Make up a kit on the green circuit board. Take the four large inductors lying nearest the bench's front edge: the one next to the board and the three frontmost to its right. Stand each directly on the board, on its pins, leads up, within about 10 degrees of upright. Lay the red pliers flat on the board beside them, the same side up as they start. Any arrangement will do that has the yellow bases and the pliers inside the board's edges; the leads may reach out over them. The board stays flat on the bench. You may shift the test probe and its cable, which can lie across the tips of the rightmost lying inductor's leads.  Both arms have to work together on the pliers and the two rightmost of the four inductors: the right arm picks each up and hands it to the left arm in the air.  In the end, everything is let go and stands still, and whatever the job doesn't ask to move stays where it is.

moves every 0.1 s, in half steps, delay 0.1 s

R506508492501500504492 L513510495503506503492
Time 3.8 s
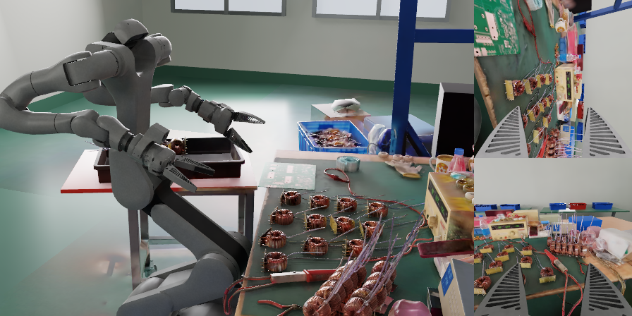C520 R479653612589535471469502405119e324616666 L519659731587538468535407486118e365619777

R513516483502500506492 L528518490509512507492
R524520472503498509484 L548524479513520508485e600586583
R528526467504498511484 L560526472516524509491e632594595
R525514476501498508484 L552518479513520506500
R527516474501498508484e557570450 L554512479513520506500
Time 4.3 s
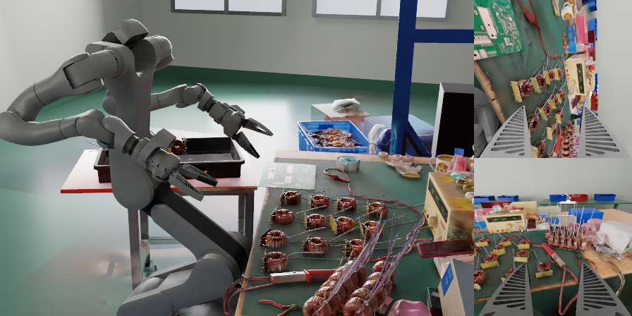C520 R483658607586543473469502405093e332629661 L527666729579549462541413473100e382632789

R528526467504498511484e573576436 L558528479517522511500
R526518472501498510484 L553516481513518506500
R527516469501498510484 L553516483515520505500e631498575
R530526464505498513484 L555530481519524510500e657474590
R525516470503500508484 L546522492515518507500
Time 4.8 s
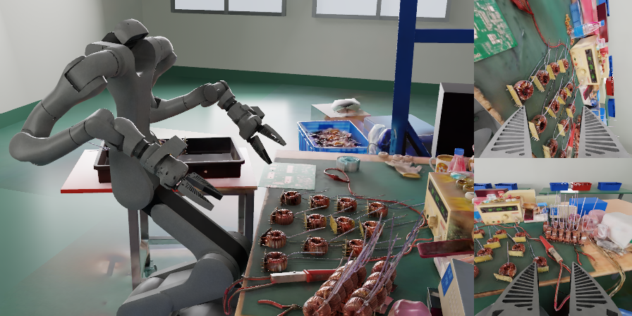C520 R488665600582553476471502404059e348644649 L538673724566560455542421456100e411639803

R529514468501498508487e555522434 L546518492517518507500
R530530466503498514494e567520415 L546530486519524512500e651416567
R533532450502498516500 L555532493526528512500e665394558
R536528451503498516500 L556530501527528510500
R538528451503498514500 L549522502527528510500
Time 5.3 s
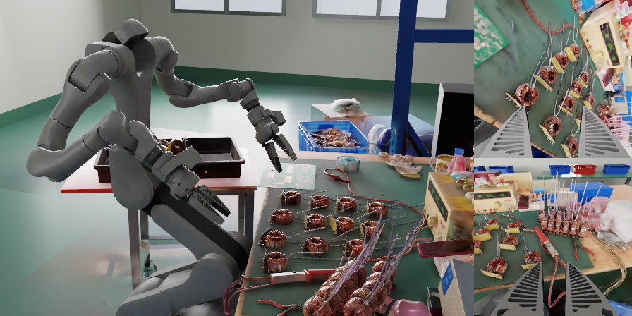C520 R495674592575563479471502404043e366651633 L547683720548574454539434436100e446624817

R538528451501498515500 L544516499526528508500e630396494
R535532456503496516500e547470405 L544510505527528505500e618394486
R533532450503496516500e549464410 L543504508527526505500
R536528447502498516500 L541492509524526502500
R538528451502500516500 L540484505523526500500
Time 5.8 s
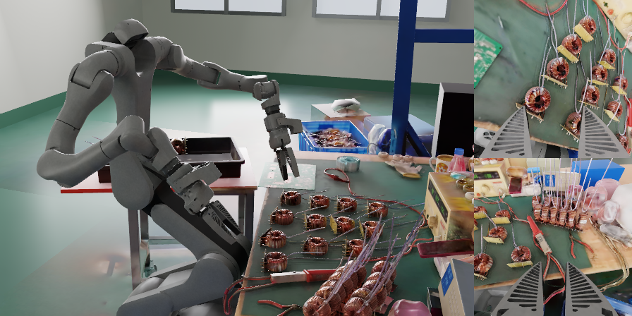C520 R502682582567573483474502404043e380648615 L550693719528588461529454416100e474605814

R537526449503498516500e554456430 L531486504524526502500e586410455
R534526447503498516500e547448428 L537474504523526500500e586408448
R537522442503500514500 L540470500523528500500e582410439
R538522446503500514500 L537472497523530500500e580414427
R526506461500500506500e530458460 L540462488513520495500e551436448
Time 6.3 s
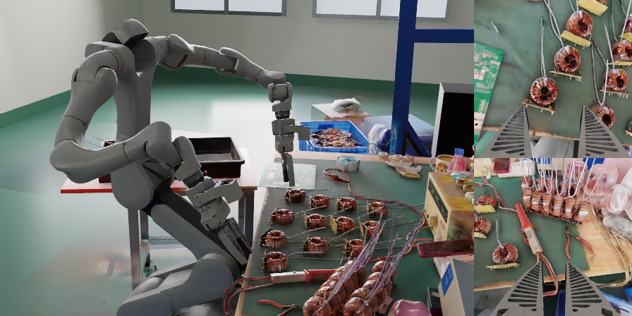C520 R510694571554584488476502403043e395638599 L549700723511597479508478403100e494588801

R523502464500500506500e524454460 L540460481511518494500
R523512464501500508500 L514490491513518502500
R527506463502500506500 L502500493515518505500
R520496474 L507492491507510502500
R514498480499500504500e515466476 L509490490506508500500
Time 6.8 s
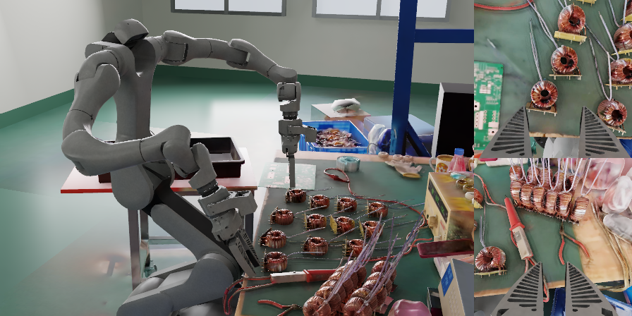C520 R515698564548587490476502403043e403630592 L552698722507599490494490401100e504578789

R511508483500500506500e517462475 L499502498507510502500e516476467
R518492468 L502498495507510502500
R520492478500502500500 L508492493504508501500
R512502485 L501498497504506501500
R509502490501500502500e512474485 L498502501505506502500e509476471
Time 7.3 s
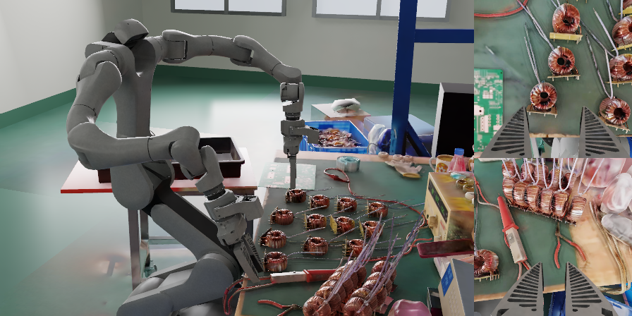C520 R517700561544589490476501403043e407625589 L553698722505600494487495401100e507575782

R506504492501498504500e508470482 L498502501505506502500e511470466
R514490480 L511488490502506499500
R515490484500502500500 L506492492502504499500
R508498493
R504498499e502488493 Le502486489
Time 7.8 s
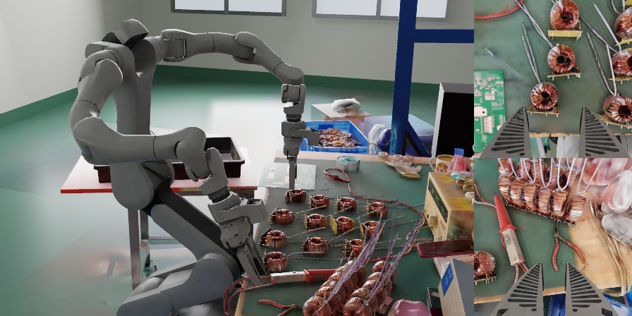C520 R519701559542590492476502403043e410621587 L553699722504600498483499401100e509571776

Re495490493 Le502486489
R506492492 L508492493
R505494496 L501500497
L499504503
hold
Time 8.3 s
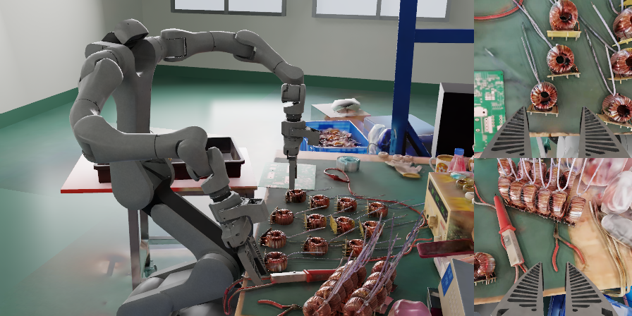C520 R519701558542590492476502403043e411620586 L553699722504600498483499402100e510570775

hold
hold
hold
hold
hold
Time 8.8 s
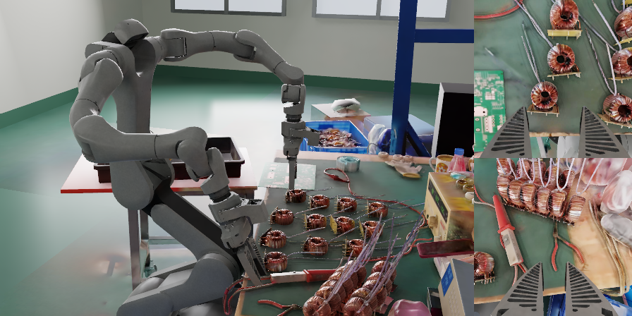C520 R519701558542590491476502403043e411620586 L553699722504600498483499401100e510570774

R507514502 L510508509501502502500
R513528500 L519514519501506504500
R521542495 L520536527503508508500
R525544493497502499500 L515548524503506509500e515520440
R524540496 L511546519503504509500e513524436
R512522498e509498501 L509520507503504503500
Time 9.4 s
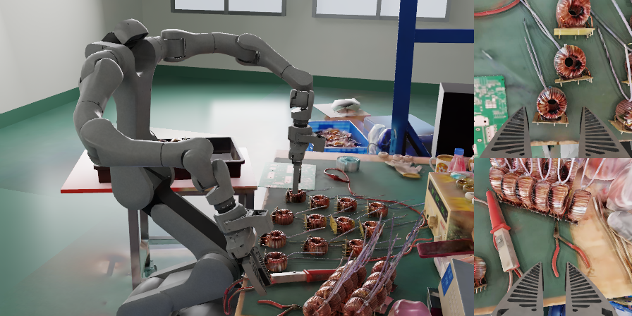C520 R523710558542590491476502403043e414623588 L557706726499600499480499402100e512573767

R509516497e508494497 L499522503501504504500
R513512489 L494528502502502506500
R514516491 L495528504503502508500
R511516496 L494524500502502506500
R509512495500502500500 L494520502
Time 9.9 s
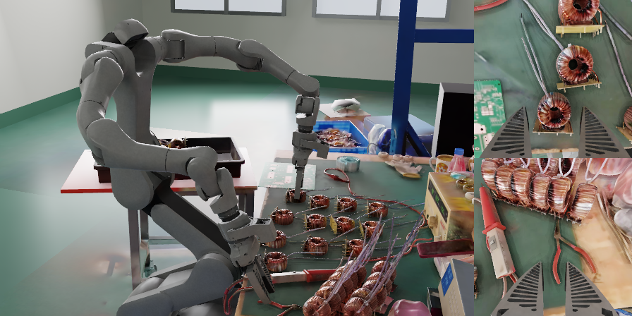C520 R525715558542590491475502403043e416623589 L559711727495600500480499402100e513578758

R505510496 L494516502
R505510496 L494514502501502504500
R505510496 L494514502e499516468
R505510496 L494516502
R505508496 L496510501501502504500
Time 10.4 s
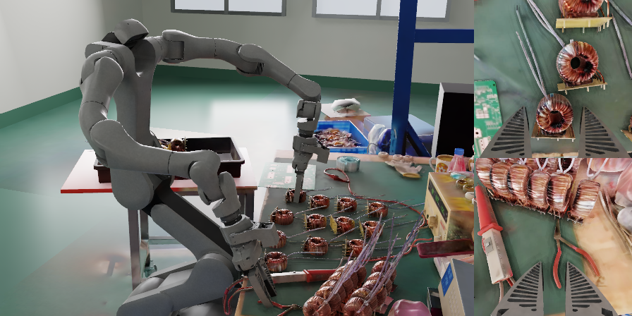C520 R526717557542590491475502403043e418624591 L558715727493600500479499402100e513581752

R503504497 L497504503e498512482
L492506503
L493506505
R499502496 L496504506
L495502504
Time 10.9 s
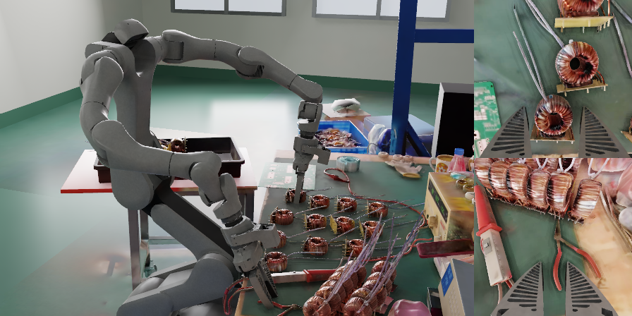C520 R527718557542590491475502403043e419624591 L558715727492600501479499402100e513583749

L497502503
hold
hold
hold
hold
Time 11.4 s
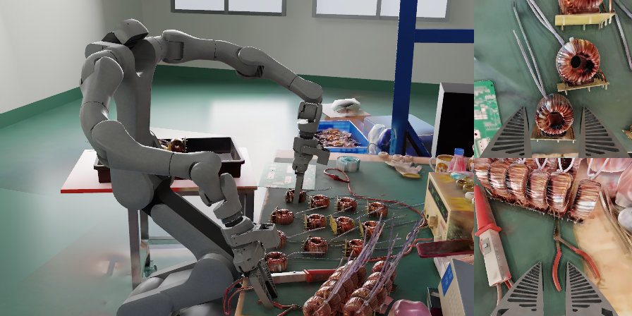C520 R527718557542590491475502403043e419624591 L558716727491600501478499402100e513583749

R500500500500500500492 L500500500500500500492
R500500500500500500492 L500500500500500500492
R500500500500500500484 L500500500500500500484
R500500500500500500484 L500500500500500500484
R500500500500500500484 L500500500500500500484
R500500500500500500488 L500500500500500500484
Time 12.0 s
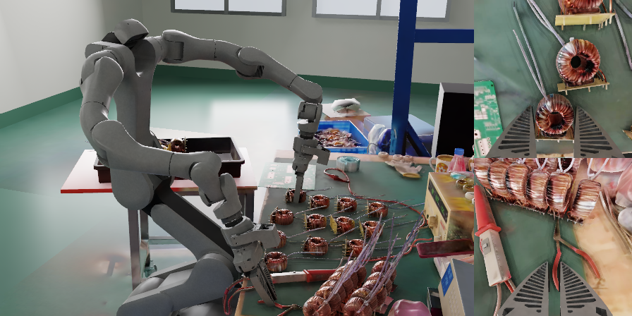C520 R527718557542590491475502403017e419624591 L558716727491600501478499402075e513583749

R500500500500500500490 L500500500500500500484
R500500500500500500493 L500500500500500500484
R500500500500500500495 L500500500500500500492
R500500500500500500495 L500500500500500500492
R486496503 L498488501499500496492
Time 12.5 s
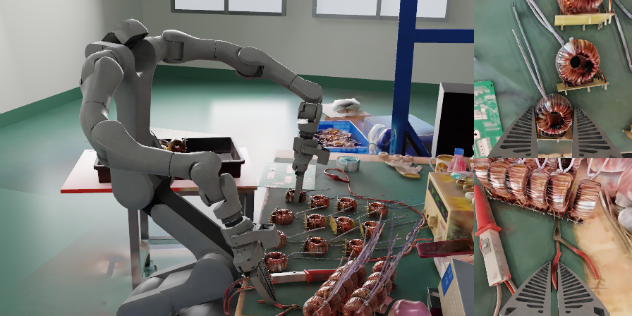C520 R527718557542590491475502403009e418624591 L558716727491600501478499402070e513582751

R475492507 L496476499500500494490
R471468508 L495454498496498489490
R475446507 L497440497495498485490
R479434505 L497432497494498483490
R482432504 L497430497494498483490
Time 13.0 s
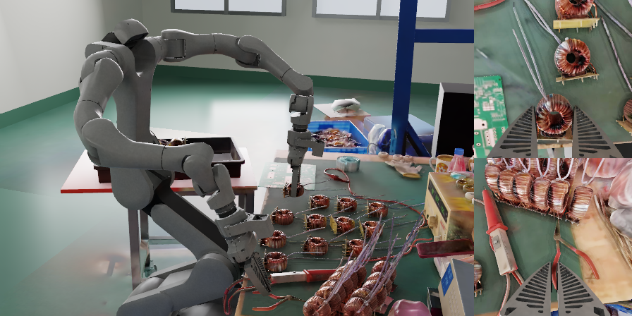C520 R523710558542590490474502403009e413622588 L555708727499600500477500403070e512574766

R488460502 L499456498496498489490
R494486502 L504482499
R499496504 L504496501
R499496504 L504496501
R499496504 L504496501
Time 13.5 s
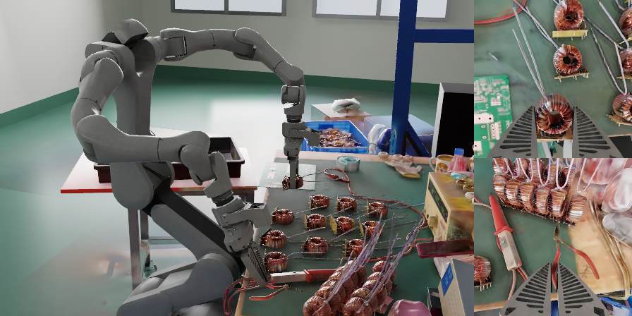C520 R521704558542590490474501403009e412620586 L555701727505600498478499402070e509568776

R499496504 L504498501
R501496502
hold
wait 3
R502496512497494497492 L508498506500498494490
R504494524496486495492 L517496513499496485490
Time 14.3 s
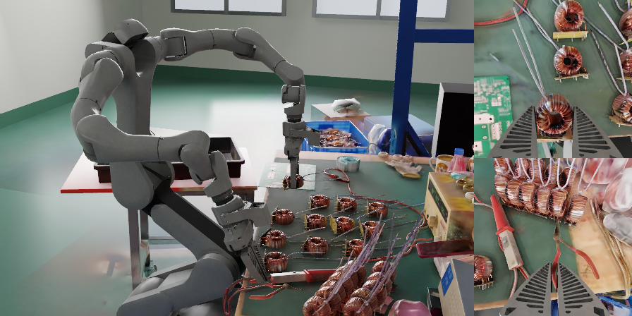C520 R521703559542590491475501403009e411620586 L555701727506600498478499402070e509568777

R506496540493476492492 L530494523499496473490
R507496549488468491492 L538492529497494463490
R504498558488464491492 L539490531495492462490e465496570
R506494557488464489492 L537490532495492463490e468502558
R505494556488466489492 L549480523494494460490
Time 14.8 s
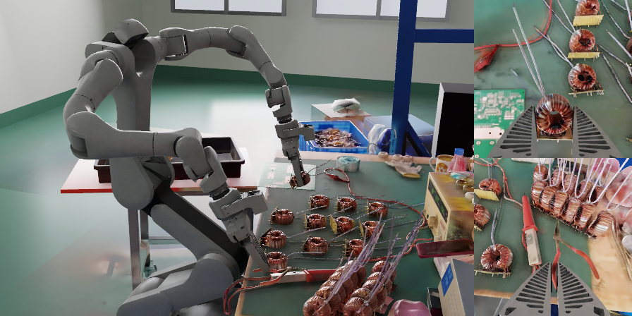C520 R524700571551586496500495400009e403617584 L564700734533594498483504402070e503568790

R506494557488466491492 L544486527494492460490
R506494559488464491492 L534496535495492463490
R509492561488464489492 L534498535497492463490
R506492559490464489492 L534498535497492463490
R507494561490464489492e476506504 L531500534496492465490e500536500
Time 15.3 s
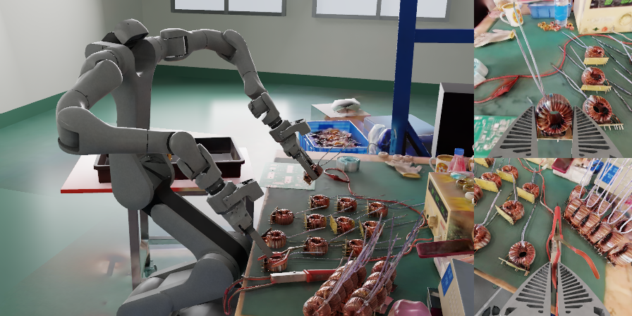C520 R526697586558581504529483406009e396614582 L576696741565576498490506401070e497575800

R507494561488464491492e481512507 L532500535498492465490e507540489
R500504572491464493492 L542490528497494461490
R505500573490464491492 L536498530497494461490
R507496568490462491492 L530506536498494465490
R508494569489462493492 L531506534498494465490
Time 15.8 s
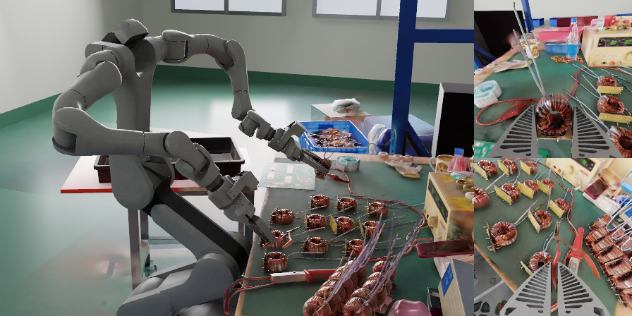C520 R528695601562577515555471421009e393615583 L587693749587549501498505400070e498587797

R511488568488464491492e503520509 L532506535498492465490
R513488574490464491492e507526513 L526506537497490463490
R504502582492462494492 L517512547500488464490
R504502582490462495492 L492538590506480468490e387662536
R512490576489462493492 L479552626508470469490e377670518
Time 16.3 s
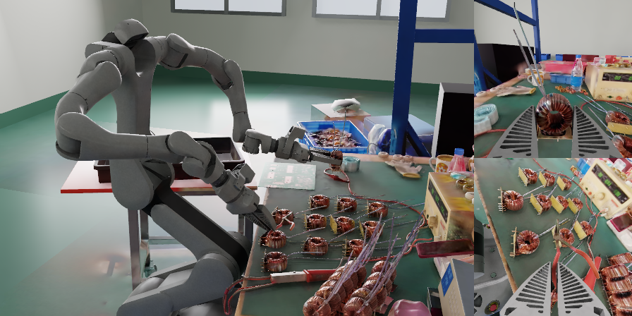C520 R530693617560575526573462443009e394618584 L598686751598521503503499400070e496605793

R510490547494476496492 L469556615508474480490e396632512
R510492539496482495492e512520511 L449566624507470489490e394614512
R505498545492478496492e515524514 L435570616504468499490e395598510
R501504557493474498492 L435566587501474502490
R504502554493476498492 L438554564500476506490
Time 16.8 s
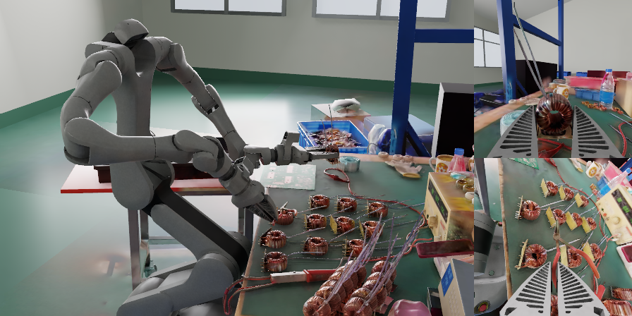C520 R532692631556576535583455466009e399622586 L596688774597501526526498403069e474631796

R509496550492476496492 L448530563498476507490e410556504
R508496552494474496492 L440538558498476511490
R506496536496484495492 L451540530497486510490
R506498534494484496492 L456528531496486508490
R503502544493478498492 L457512551496480508490e428536488
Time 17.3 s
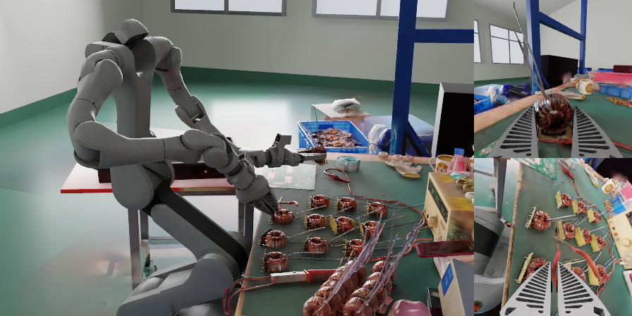C520 R533691642551576540586452483009e404625588 L586692788590505543543497410069e458642796

R506498553492474496492 L447520555496476512490
R508496533495484498492 L458528526497486510490
R504496535495484498492 L464522530498486507490
R505500543492478496492 L461518552498480507490e453528468
R505500549492476496492 L456526554495478510490e451530462
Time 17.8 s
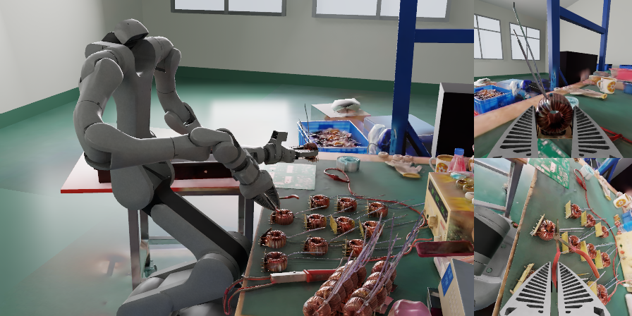C520 R534691650546577544587450497009e410626590 L578693799582510556556498417069e446648793

R506498534495484498492 L466526529496486508490
R504498528495486498492 L484530514497494503490
R503502527493486498492 L495536515
R502500525496486499492 L501534515500496500490e489520457
R501500521497488499492 L501526510e487522452
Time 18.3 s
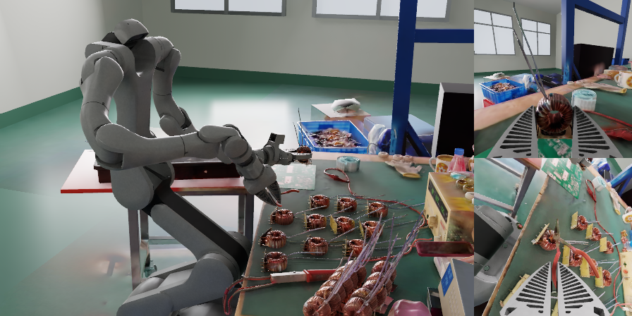C520 R535690660540579546585449513009e417627593 L572700808575514564565499424069e441652787

R502502516496492499492e512510511 L497532497
R498504513496492499492e510510511 L499522503
R500504513497494499492 L501510508500498500490e492510471
R497506510 L502508506e487512464
R497506510498494501492 L498520494
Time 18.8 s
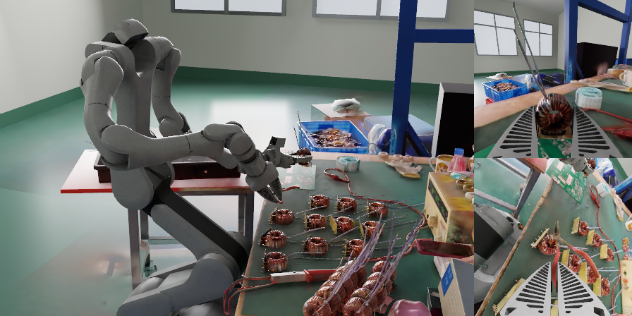C520 R536690663539579547583448519009e420628594 L572704810574514566566499425069e439655779

R496506508498494501492 L499518498
R499504509497494499492 L499510504
R498506507 L501504504e492508473
R497506503 Le491508474
R496506501 L498508494
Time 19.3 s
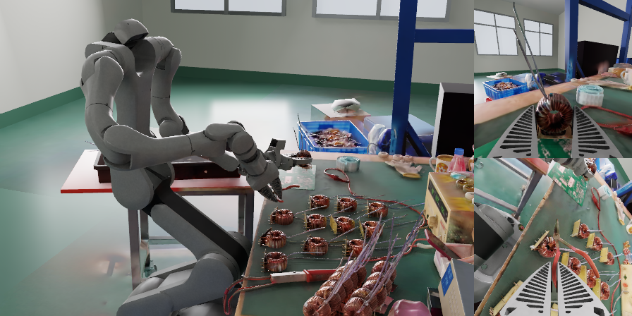C520 R536689665538579548583448521009e421629595 L573707810574515566567499425069e438656775

R496506501 L499504498
R496506499
R497506499
R498504501
hold
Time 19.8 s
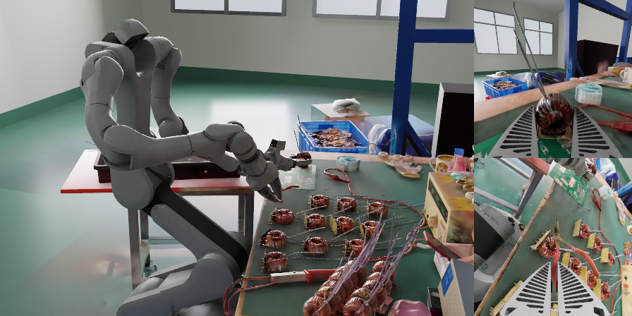C520 R535690665537580548583448522009e421629595 L573707810574515566566499425069e438657774

hold
hold
L500500500500498500527
L500500500500498500527
L500500500498500501520
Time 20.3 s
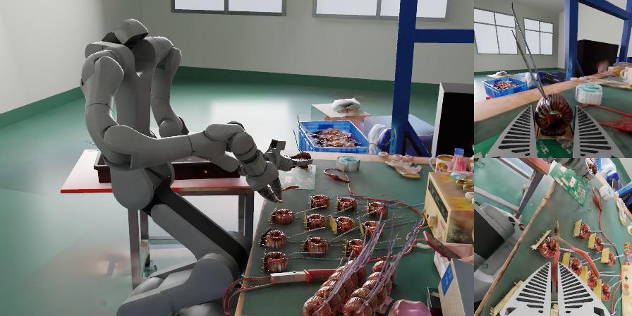C520 R535690665537580547583448523009e421629595 L573707810574515566567499425084e438657773

hold
L496504501
L498504501
hold
L482494485
L467486472
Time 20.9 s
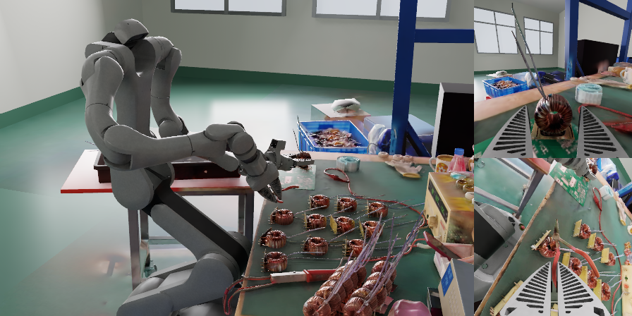C520 R535690665537580547583448523009e421629595 L572707809574516566567499426094e436657773

L456482454503504501500
L451480447505506502500e434504468
L449480446503506503500e427502462
L463496462
L474494456506514506500
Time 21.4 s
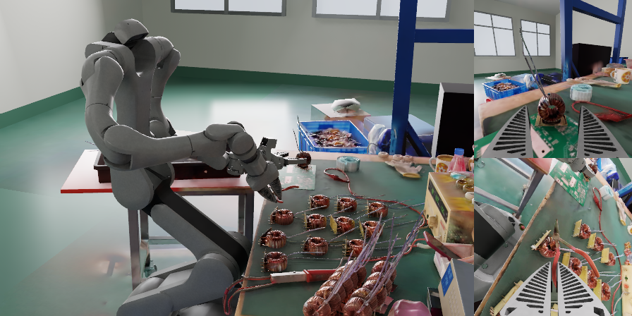C520 R535690665537580547583448523009e421629595 L563702800575515564565501424094e425658769

L478488438513526508500
L479492452511522507500
L478492455512522509500e448486514
L478486438514530510500e444482522
L479494452509522507500
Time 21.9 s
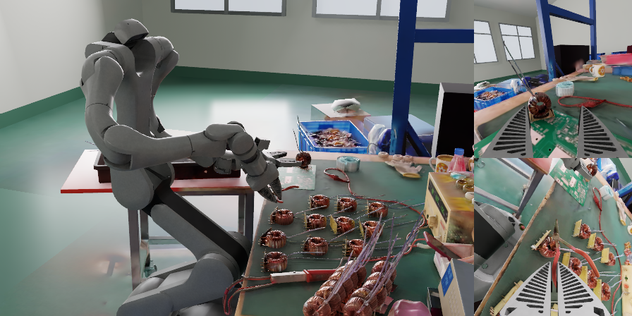C520 R535690665537580547583448523009e421629595 L558699786585515550549511413094e413655772

L478494457511520507500
L480488437515528507500
L481492454511522507500
L480492456511522507500
L478486438513528508500
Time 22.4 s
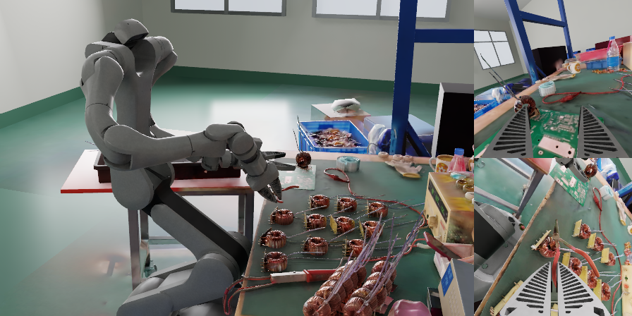C520 R535690665537580547583448523009e421629595 L553697774593516534530522407094e404651779

L481490454511522507500
L480492456511522507500
L478488438513528508500
L481492454511522507500
L481492454511522507500
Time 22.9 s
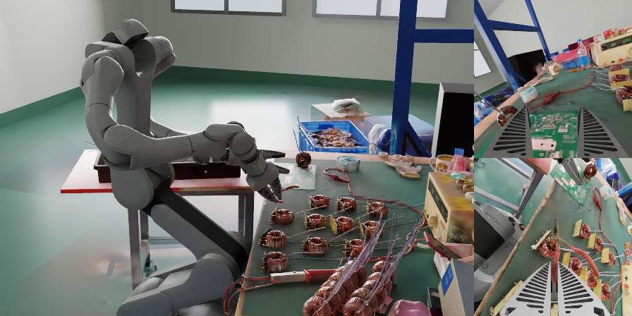C520 R535690665537580547583448523009e421629595 L549694761597520515508532406094e399645788

L478488438515528507500
L483490451511522507500
L481490452511522507500
L478488438513528508500
L481490452511522507500
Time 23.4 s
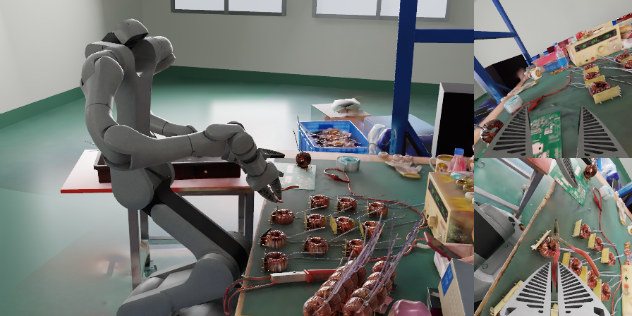C520 R535690665537580547583448523009e421629595 L545692749597525497487541410094e398640795

L481490452511522507500
L475488437513528508500
L481490454510522505500
L481490454510522505500e525482536
L478488438513528508500
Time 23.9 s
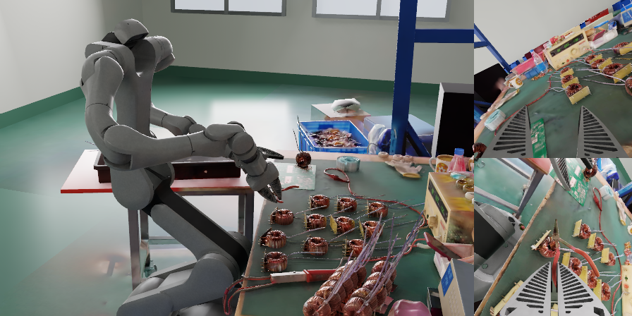C520 R535690665537580547583448523009e421629595 L541690737593531482469547417094e400636803

L482490449511522507500
L483490451511522507500
L478486438513528508500
L485484452510522503500
L485484452510522503500
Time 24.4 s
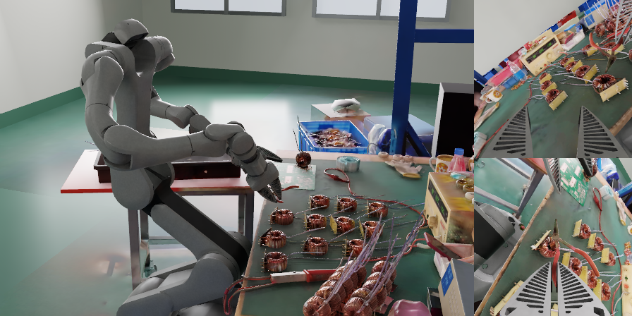C520 R535690665537580547583448523009e421629595 L536687723585541466448552433094e409632811

L480486437513528508500
L487482452510522505500
L490480453511522502500
L480484439513528506500
L490482453510520503500
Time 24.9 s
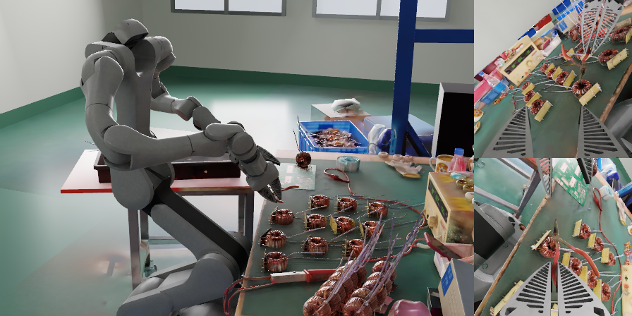C520 R535690665537580547583448523009e421629595 L531686711573550453432554450094e420630815

L491482457509520501500
L484486450510522505500
L490482453510522505500
L499484473504512501500
L498486477504510501500
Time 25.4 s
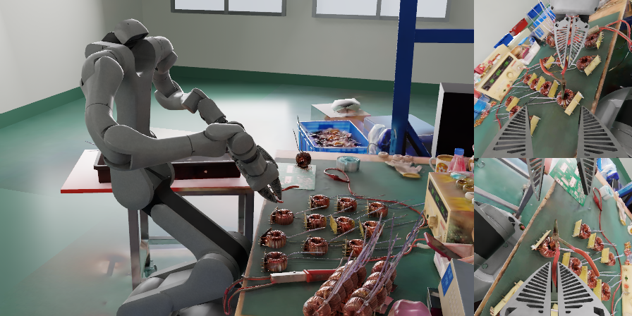C520 R535690665537580547583448523009e421629595 L528683700562557446422554467094e436630816

L490492472505512502500e546492498
L495488474504512501500
L497490480504508501500
L496492482503506501500
L499490485503506501500
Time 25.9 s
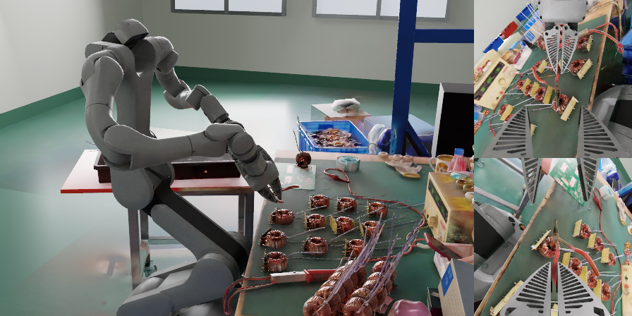C520 R535690665537580547583448523009e421629595 L526682695556560444419553476094e445628815

L495494487503506501500
L495494487502506499500
L495496487503506501500
L495496487
L500494494
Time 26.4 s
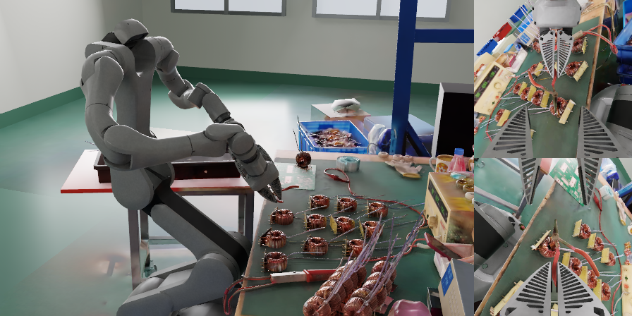C520 R535690665537580547583448523009e421629595 L525681692553562442417553481094e449628814

L501494496
hold
hold
hold
hold
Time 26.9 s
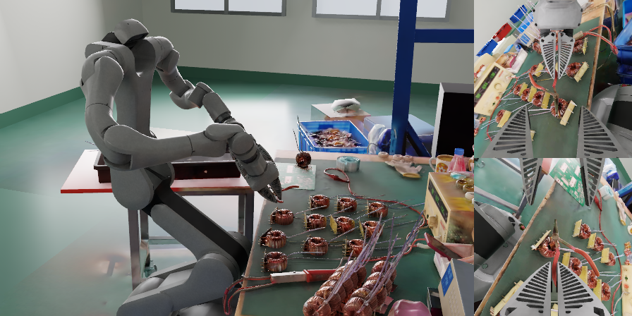C520 R535690665537580547583448523009e421629595 L525681691553562442417553481094e451628813

hold
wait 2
L508514487498500501492
L518528472497498499492
L520516480497498497484
L526508482499498496484
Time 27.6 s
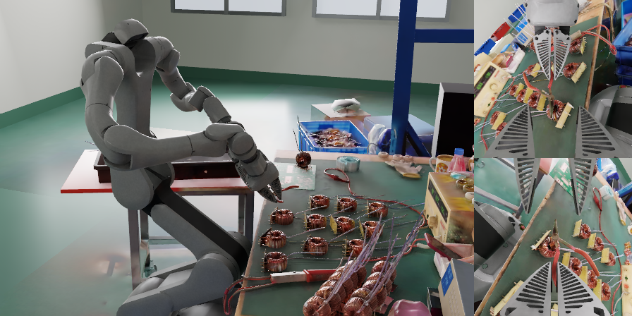C520 R535690665537580547583448523009e421629595 L525684689552563442417552481086e452630811

L525514481499498498484
L529514481499498498484
L527510486499498498484
L521508486499500498486
L518504490499500498493
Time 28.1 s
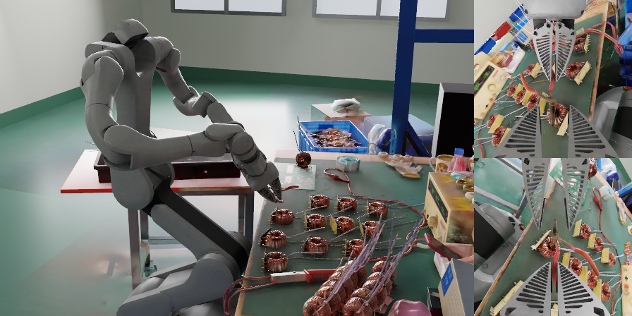C520 R535690665537580547583448523009e421629595 L530689684553562442417552480050e455634807

L514504491
L512504492
L512504492
L512502492
L510502492
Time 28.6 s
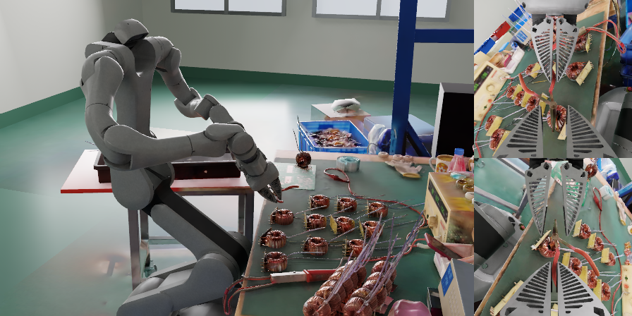C520 R535690665537580547583448523009e421629595 L532691682553562442417552480045e457635805

L509500495
L508498497
L506498498
L504498499
L504498499
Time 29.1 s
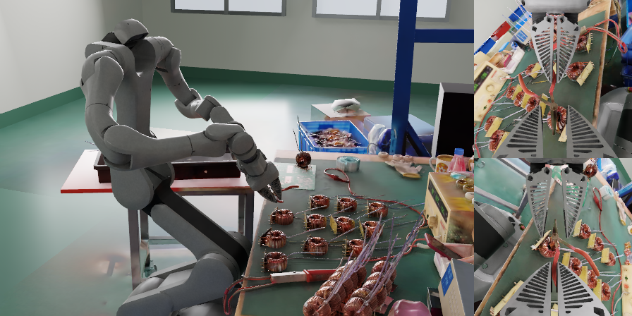C520 R535690665537580547583448523009e421629595 L533691682553562442417552480045e458635804

hold
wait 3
L500500500500500500492
L500500500500500500492
L500500500500500500484
L500500500500500500484
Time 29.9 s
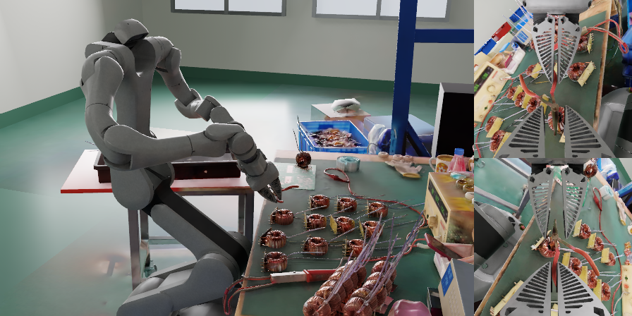C520 R535690665537580547583448523009e421629595 L533691681553562442417553480037e458636804

L500500500500500500484
L500500500500500500486
L500500500500500500488
L501498502500500500489
L500498500500500500494
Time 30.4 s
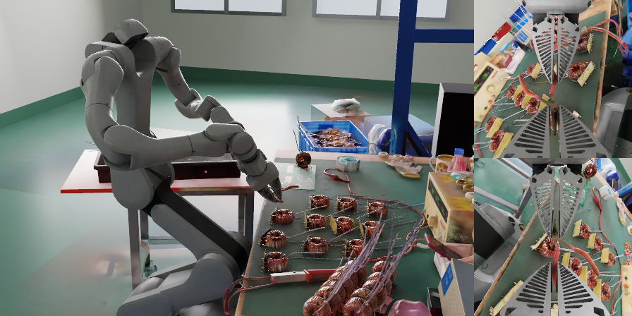C520 R535690665537580547582448523009e421629595 L533691681553562442417553480015e458636804

L500500500500500500494
L501500502500500500494
hold
hold
hold
R500500500500500500535
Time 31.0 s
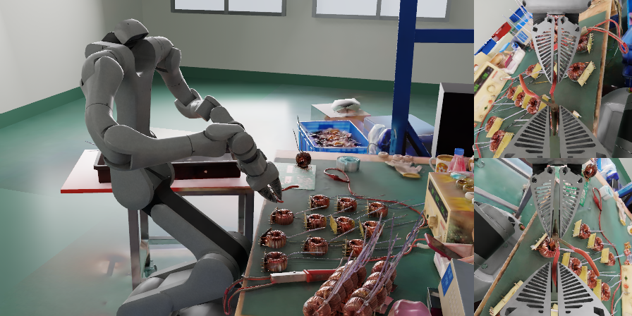C520 R535690665537580547582448523009e421629595 L533691681553562442417553480015e457636804

R500500500500500500535
R500500500500500500527 L497502499500500500491
R500500500500500500506 L497502499500500500495
L499500498500500500495
L499500498500500500495
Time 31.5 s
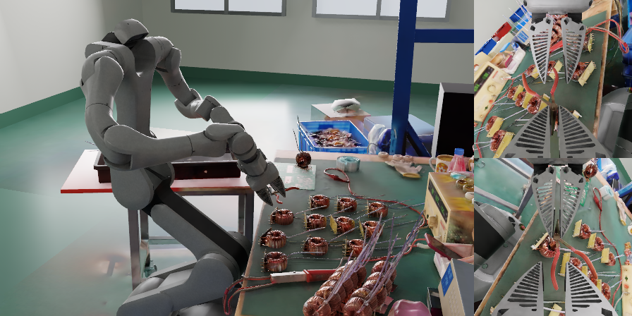C520 R535690665537580547583448523042e421629595 L533691682553562442417553480013e457635804

hold
R492482488 L512516515498498501490
R481464477 L521530529498496501490
R477454464503508501500 L520536550494486508490
R476458456504514505500 L522526562490480514490
R476472457504516505500 L516520556490480514490
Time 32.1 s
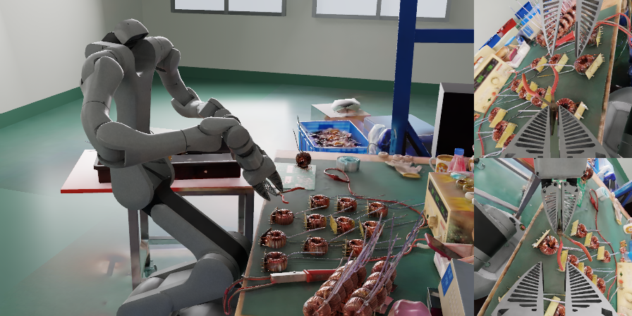C520 R533684661538579547583448521042e418626592 L538694687556561443418552475013e453635806

R485492463505520507500 L515522554491480516490
R492510467507526508500 L520518561489476517490
R496512472509526507500 L518518557490478514490
R494514472509526507500 L514522557490480514490
R494516470507528508500 L520520563488478515490
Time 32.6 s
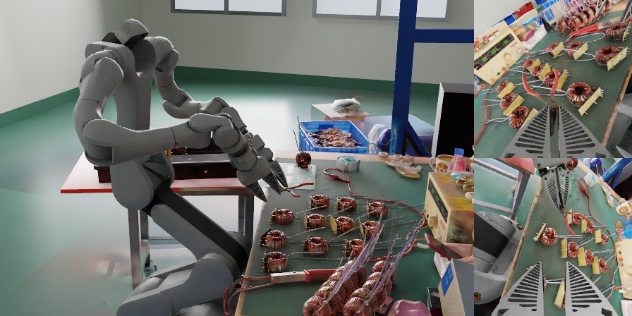C520 R530681652542579544587452504042e411623588 L544697702559562449420539455013e443637808

R495516474507524508500 L518518555490480514490
R495514474507524508500 L515516554490478514490
R496514470509528507500 L518516562488474515490
R495514474507526508500 L513516555490478514490e482506496
R492518473507526508500 L509516556490478514490e482506496
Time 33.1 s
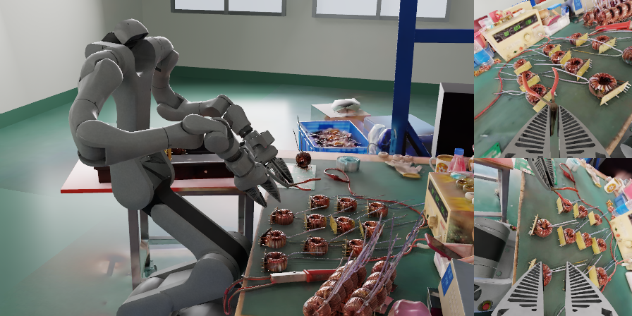C520 R530684645547579539588457481042e407624588 L551699718562564455427526437013e435639807

R496514470509528507500 L513512567489474512490
R493514475507524508500 L507514555491478512490
R493516475507524508500 L502514552491476512490
R496514472510530509500 L504510564491472512490
R494516477507524508500 L501508551493476509490
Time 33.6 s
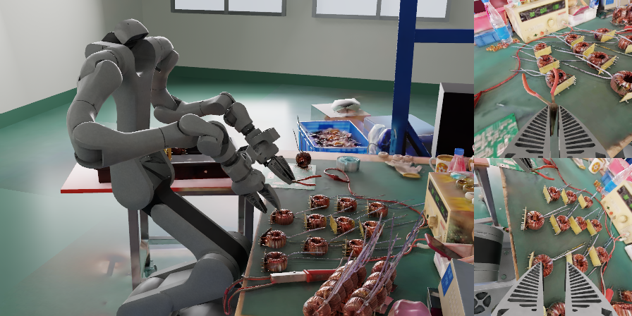C520 R530687636551580533583465457042e404625589 L553702735565568464442513420013e430642804

R492516477507524508500 L496506548493476509490
R494516472509528507500 L495502559491472510490e476514479
R495514479509522507500 L496502548492478507490e483508487
R491516480509524507500 L491502548494476506490
R494516470510530509500 L485502560494470506490
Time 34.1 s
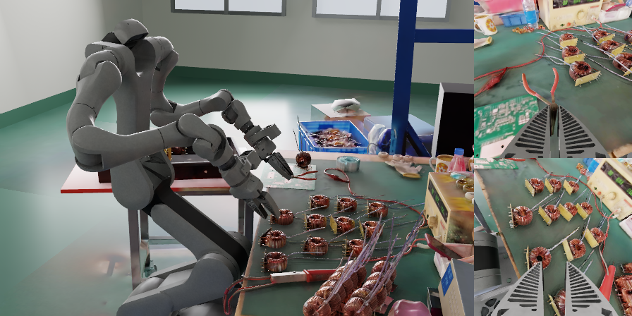C520 R530689630553581527573472438042e404629591 L553704749567570475460505408013e424646799

R491518480507524508500 L486502543494476506490
R493518479507524508500 L482502540494476506490
R492518473510528509500 L480498556494470506490e477516466
R493516479509522507500 L482498545495476504490e481510475
R493518479507524508500 L479500543497478503490
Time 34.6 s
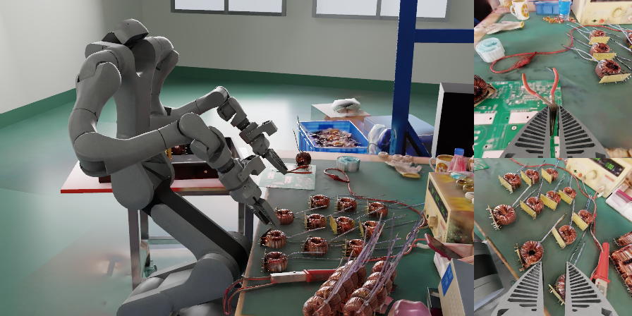C520 R530692623554582520560480422042e405633595 L549704763567573488482501402013e419650791

R492520473510528509500 L473500554496472506490
R493516481509522507500 L476502545496476506490e488492513
R491518482509524507500 L475504556498474507490
R491518476510530509500 L473504567498470507490
R491518482510522509500e516490492 L479502550498476505490
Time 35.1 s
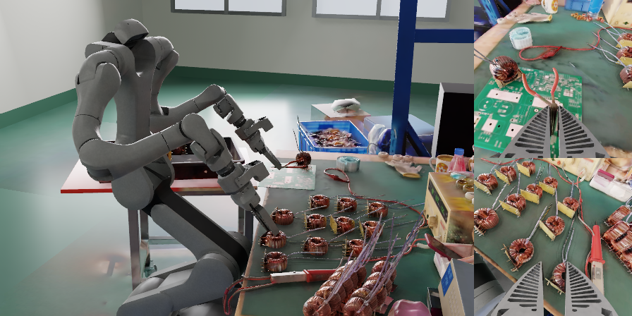C520 R530694615553584514543487411042e408638600 L544704775566575500503498400013e415650790

R497510467505522507500 L481508547496476506490
R497510463505528509500 L479512554496472506490
R497510467505524507500 L482512545497476503490
R501504468501518504500 L494524519496488501490
R497506484504514505500 L503532509496494501490e493484534
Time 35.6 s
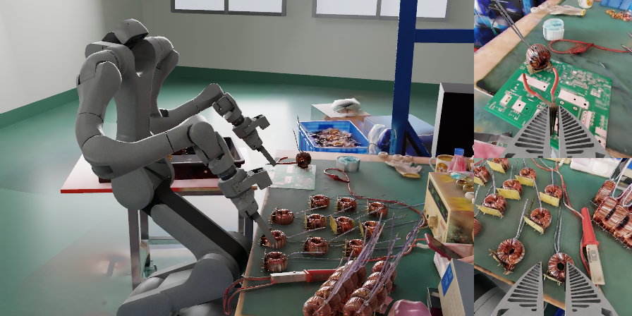C520 R528699610550586509523496403042e412635598 L538705789561578514526497404013e413651785

R495504487504512505500 L503534509e495480544
R498504488503508503500 L502528512
R497504492503506503500 L502524506500498500490
R499502496503506501500 L502520506
R499500496e496482482 L501516504e501490521
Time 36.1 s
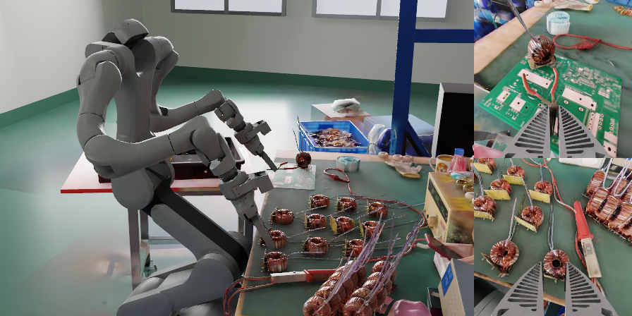C520 R528700606548587506513500401042e414634598 L539713791560578515530495405013e412649791

R496504499501504504500e494476477 L501512502e502488523
R501498485501506502500 L499512504
R505492485 L499512503501498502490
R501500496502504499500 L500512500
Re495480480 L504508501e503496509
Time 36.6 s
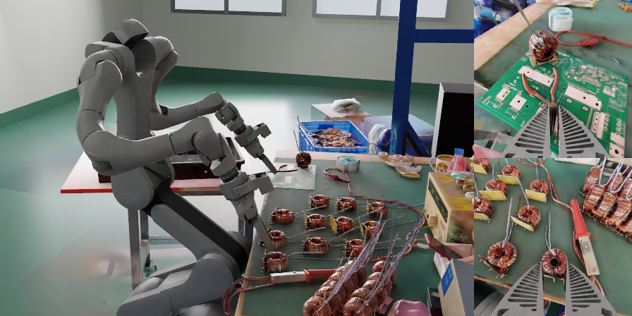C520 R528700605547588506510501401042e414631595 L539716792560579516531496405013e412647794

Re495478480 L504504499e502494512
R504492488
R504492494
hold
hold
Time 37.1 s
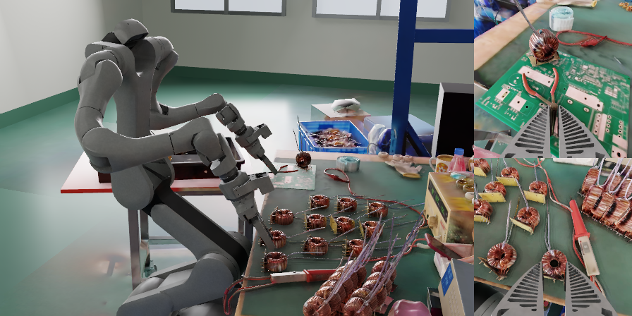C520 R528700605548588506509501400042e413629593 L540716792560579516531496405013e412647795

hold
hold
hold
hold
L500500500500500500533
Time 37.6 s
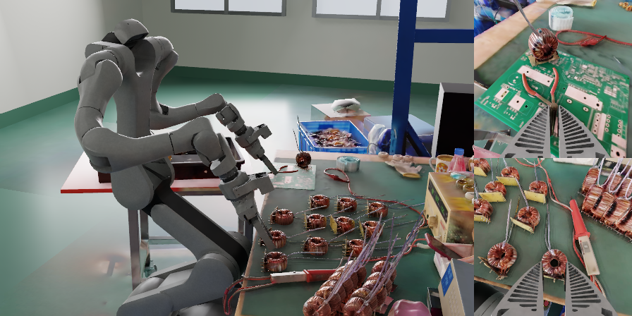C520 R528700605548588506509502400042e413629593 L540716792560579516531496405013e412647795

L500500500500500500533
L500500500500500500525
L500500500500500500505
hold
hold
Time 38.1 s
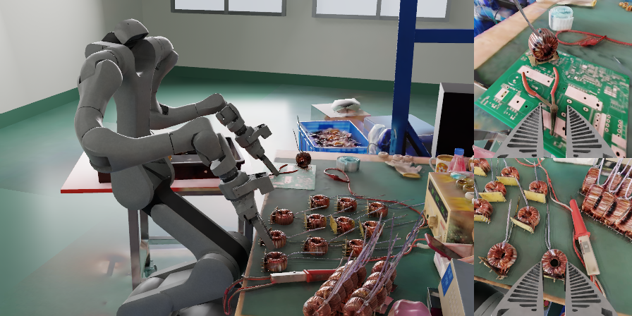C520 R528700605548588506509502400042e413629593 L540716792560579516531496405043e412647795

hold
L491478499
L483458495
L488448462492508503500
L497448427485516505500
L515468418485520505500e545498520
L526488423484520503500e548484545
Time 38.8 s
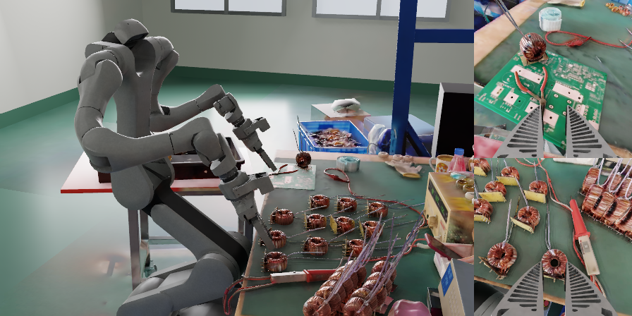C520 R528700605548588506509502400042e413629593 L537708782558582506524490404043e415648792

L523502441487518507500
L515502465493510505500
L519498459492510503500e535476539
L518502438489516504500e544466552
L521504439487518507500
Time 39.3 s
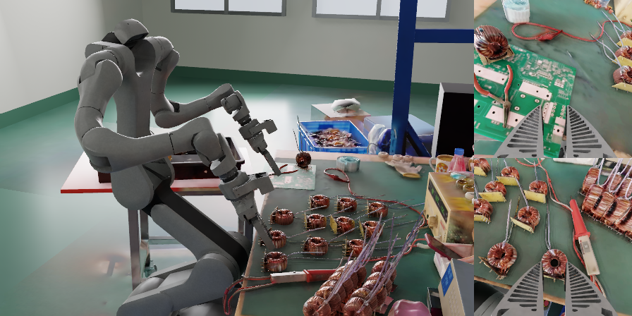C520 R528700605548588506509502400042e413629593 L542708766554584489512480403043e425645800

L515502465493510505500
L518496460495510504500e544474529
L514496438496514506500e557464535
L520494438496516506500
L517492464499510503500
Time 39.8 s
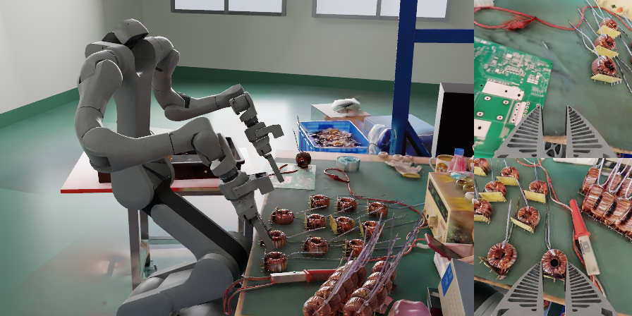C520 R528700605548588506509502400042e413629593 L544709752546586477502473404043e437638808

L516490460501510502500e550468521
L510492439500514506500e568454525
L518488438502514506500
L520486467503508501500
L519484464503508501500e565444515
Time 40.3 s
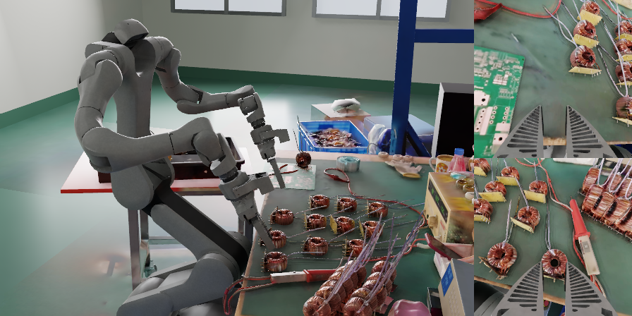C520 R528700605548588506509502400042e413629593 L545709738538588472493472404043e453630811

L509488442504512505500e589422513
L522478441508512504500
L529474468506506500500
L529470462506506498500e576434488
L513480442510510503500e599414473
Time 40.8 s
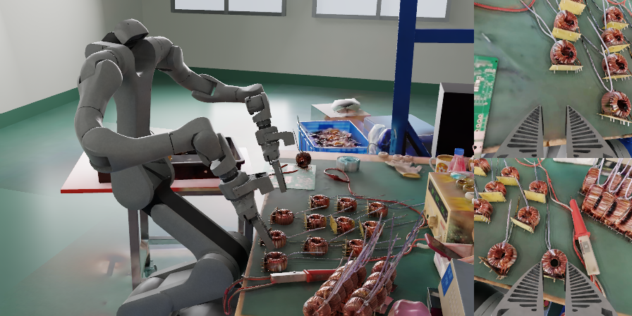C520 R528700605548588506509502400042e413629593 L543709725529591472486475404043e471617810

L532462435511512500500
L553448458504506494500
L551446452504506494500
L514472438511510502500e589414434
L533450420512512498500e600398411
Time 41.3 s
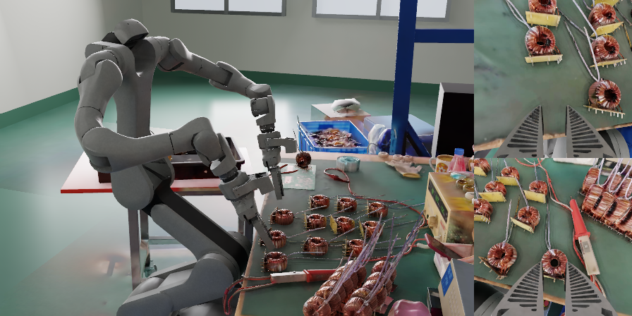C520 R528700605548588506509502400042e413629593 L541710714521595477479481404043e489604802

L551440435506508492500e570418433
L549440428504510494500e562426423
L525458421509512501500
L522456412509514501500
L517464435506510498500
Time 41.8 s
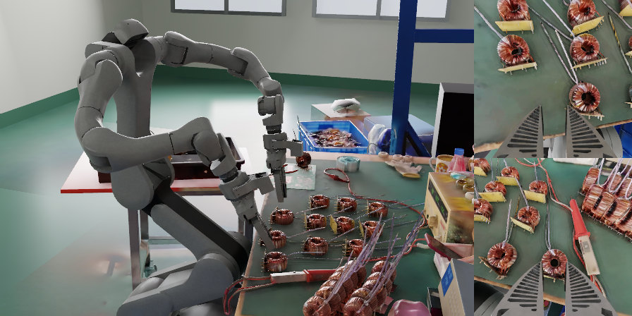C520 R528700605548588506509502400042e413629593 L542705699514598487471491405043e507586781

L511472447506510498500
L503484454507510502500e517464428
L505482454505508502500
L504482458503508501500
L498490471504506501500
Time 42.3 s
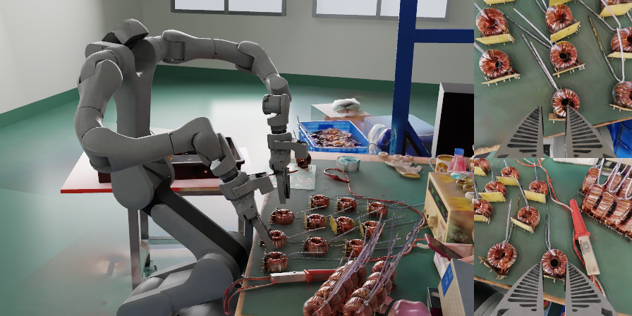C520 R528700605548588506509502400042e413629593 L543701688512599491465496406043e512578763

L496492478504506501500e502466453
L501490478e501462455
L511482473499504498500
L507486478
L498492484503504501500
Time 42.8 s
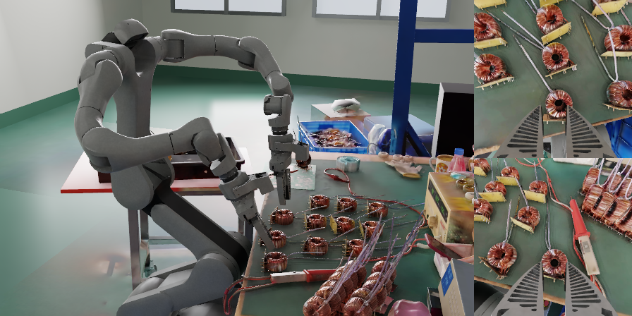C520 R528700605548588506509502400042e413629593 L543700684511599494462498407043e513572754

L497494484e496468459
L500494487e494462460
L513482483
L509488488
L502496493
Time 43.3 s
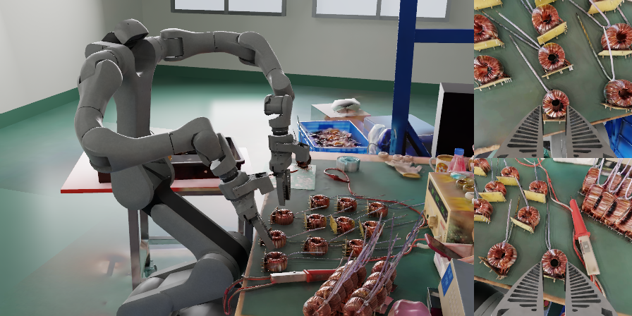C520 R528700605548588506509502400042e413629593 L542700683510599495461499408043e512568748

L500496494
L501496496
L501498497
hold
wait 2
R500500500500500500540 L500500500500502500540
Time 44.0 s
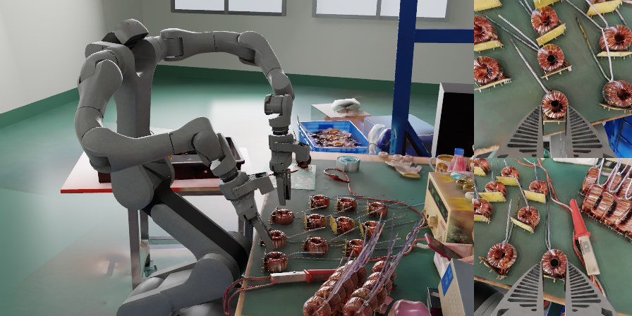C520 R528700605548588506509502400042e413629593 L543699682510599495461499408043e512568748

R500500500500500500540 L500500500500500500540
R500500500500500500540 L501500502500500500540
R500500500500500500525 L501500502500500500521
R500500500500500500514 L500500500500500500511
R500500500500500500504
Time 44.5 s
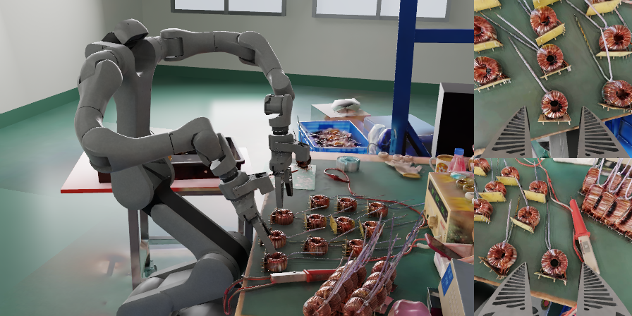C520 R528700605548588506509502400098e413629593 L543699682510599495461499408098e512568748

hold
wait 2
R509522501 L498524501502500506500
R517544500500502500500 L496548499505500509500
R524548502 L489558498506500511500
R522538503500504500500e513498502 L487552498503500509500
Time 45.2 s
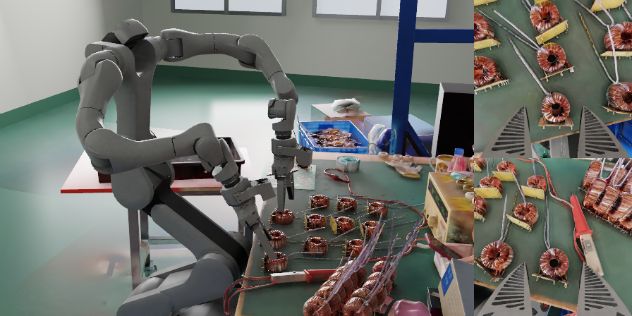C520 R529706605547588505508501400100e414630594 L544704682507600496461499408099e512571744

R520530502e512492498 L489542500503500508500
R523514492 L492536501503500508500e491522463
R519512493 L492530501502502506500e492518465
R513514500 L494520496501502504500
R511512500 L493518498501500504500
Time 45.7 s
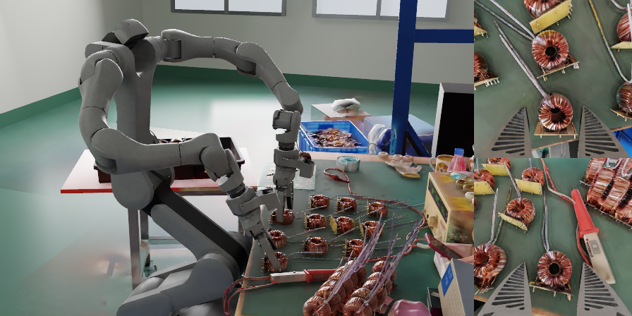C520 R533713605547588505507502400100e416630595 L543712682502600498461499408099e511577736

R509510501 L494518500
R509510501 L492516501501500504500
R508508499499502498500e502494495 L492514501
R508508499e502492495 L494516500501502504500
R509502495 L494514500
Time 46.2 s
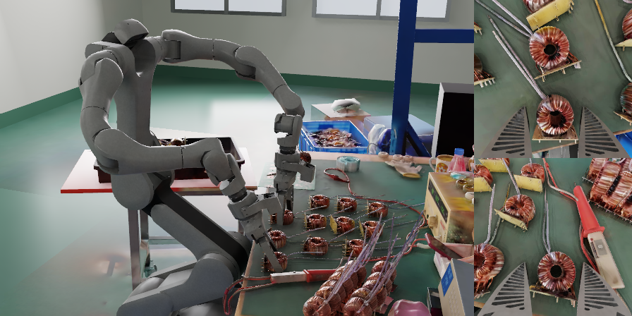C520 R534717606547588505507502400100e417631595 L543715681500600499462499408099e510580732

R505500496 L494510500
L494506502
L496504501
L499504503
L497504503
L496502501
hold
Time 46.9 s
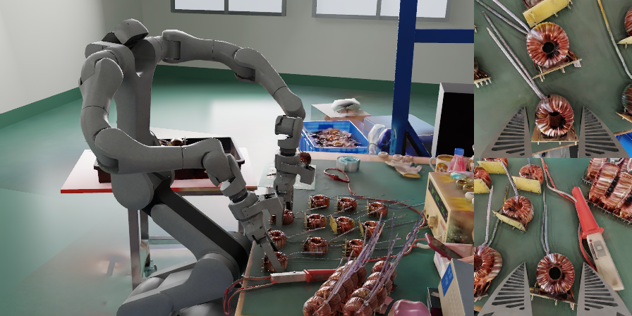C520 R535717605547588504506502400100e417630595 L542717681499600499461499408099e509581731

hold
hold
R500500500500500500492 L500500500501498502492
R500500500500500500492 L500500500501498502492
R500500500500500500484 L500500500500500500484
R500500500500500500484 L499498498500500500484
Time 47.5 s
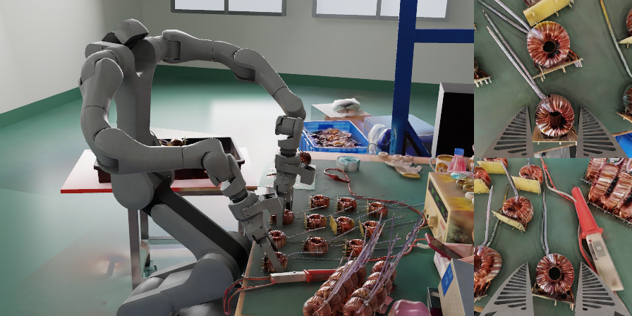C520 R535717605548588504506501400088e417630595 L542717682498600500461499408088e509582730

R500500500500500500484 L504498499500500500484
R500500500500500500484 L504498501500500500484
R501500502500500500484 L499500498500500500484
R501500502500500500492 L499500498500500500492
R501500502500500500492 L499500498500500500492
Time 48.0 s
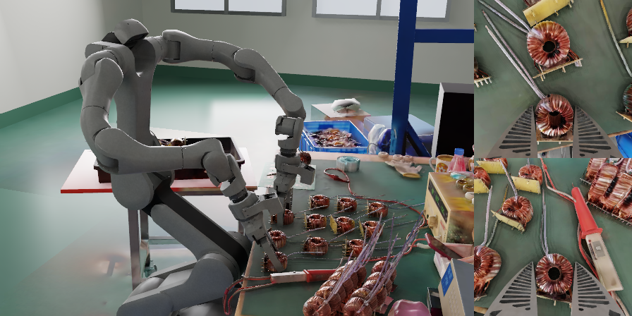C520 R535717605548588504506501400072e417630595 L542717682499600500461499408072e509581731

R487492500500500500492 L497488499497500497492
R475486496 L496476499496500495490
R475462496 L499454504496500489490
R480442497 L499442504495498485490
R489428498 L499434503494498483490
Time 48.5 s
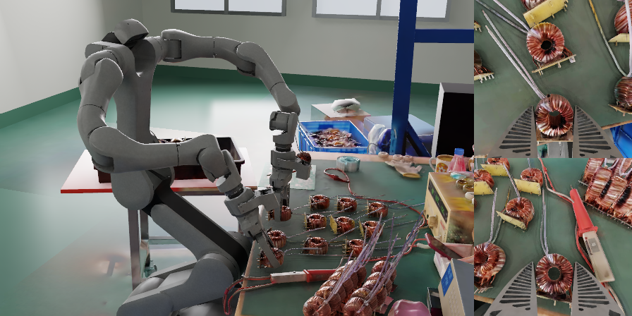C520 R531711605548588504506501400072e414629593 L539712681503600497461499408072e511576738

R493426498 L501434504494498483490
R501452497 L503458503497500491490
R501482497e503484490 L508482504
R498496501e502488493 L508496504
R504492499 L505498502
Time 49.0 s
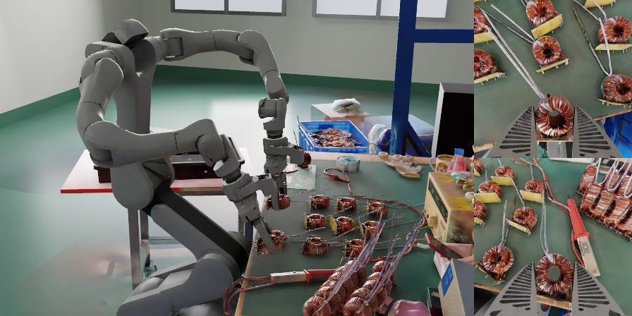C520 R530702604547588504506501400072e414625590 L538702681510599494461499408072e512567748

R506492500 L505498502
R503494503 L505500502
R503496501
R503496501
hold
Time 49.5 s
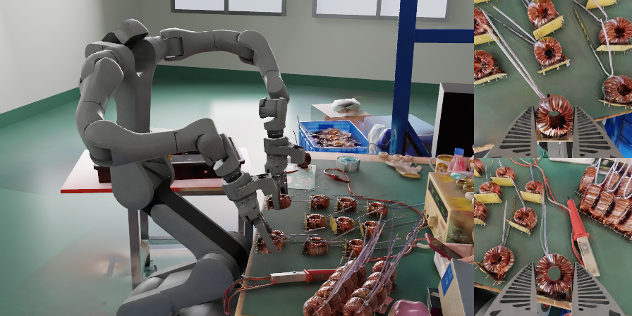C520 R530701604547588504506501400072e414624590 L539702682511599495461499408072e512567748

hold
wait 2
R503498514501498497490 L503498509495498493490
R505498526502496493490 L505496520493496486490
R504498547500492489490 L507494531485492476490
R503500556499488485490 L513490542482490468490e493480583
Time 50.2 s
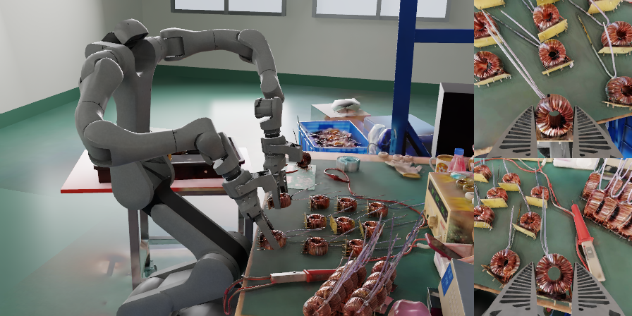C520 R532699609551586506508502400072e413625590 L540702685519598492462499407072e512567754

R504500564500488483490 L512488545480488467490e490486580
R504500564501488485490 L519476536477490466490
R504502566501488485490 L515482537477490466490
R504502566501488485490 L510488545480488467490
R501504570502488487490 L506492547480488469490e492540537
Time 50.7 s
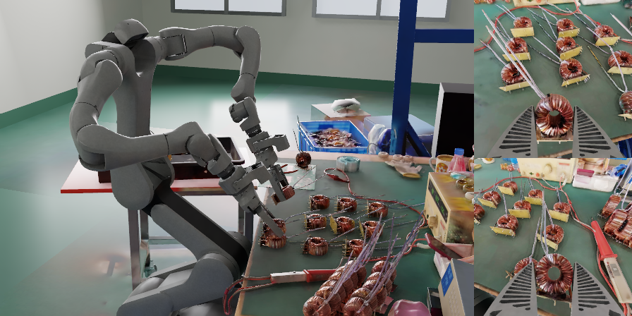C520 R535697625562577512518501402072e406628590 L545700697549585479468495406072e510569773

R503502567502488487490 L507494549479488469490e494548524
R503502569504486486490 L513486542478490468490
R504502571504486488490 L509490543480488467490
R504502571505486490490 L504498552480488469490
R507500572505486490490 L503506556481488471490
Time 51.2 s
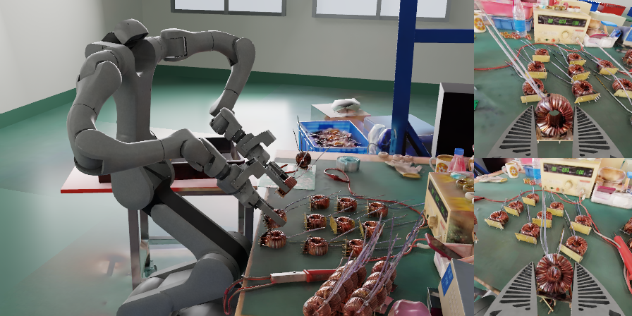C520 R536696639569570520528500404072e402630592 L548697707572563471472489405072e508582779

R507500572506486492490 L507512578487482471490e368644653
R505500573506486494490 L502530618495476468490e346648633
R506500566506486494490e504524522 L497540647501472468490e332642613
R509498556506488494490e505522521 L501536665502468463490e325632594
R501504534504494499490 L494538651507474472490e353600576
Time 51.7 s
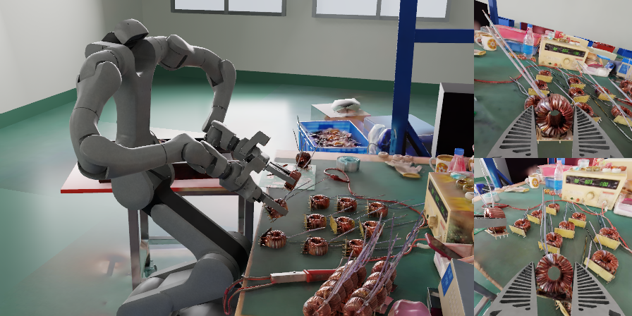C520 R539695658570563533541503409072e403635596 L554692710587539469476478405072e489608800

R500506523502496499490 L487540643509476478490e373578560
R500506530502492499490 L485540643510474481490e373572549
R505502543504488499490 L482544629510472486490e378572533
R509498543506490498490 L477546608507474491490e393566517
R509498543506490498490 L474552588508476497490
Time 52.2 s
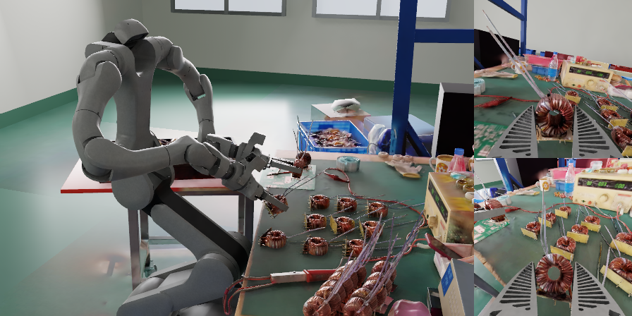C520 R539695666569561540546505412072e405637598 L560689733597520486489484402071e468623809

R508500546506488498490 L494528572507478495490
R507498544506488498490 L501516570504476494490
R507498544506490500490 L504514571507474495490e427548486
R508500546506488500490 L507514572508474497490
R508500546504488501490 L503518567506476500490
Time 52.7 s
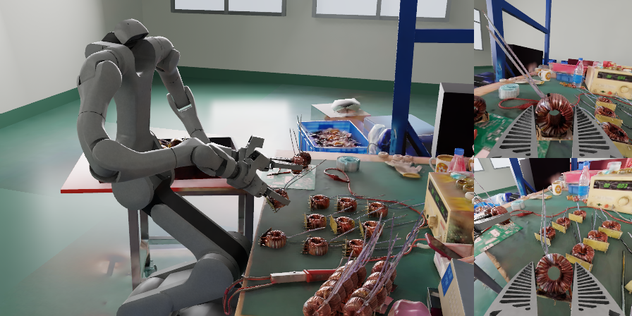C520 R541695678564558551555511417072e409639601 L561694755599513510512491401071e449636807

R509498543505488502490e525512523 L509508567508476497490e447540470
R508500546507488502490e526512525 L511506568508474497490e448544461
R505504545507488502490 L508514563506474500490
R505504545505488502490 L509514562508476497490
R510498545505488502490 L518508568509476495490
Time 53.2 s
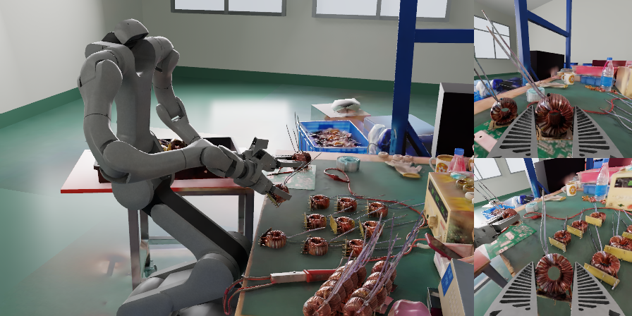C520 R542695690557555561563517425072e416641606 L564696772594509532532498405071e439645799

R507500544507488502490 L519510565507476495490e492534448
R505502526504492501490 L513506538503484497490e486526456
R503502520502494499490 L508522512499494498490
R504502522502494499490 L508530506
R502502523503494501490 L510526511499496498490e493518462
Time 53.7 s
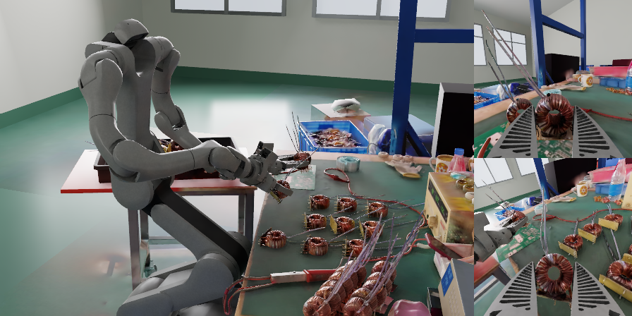C520 R543694698552553567569521430072e421641609 L567700783589505545544502410071e437651790

R502502518 L510520505e487520458
R501502515500496500490 L503524501
R498506511 L503514501
R501504508501496502490 L506504506e490510472
R499504509 L506504504e484512467
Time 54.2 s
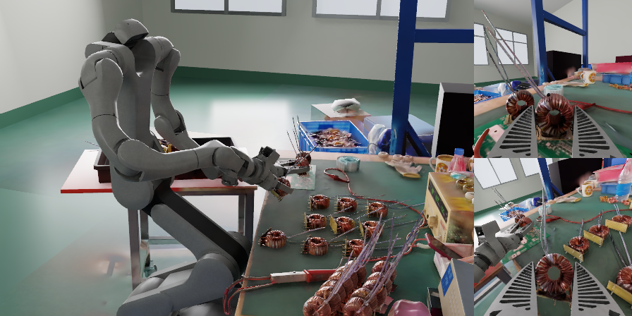C520 R544694702549552570570523433072e424641610 L569705785589505546546503411071e437654783

R501504508 L499512498
R499504509 L502508499499498498490
R498504507500498500490 L506502504e500508477
R498506505 L505500502e493508475
R497506503
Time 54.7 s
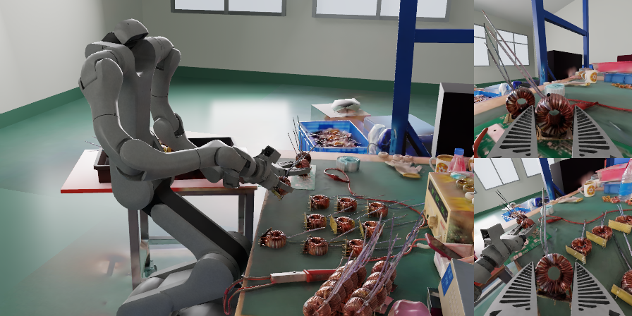C520 R544694703548552571571524434072e425641611 L570708786588505546546503411071e436656778

R499504503 L501496497
R498506501 L500494500
R498506501 L500494500
R498506501 L500496500
hold
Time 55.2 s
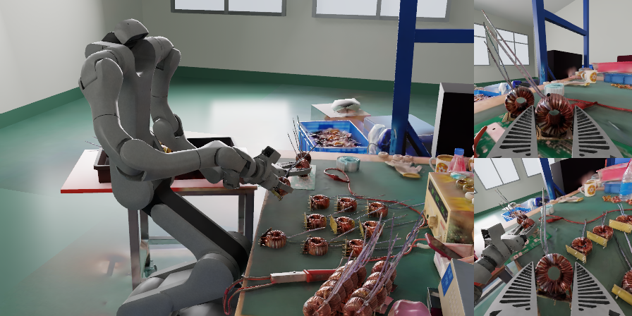C520 R544694703548552571571524434072e425641611 L570708785588505546546502411071e435656776

hold
hold
hold
L500500500500500500525
L500500500500500500525
L500500500500500500518
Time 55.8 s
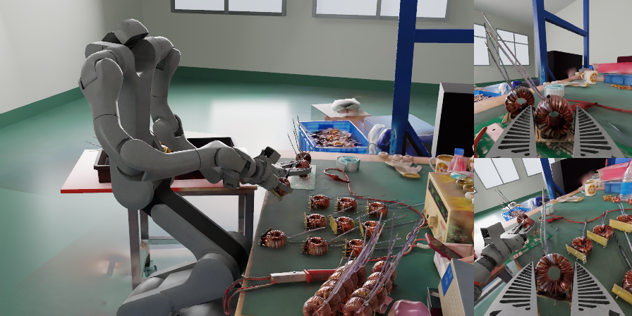C520 R544694703548552571571524434072e425641611 L570708785588504547546502411077e435656776

hold
hold
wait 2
L480496490
L461492480
L444492467497502503500
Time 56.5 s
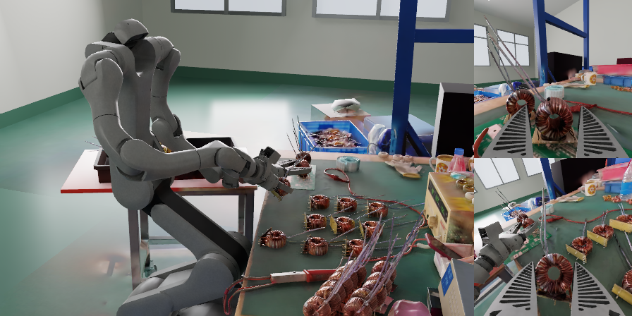C520 R544694703548552571571524434072e425641611 L568706784588503546546501411094e432656777

L439492460496504506500e413498488
L437492461494506508500e407494484
L451500458486514514500
L469498456481522517500
L478496457480524520500
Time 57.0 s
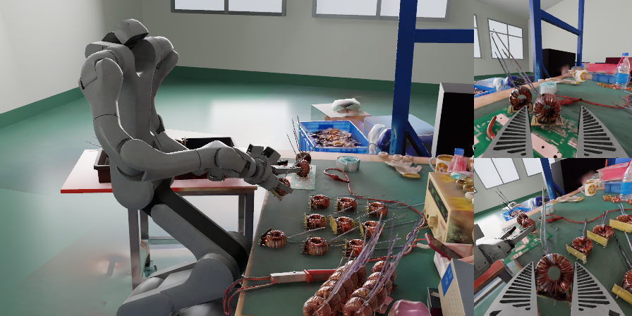C520 R544694703548552571571524434072e425641611 L557702774592512538539497408094e414654777

L478494457480524520500
L481492458480524520500
L480492456480526520500
L481492454479526518500
L481494452479526518500
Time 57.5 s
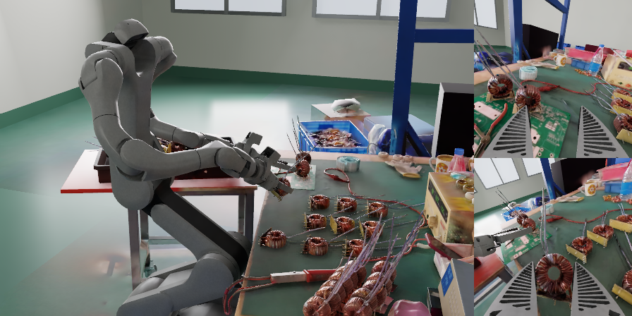C520 R544694703548552571571524434072e425641611 L553699763594533514520483404094e403646789

L483494451480526520500
L482492449480528520500
L482490449479528518500
L482492449479526518500
L482492449479526518500
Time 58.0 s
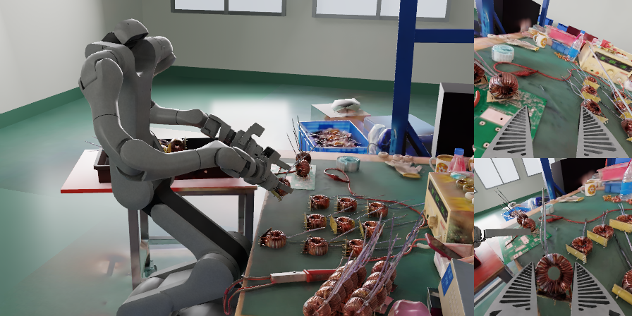C520 R544694703548552571571524434072e425641611 L550697752587547486503465406094e402639800

L481490447479526518500
L486488448479528518500
L486486448479528518500
L487490452479526518500
L487490452479526518500
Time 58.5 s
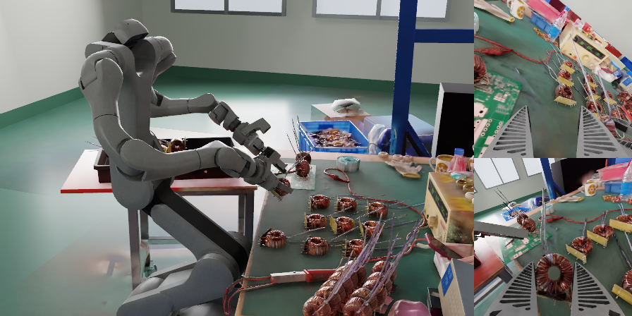C520 R544694703548552571571524434072e425641611 L546694741574554460491448415094e408635808

L488488453479526518500
L488486455481526517500
L489486457480526516500
L491486457478526516500
L491486457479524518500
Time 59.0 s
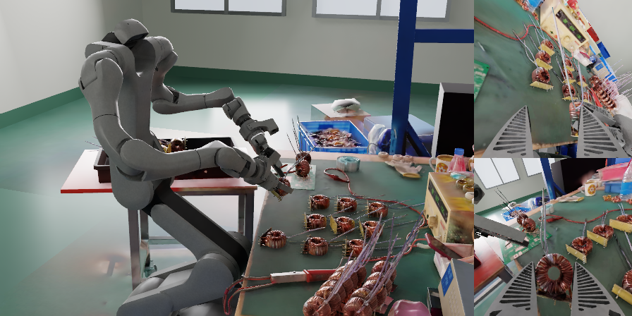C520 R544694703548552571571524434072e425641611 L542691728551553432483429432094e425632814

L491484457479526518500
L495490444478524516500e598468512
L502496440482520515500e595468504
L511498466492512507500
L518500474496504501500
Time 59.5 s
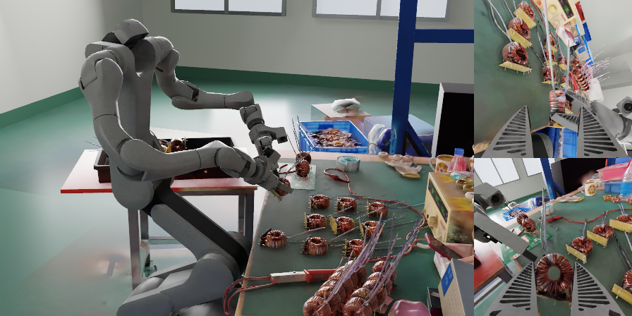C520 R544694703548552571571524434072e425641611 L538690715529546416483416449094e444628816

L511510471
L511514471e524494496
L511510477e523488500
L512506487
L508504487
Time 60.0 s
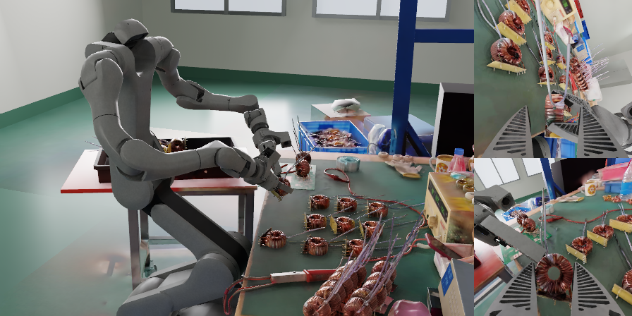C520 R544694703548552571571524434072e425641611 L541692708527544414482415450094e451627814

L509506488
L507506489
L506506492500502500500
L506508492
L506506492
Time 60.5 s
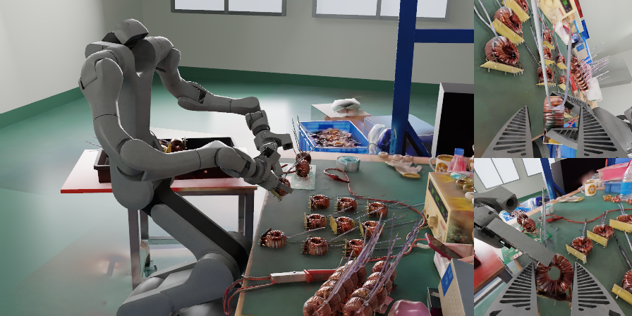C520 R544694703548552571571524434072e425641611 L542693705527544414482415451094e453628813

L502504493
L501502497
hold
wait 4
L500502500500500500492
L500502500500500500492
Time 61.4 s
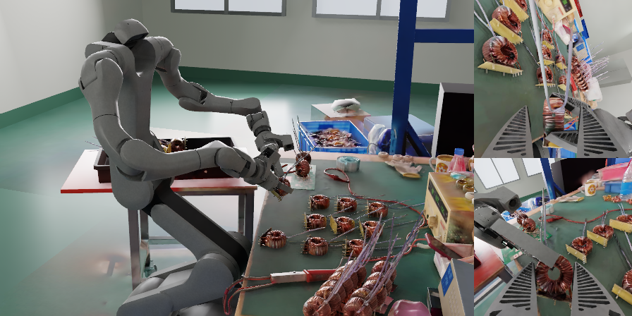C520 R544694703548552571571524434072e425641611 L542694704526544414482415451092e454628812

L500500500500500500484
L499498498500500500484
L499498498500500500484
L499498498498500501484
L499498498498500501484
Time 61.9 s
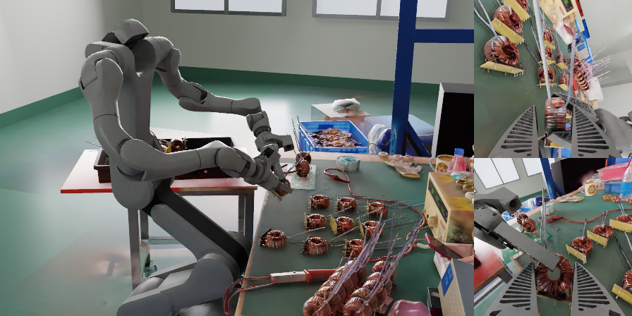C520 R544694703548552571571524434072e425641611 L542694704526544414482415450066e454628812

L500498500500500500484
L500500500500500500484
L500500500500500500484
L500500500500500500484
L500500500500500500492
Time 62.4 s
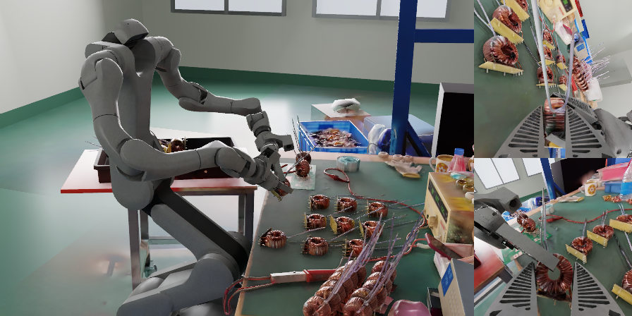C520 R544694703548552571571524434072e425641611 L542694704526544414482415451039e454628812

L500500500500500500492
L500500500500500500492
hold
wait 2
R500500500500500500531
R500500500500500500531
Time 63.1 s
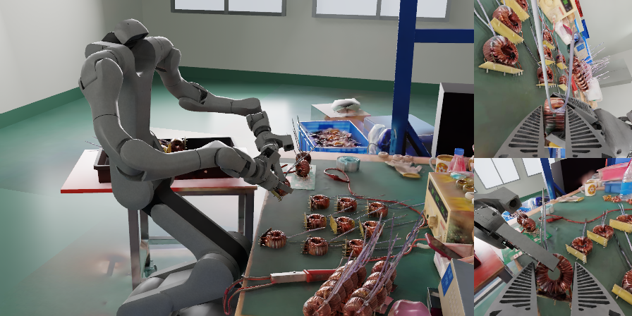C520 R544694704548552571571524434076e425641611 L542694704526544414482415451039e454628812

R500500500500500500521
hold
hold
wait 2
R488488485 L510510516502498499490
R479476469 L520520533503498497490
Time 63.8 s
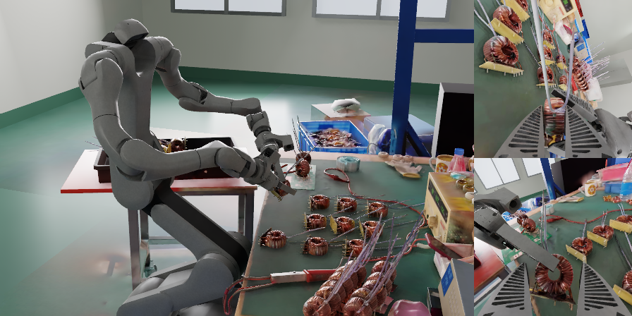C520 R544694703548552571572523434100e424641611 L543694704526544414482415451039e454628812

R466474453498504505500 L521514546509494490490
R458478443494508508500 L519500546514488485490
R460482446493508509500 L508498540514488486490
R464494451488514515500 L503504545518488485490
R469500456482522521500 L509500556520484480490
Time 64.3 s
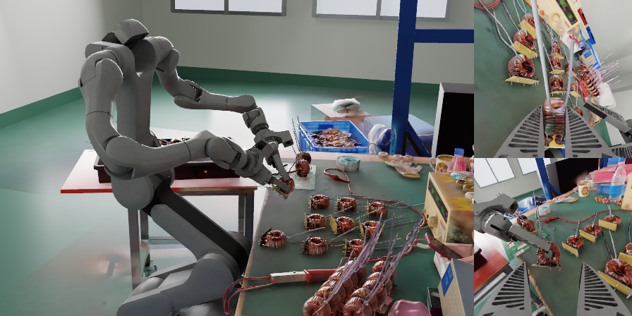C520 R538686694549554568569524431100e419638603 L547696714536548420479421443039e449627815

R467504461480524522500 L508500559522484477490
R466502465480522522500e521516529 L504502558522484479490
R468504463482524521500 L508500559522482479490
R470506464483524519500 L508498559522482477490
R474512463485526518500e515498507 L508496559522484477490
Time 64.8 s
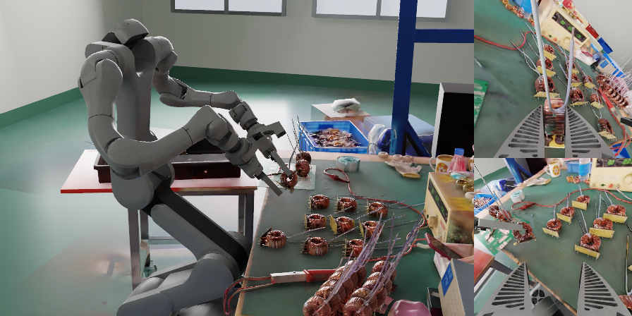C520 R532685680551574544544521413100e423639606 L551695730558554439474441423039e432625819

R482514455486530515500e513486489 L511494560520484478490
R499510437487534511500 L511494562520482478490
R499512437487534511500 L511494562522482477490
R496520442489534510500 L510494558522482477490
R522502405486542503500e541336390 L513492559522482477490
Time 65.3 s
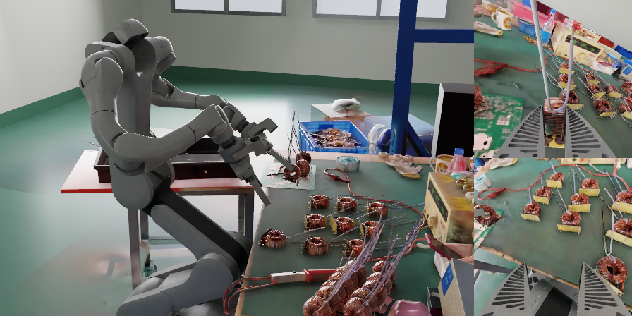C520 R524693672547585524519516403100e427632603 L554694746576551459477463410039e419626819

R536492394485544499500e550338419 L513490561522482477490
R538490399487544498500e557346450 L513490561522482477490
R542488404488544496500e562364476 L515498560522482477490
R545484423489540493500 L518506557518484479490
R537480455494524494500 L512508540512488485490
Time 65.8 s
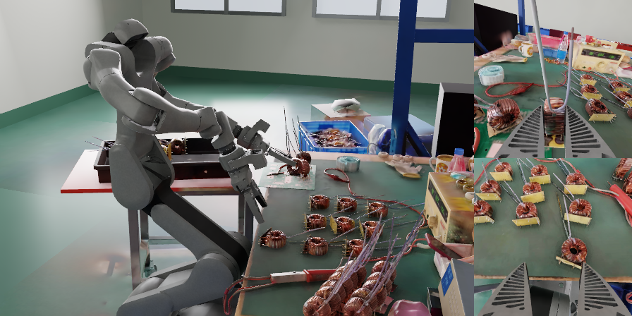C520 R524700653545589501488507401100e436603588 L557693758588542479484484403039e413628816

R518492474497514497500 L513514519506494492490
R502508476496512501500e522470507 L513522508
R501508478496512501500e524470508 L513524506
R510498486497510499500 L512516504
R506502487498508501500 L511510502501498496490
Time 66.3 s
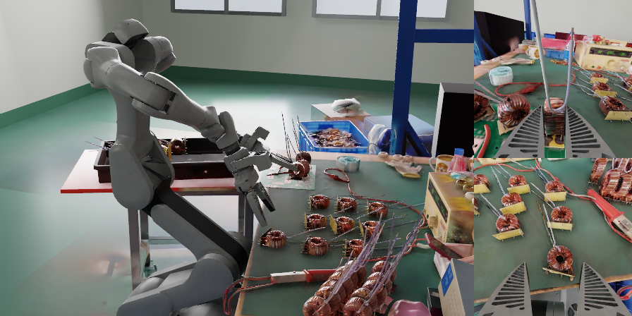C520 R528699645547588489472503404100e444593590 L559700764592538486488490401039e413632813

R498506488499506503500e517476507 L510508503
R496506489e520468508 L508506504
R508496493499504498500 L507504502
R506498492497506499500 L508502499
R497504491499506503500e519474510 L509502501
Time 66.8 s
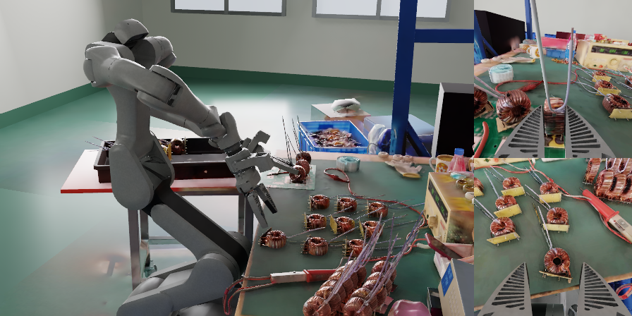C520 R529699643546588487469503405100e446589591 L560704764592537487489491401039e414634811

R495508491e521466512 L507502502
R509494495 L504500501
R506496498 L504496501
L504494501
R497502497 L504494501
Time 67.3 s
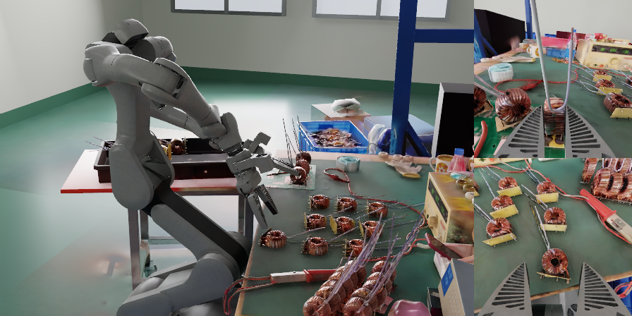C520 R529700642545588486467502406100e449584593 L561705764592537487489491401039e415635810

R495502498 L503494501
R495502498 L502494499
L502496499
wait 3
L500498500502500499531
L500498500502500499531
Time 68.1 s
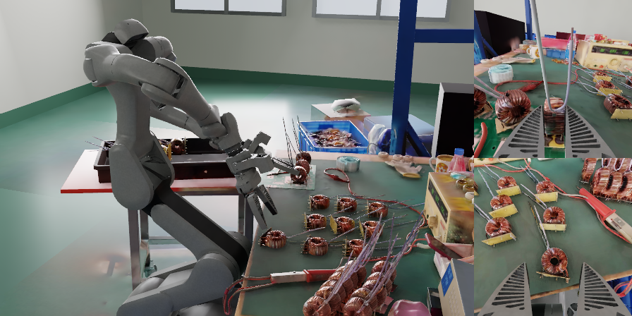C520 R529700641545588485466502406100e449584593 L561705764592536487489491401039e415635810

L500502500500500500521
hold
hold
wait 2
R502506499 L480492503
R504510499 L462480505
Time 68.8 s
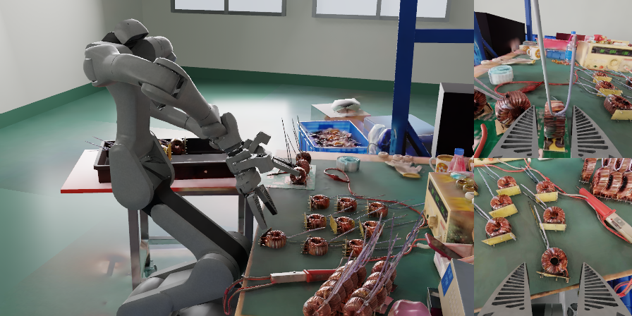C520 R529700641545588486466502406100e449584593 L562704764593535487489491401066e415635810

R506516498e519484517 L445470500499500503500
R506520500e524478521 L436468493498500505500
R518506502 L435472489496502508500
R518506502 L454486466492506513500
R510514499e519488517 L470498440489508517500
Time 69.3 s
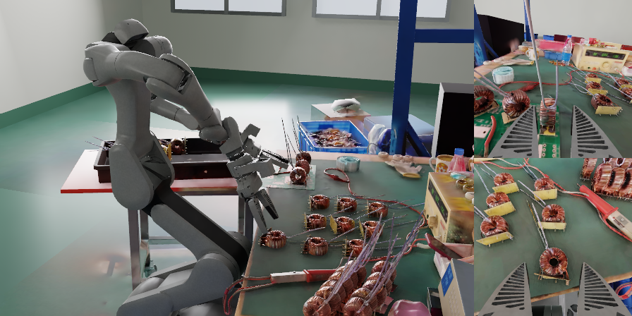C520 R530704641545588485466502406100e452582595 L549696762591538484488488401066e406627814

R504520501e522486520 L483496429489510517500
R516510503 L490494429487510517500
R515510501 L493490428486510515500
R508516499 L493490426488510515500
R503520501e517496517 L493490428488510515500
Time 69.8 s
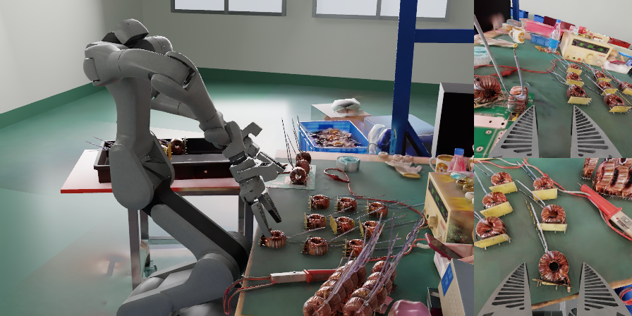C520 R532707640545588485466502406100e455580598 L544696744583549472483474405066e409627815

R503520501e517494519 L495490425486510515500
R514510504499500498500 L495490427488510515500
R513512502 L495490427488510515500
R507518502 L494490424487510517500
R505518502 L495490425486510515500
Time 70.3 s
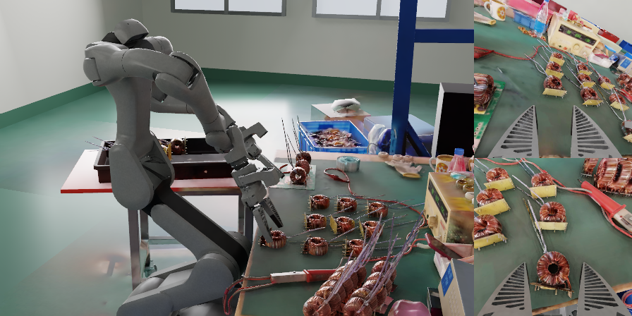C520 R534711639545588485465501406100e457581601 L542695726572557459480461410066e418632814

R505520502e511502513 L497490427488510515500
R505520502e512502515 L496494429489510517500
R510514503 L497490433488510515500
R507508502 L500492458492506507500
R501512502 L501496468494504506500
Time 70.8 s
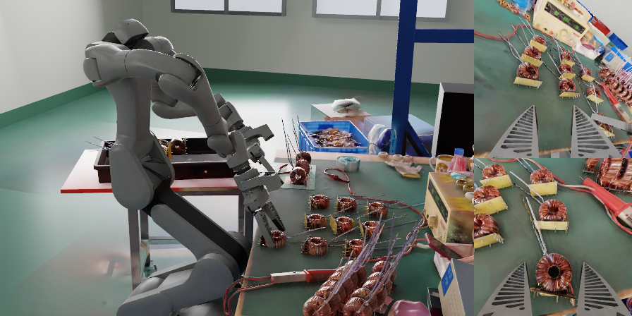C520 R535715639545588485465501406100e459582603 L540694709560560448479448417066e429637809

R501512502 L496500465494504508500
R501512502 L497496467494504506500
R501510504 L499496473496504506500
R499508504 L496500478496504506500
R498508505 L498498482
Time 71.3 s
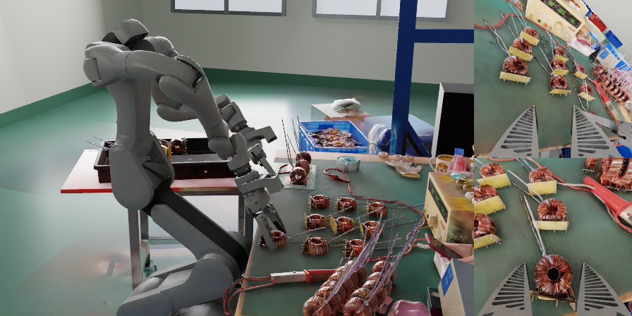C520 R536716638545588484465501406100e459583603 L539693701555561443480443420066e434640807

R499508504 L497498484497502503500
R499506504 L497498486
R498506505 L499500490499502504500
R498508505 L496500489
R498508505 L498500488499502503500e505508490
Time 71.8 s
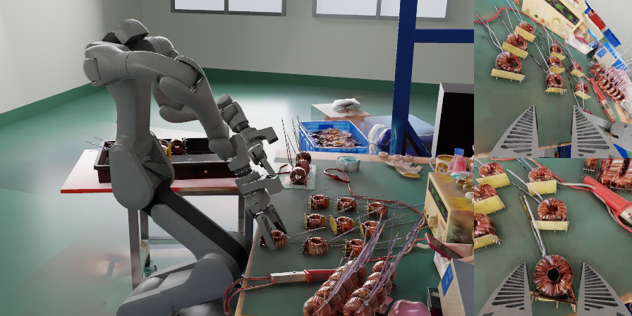C520 R536717638545588484465502406100e459584603 L539693698552561441480441422066e437641805

R498506505 L497500492
R498506505
R498504505
R499502503
R499502503
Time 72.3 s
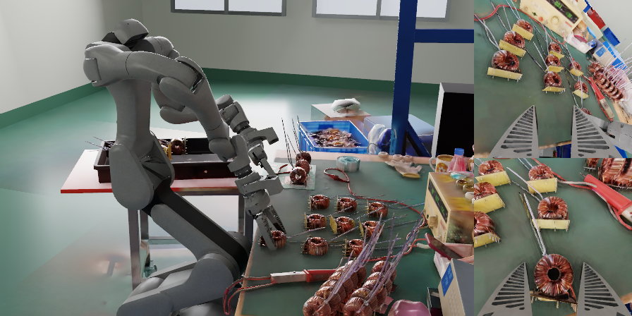C520 R536717638545588485465502406100e459584603 L538693696551561440480440422066e437642804

hold
hold
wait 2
R502500499500500500492
R502500499500500500492
R500500500500500500484
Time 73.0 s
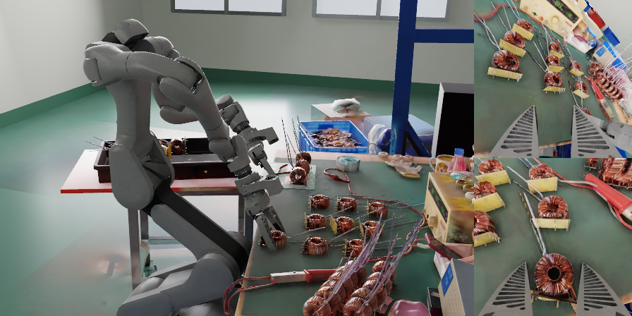C520 R536718638545588485465501406094e459584603 L538693696551562440480440422066e437642804

R501500502500500500484
R501500502500500500484
R500500500500500500484
R500498500500500500484
R500498500500500500492
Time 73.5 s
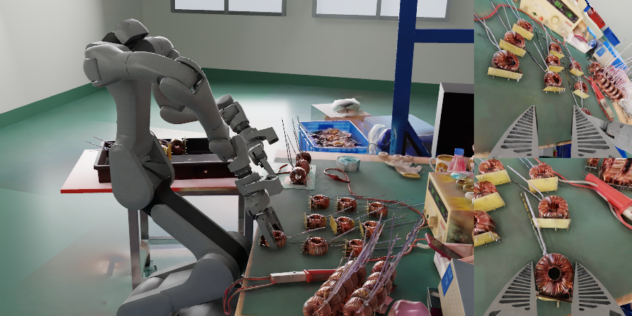C520 R536718639545588485465502406074e459584603 L538693696551562440480440422066e437642804

R500500500500500500492
R496480501500500500492
R492458501
R490424501
R490402501
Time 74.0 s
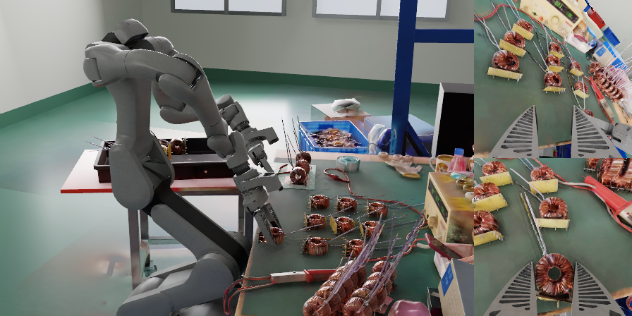C520 R534713639544588485466501406074e459581602 L538693696551562440480440422066e437642804

R498432501
R504472499
R499494498
hold
R501496497
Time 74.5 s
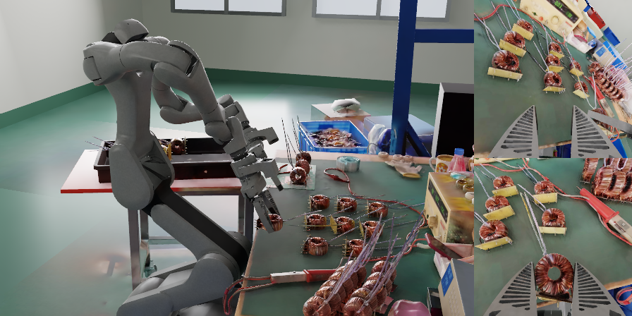C520 R533703640545588485466501406074e457573600 L538693696551562440480440422066e437642804

hold
hold
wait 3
R505494509502494493490
R510488518504490488490
R521478529510482480490
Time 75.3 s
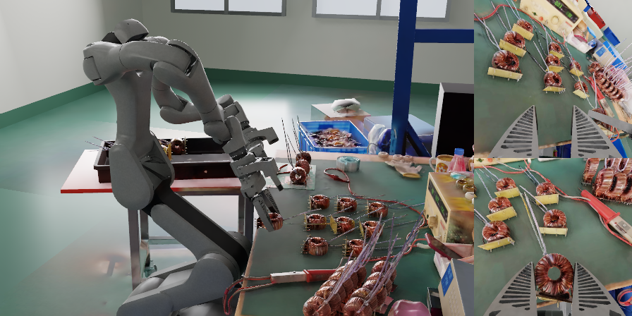C520 R533702640546588486467502406074e456573600 L538693696551562440480440422066e437642804

R528468537512476474490
R527468539514474474490
R527472541514474474490
R523480541514472474490
R520486544517472475490
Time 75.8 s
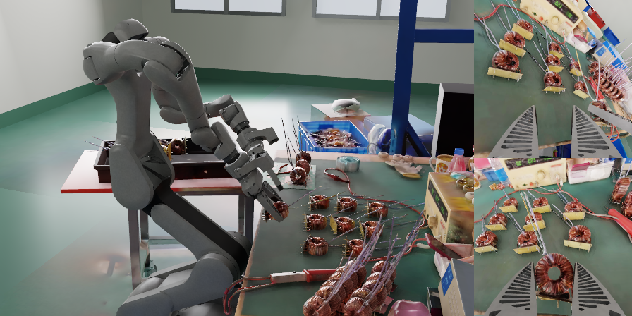C520 R540696651565575508492518402074e450572593 L538693696551562440480440422067e437642804

R514496544518472479490
R515498541516470479490e467546473
R510504539515470482490e466554476
R505514537515470484490
R504518541517470483490
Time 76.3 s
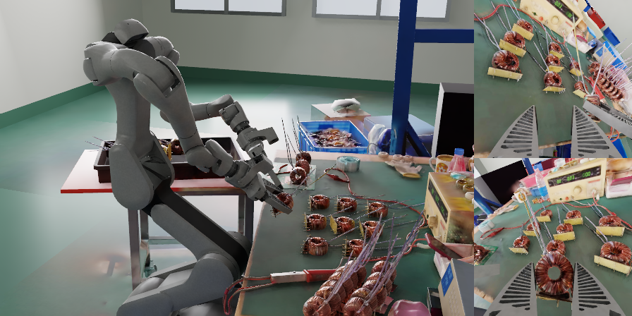C520 R544693661572560534519530406074e444579588 L538693696551562440480440422067e437642804

R505518543517468483490
R503520544515468484490
R501522544515468484490
R498522549515466484490e495588521
R496524548515466484490e496598531
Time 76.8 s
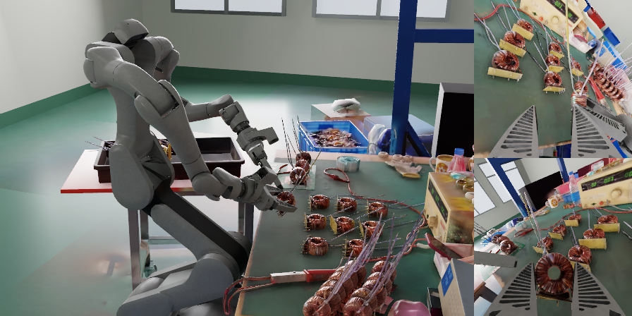C520 R547695674565540564552538423074e442597590 L538693696551562440480440422067e437642804

R490536544517468488490
R489538546515466488490
R487530553514466486490
R484524561514466486490
R458494574511478494490
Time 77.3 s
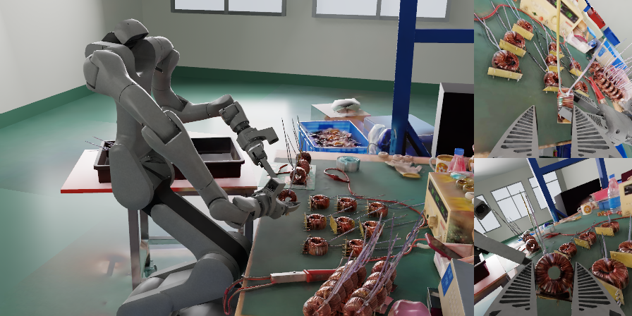C520 R548697685547521585577537448074e443619602 L538693696551562440480440422067e437642804

R439464585506490500490
R457458551503494497490
R493472511e495490487
Re493506498
R494506500
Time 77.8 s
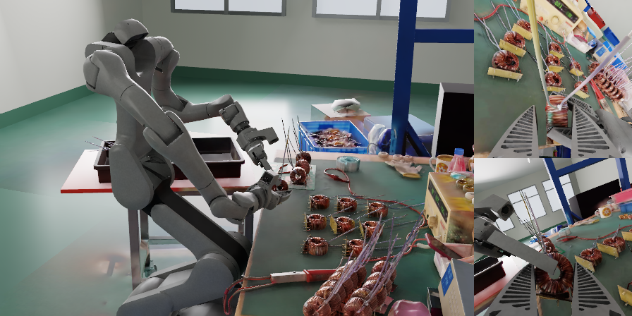C520 R541692696542516589582536455073e444620604 L538693696551562440480440422067e437642804

R491508503
R492506503
R492504503
R494504502
hold
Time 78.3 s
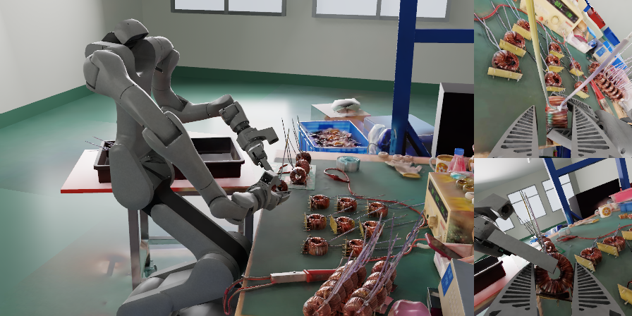C520 R541692697542517589582537455073e443620603 L538693696551562440480440422067e437642804

hold
hold
hold
L500500500498500501492
L500500500498500501492
L499502498500500500484
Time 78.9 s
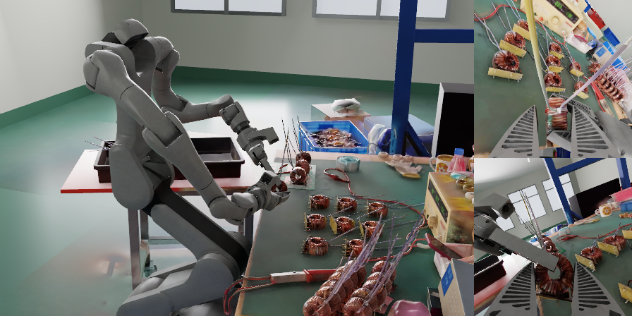C520 R540693696541517589582537455073e443620604 L539693697551561440480440422061e437642804

L499502498500500500484
L499500498500500500484
L501500502500500500484
L501502504502500499484
L501502504502500499484
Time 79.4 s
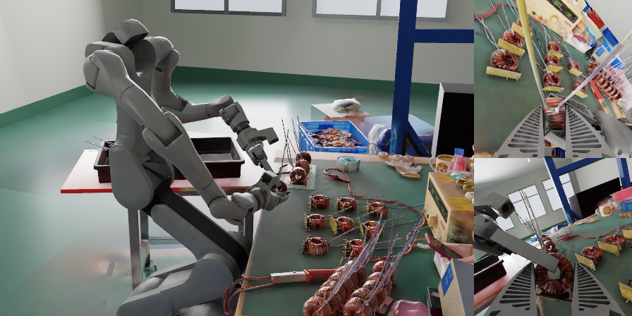C520 R540693697541517590582537455073e443620604 L538692696551561439480440423040e437642804

L501502504500500500492
L501502504500500500492
L501502502502500499492
L501502502
L503502503
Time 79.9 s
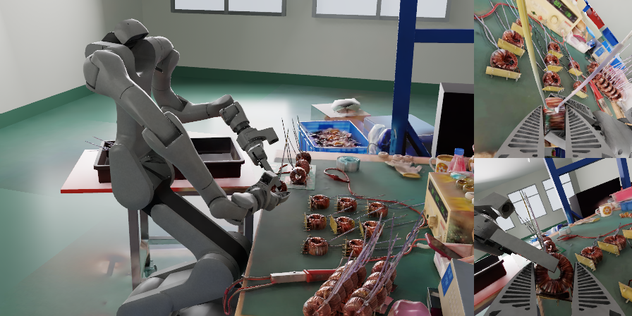C520 R540693697541517590582537455073e443620604 L538692696551561439480440423039e437642804

L503502503
L501502502
R500498500500500500529
R500498500500500500529
R502500499500500500520
R502500499 L498496494
L498496494
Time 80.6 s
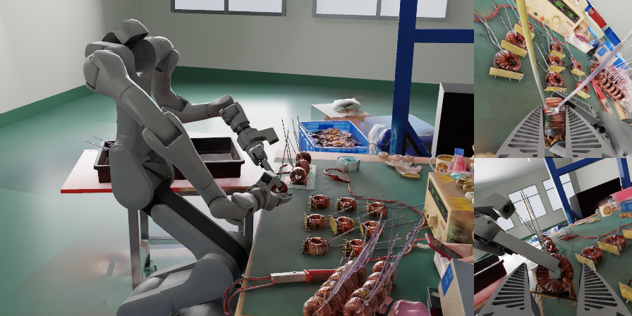C520 R540693696541517590582537456100e443620603 L539693697551562441480441422039e437642804

L498496494
L499496496
R497498497 L505500520500498500490
R495498491 L513506542501496497490
R493496481 L500510566513488493490
R490496478 L484512576521480488490
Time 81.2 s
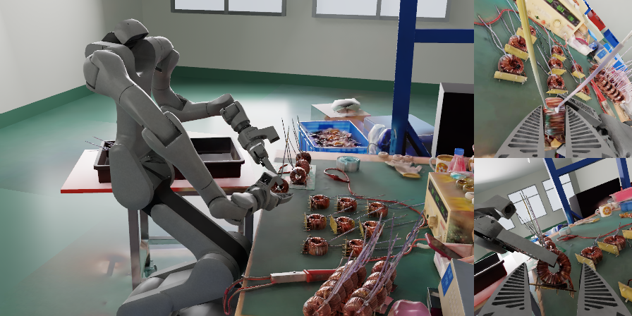C520 R540692696541517590581537455100e443620603 L540693702553562442481442421039e435640806

R491498482 L483504553516484490490
R490498482 L479506554514482491490
R488498479 L482504568519478487490
R490498482 L479504550514484491490
R490498482 L478504552514484491490
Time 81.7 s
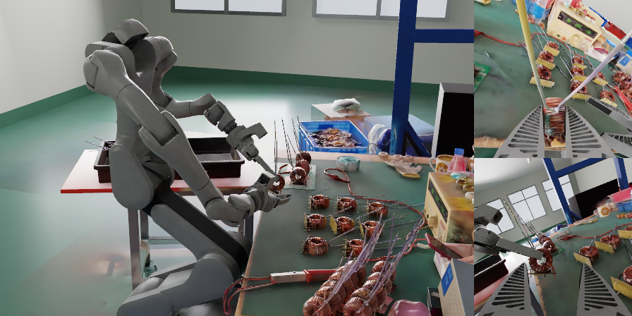C520 R538692691542517589581537455100e441618600 L537694717568563462489457410039e420639807

R487496481 L482502568521478486490
R490498482 L481502555516482490490
R490496482 L486500556514482491490
R486496479 L489500570519478487490e444500480
R490498482 L488500555516482490490e449502476
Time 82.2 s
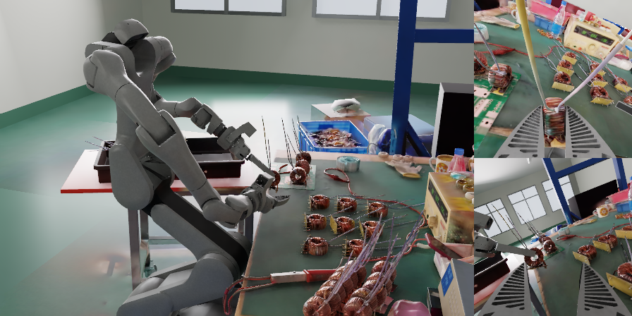C520 R536691687542517589581537455100e440617598 L533695731578560482499472404039e410637807

R490498482 L490500556514482491490
R487498481 L498496571518478485490
R488498483 L496500561515482488490e459502474
R488498483e483502489 L499502562513482489490e459504468
R487496481e481500488 L505500573516480486490
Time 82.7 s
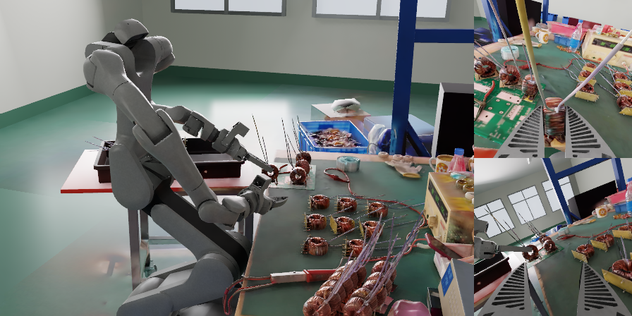C520 R534690683541517589582537455100e438616595 L532694745586552502512485402039e400638801

R487502481 L502500561515482488490
R484504485 L511496560515482488490e477512464
R484502485 L520492569515482484490e478518455
R488500483 L519494565512482485490
R488500483 L522498567514482485490
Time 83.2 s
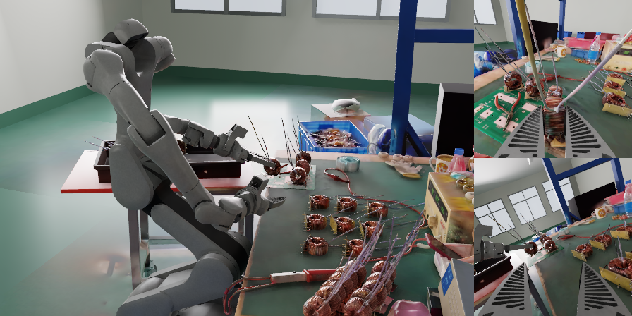C520 R532689679542516589581537455100e434615593 L534694760589540521525496403039e395640793

R486498484 L527498571515482484490
R486498484 L526500567515482484490e500526451
R489498487 L521512546511488490490e496524446
R492500488 L512530521502494495490
R491500493 L511528513
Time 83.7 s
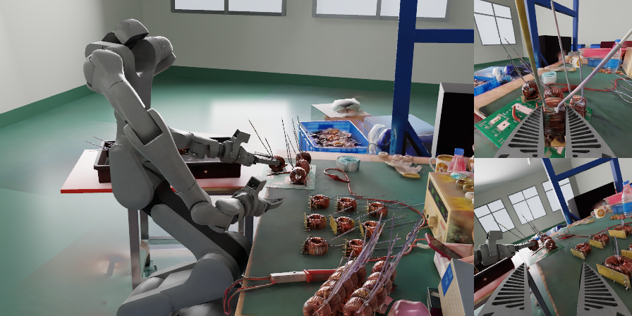C520 R530688676542517589581537455100e433614591 L539697773589528535536503407039e396645785

R493500492 L511518513501496497490
R494500494 L510512511e502510476
R494500496 L508508510e498508475
R494500496 L505508507501498497490
R495500498 L505504507
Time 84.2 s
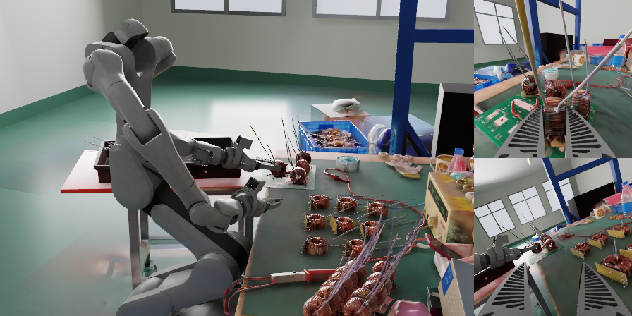C520 R529688674542517589581537455100e432614591 L541703774589528536537503407039e397647782

R495500498 L505502509
R493500498 L505502509
R492502496 L505504509503498497490
R495502498 L505500507e499504485
R495502498 L502496506e495502487
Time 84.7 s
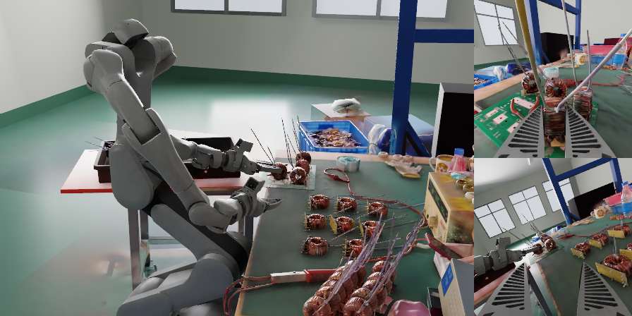C520 R528688674542517589581537455100e432613590 L542705775589527537537504407039e399648781

R495502498 L499496504
R496502499 L502494506
L502494506
L501494504
L501494502
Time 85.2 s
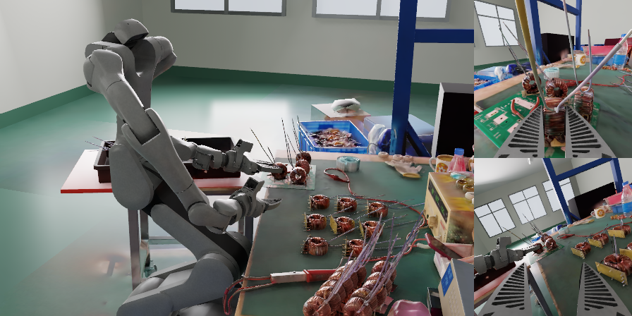C520 R528688674541517589582537455100e432613590 L542705776589526537538504407039e398648779

L501496502
hold
hold
L501498502500500500530
L501498502500500500530
L500500500500500500521
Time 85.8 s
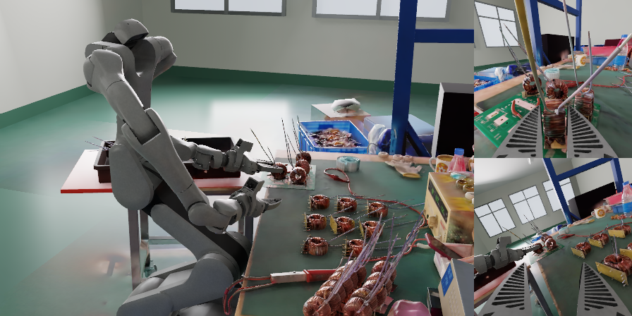C520 R528688674541517590582537456100e432613590 L542705776589526538538504408056e398648779

hold
hold
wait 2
L487496494
L475490490
L458488483
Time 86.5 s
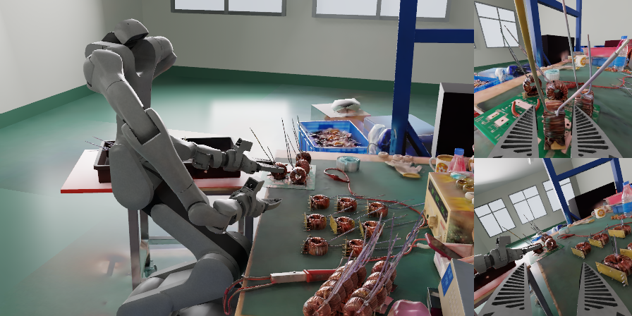C520 R528688674541517590582537456100e432613590 L541704775589525538538504408067e397648779

L451490481500498500500
L454492484
L473498490498498501500
L478502493499496503500e482496479
L476502492e483496476
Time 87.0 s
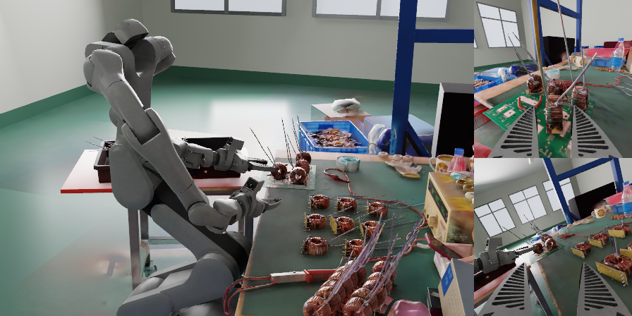C520 R528688674541517590582537456100e432613590 L533701772589525539539504408067e392645778

L475506490500496500500
L480506490
L483508493498498501500
L485504495
L485504495501498502500
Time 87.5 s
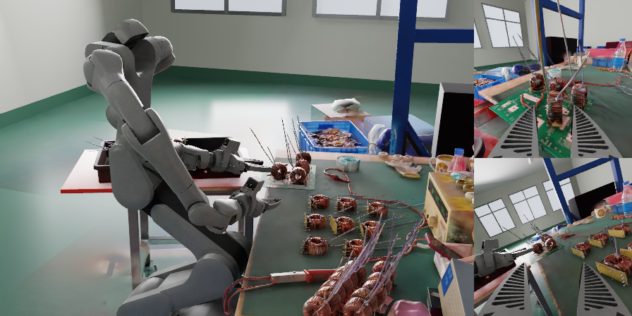C520 R528688674541517590582537456100e432613590 L529702770588525541542503409067e389645774

L487502494
Re500500500 L490504497e504500505
L490504497500498500500
Re500500500 L492504496e505502509
L494504496
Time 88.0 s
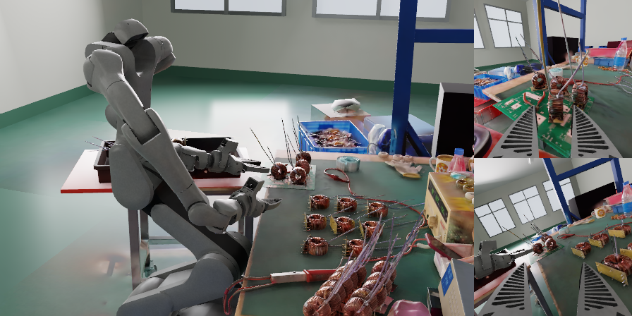C520 R528688674541517590582537456100e432613590 L526702769587525543543504410067e389644774

hold
L499504498
L499504498
L499504498
hold
hold
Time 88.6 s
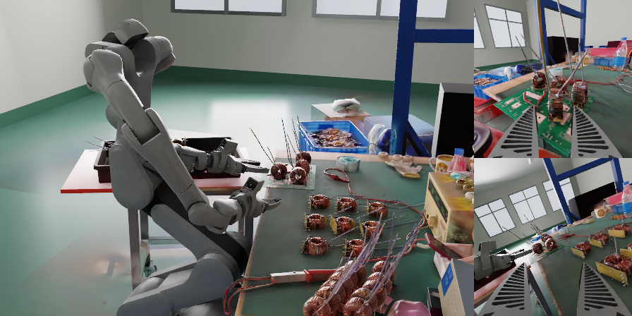C520 R528688674541517590582537456100e432613590 L526702769587525543543504410067e389644775

hold
hold
hold
hold
hold
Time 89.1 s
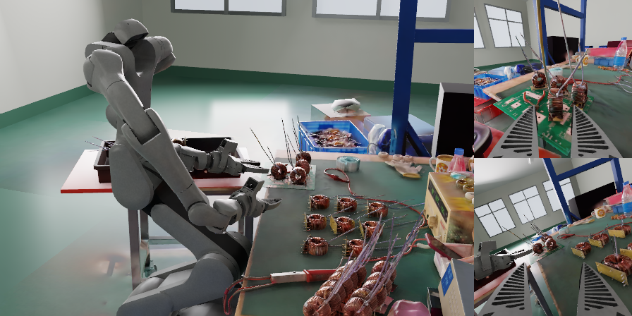C520 R528688674541517590582537456100e432613590 L526702769587525543543504410067e389644775

hold
hold
hold
hold
hold
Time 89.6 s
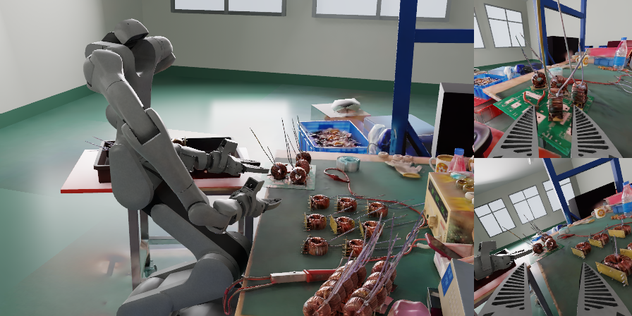C520 R528688674541517590582537456100e432613590 L526702769587525543543504410067e389644775

done
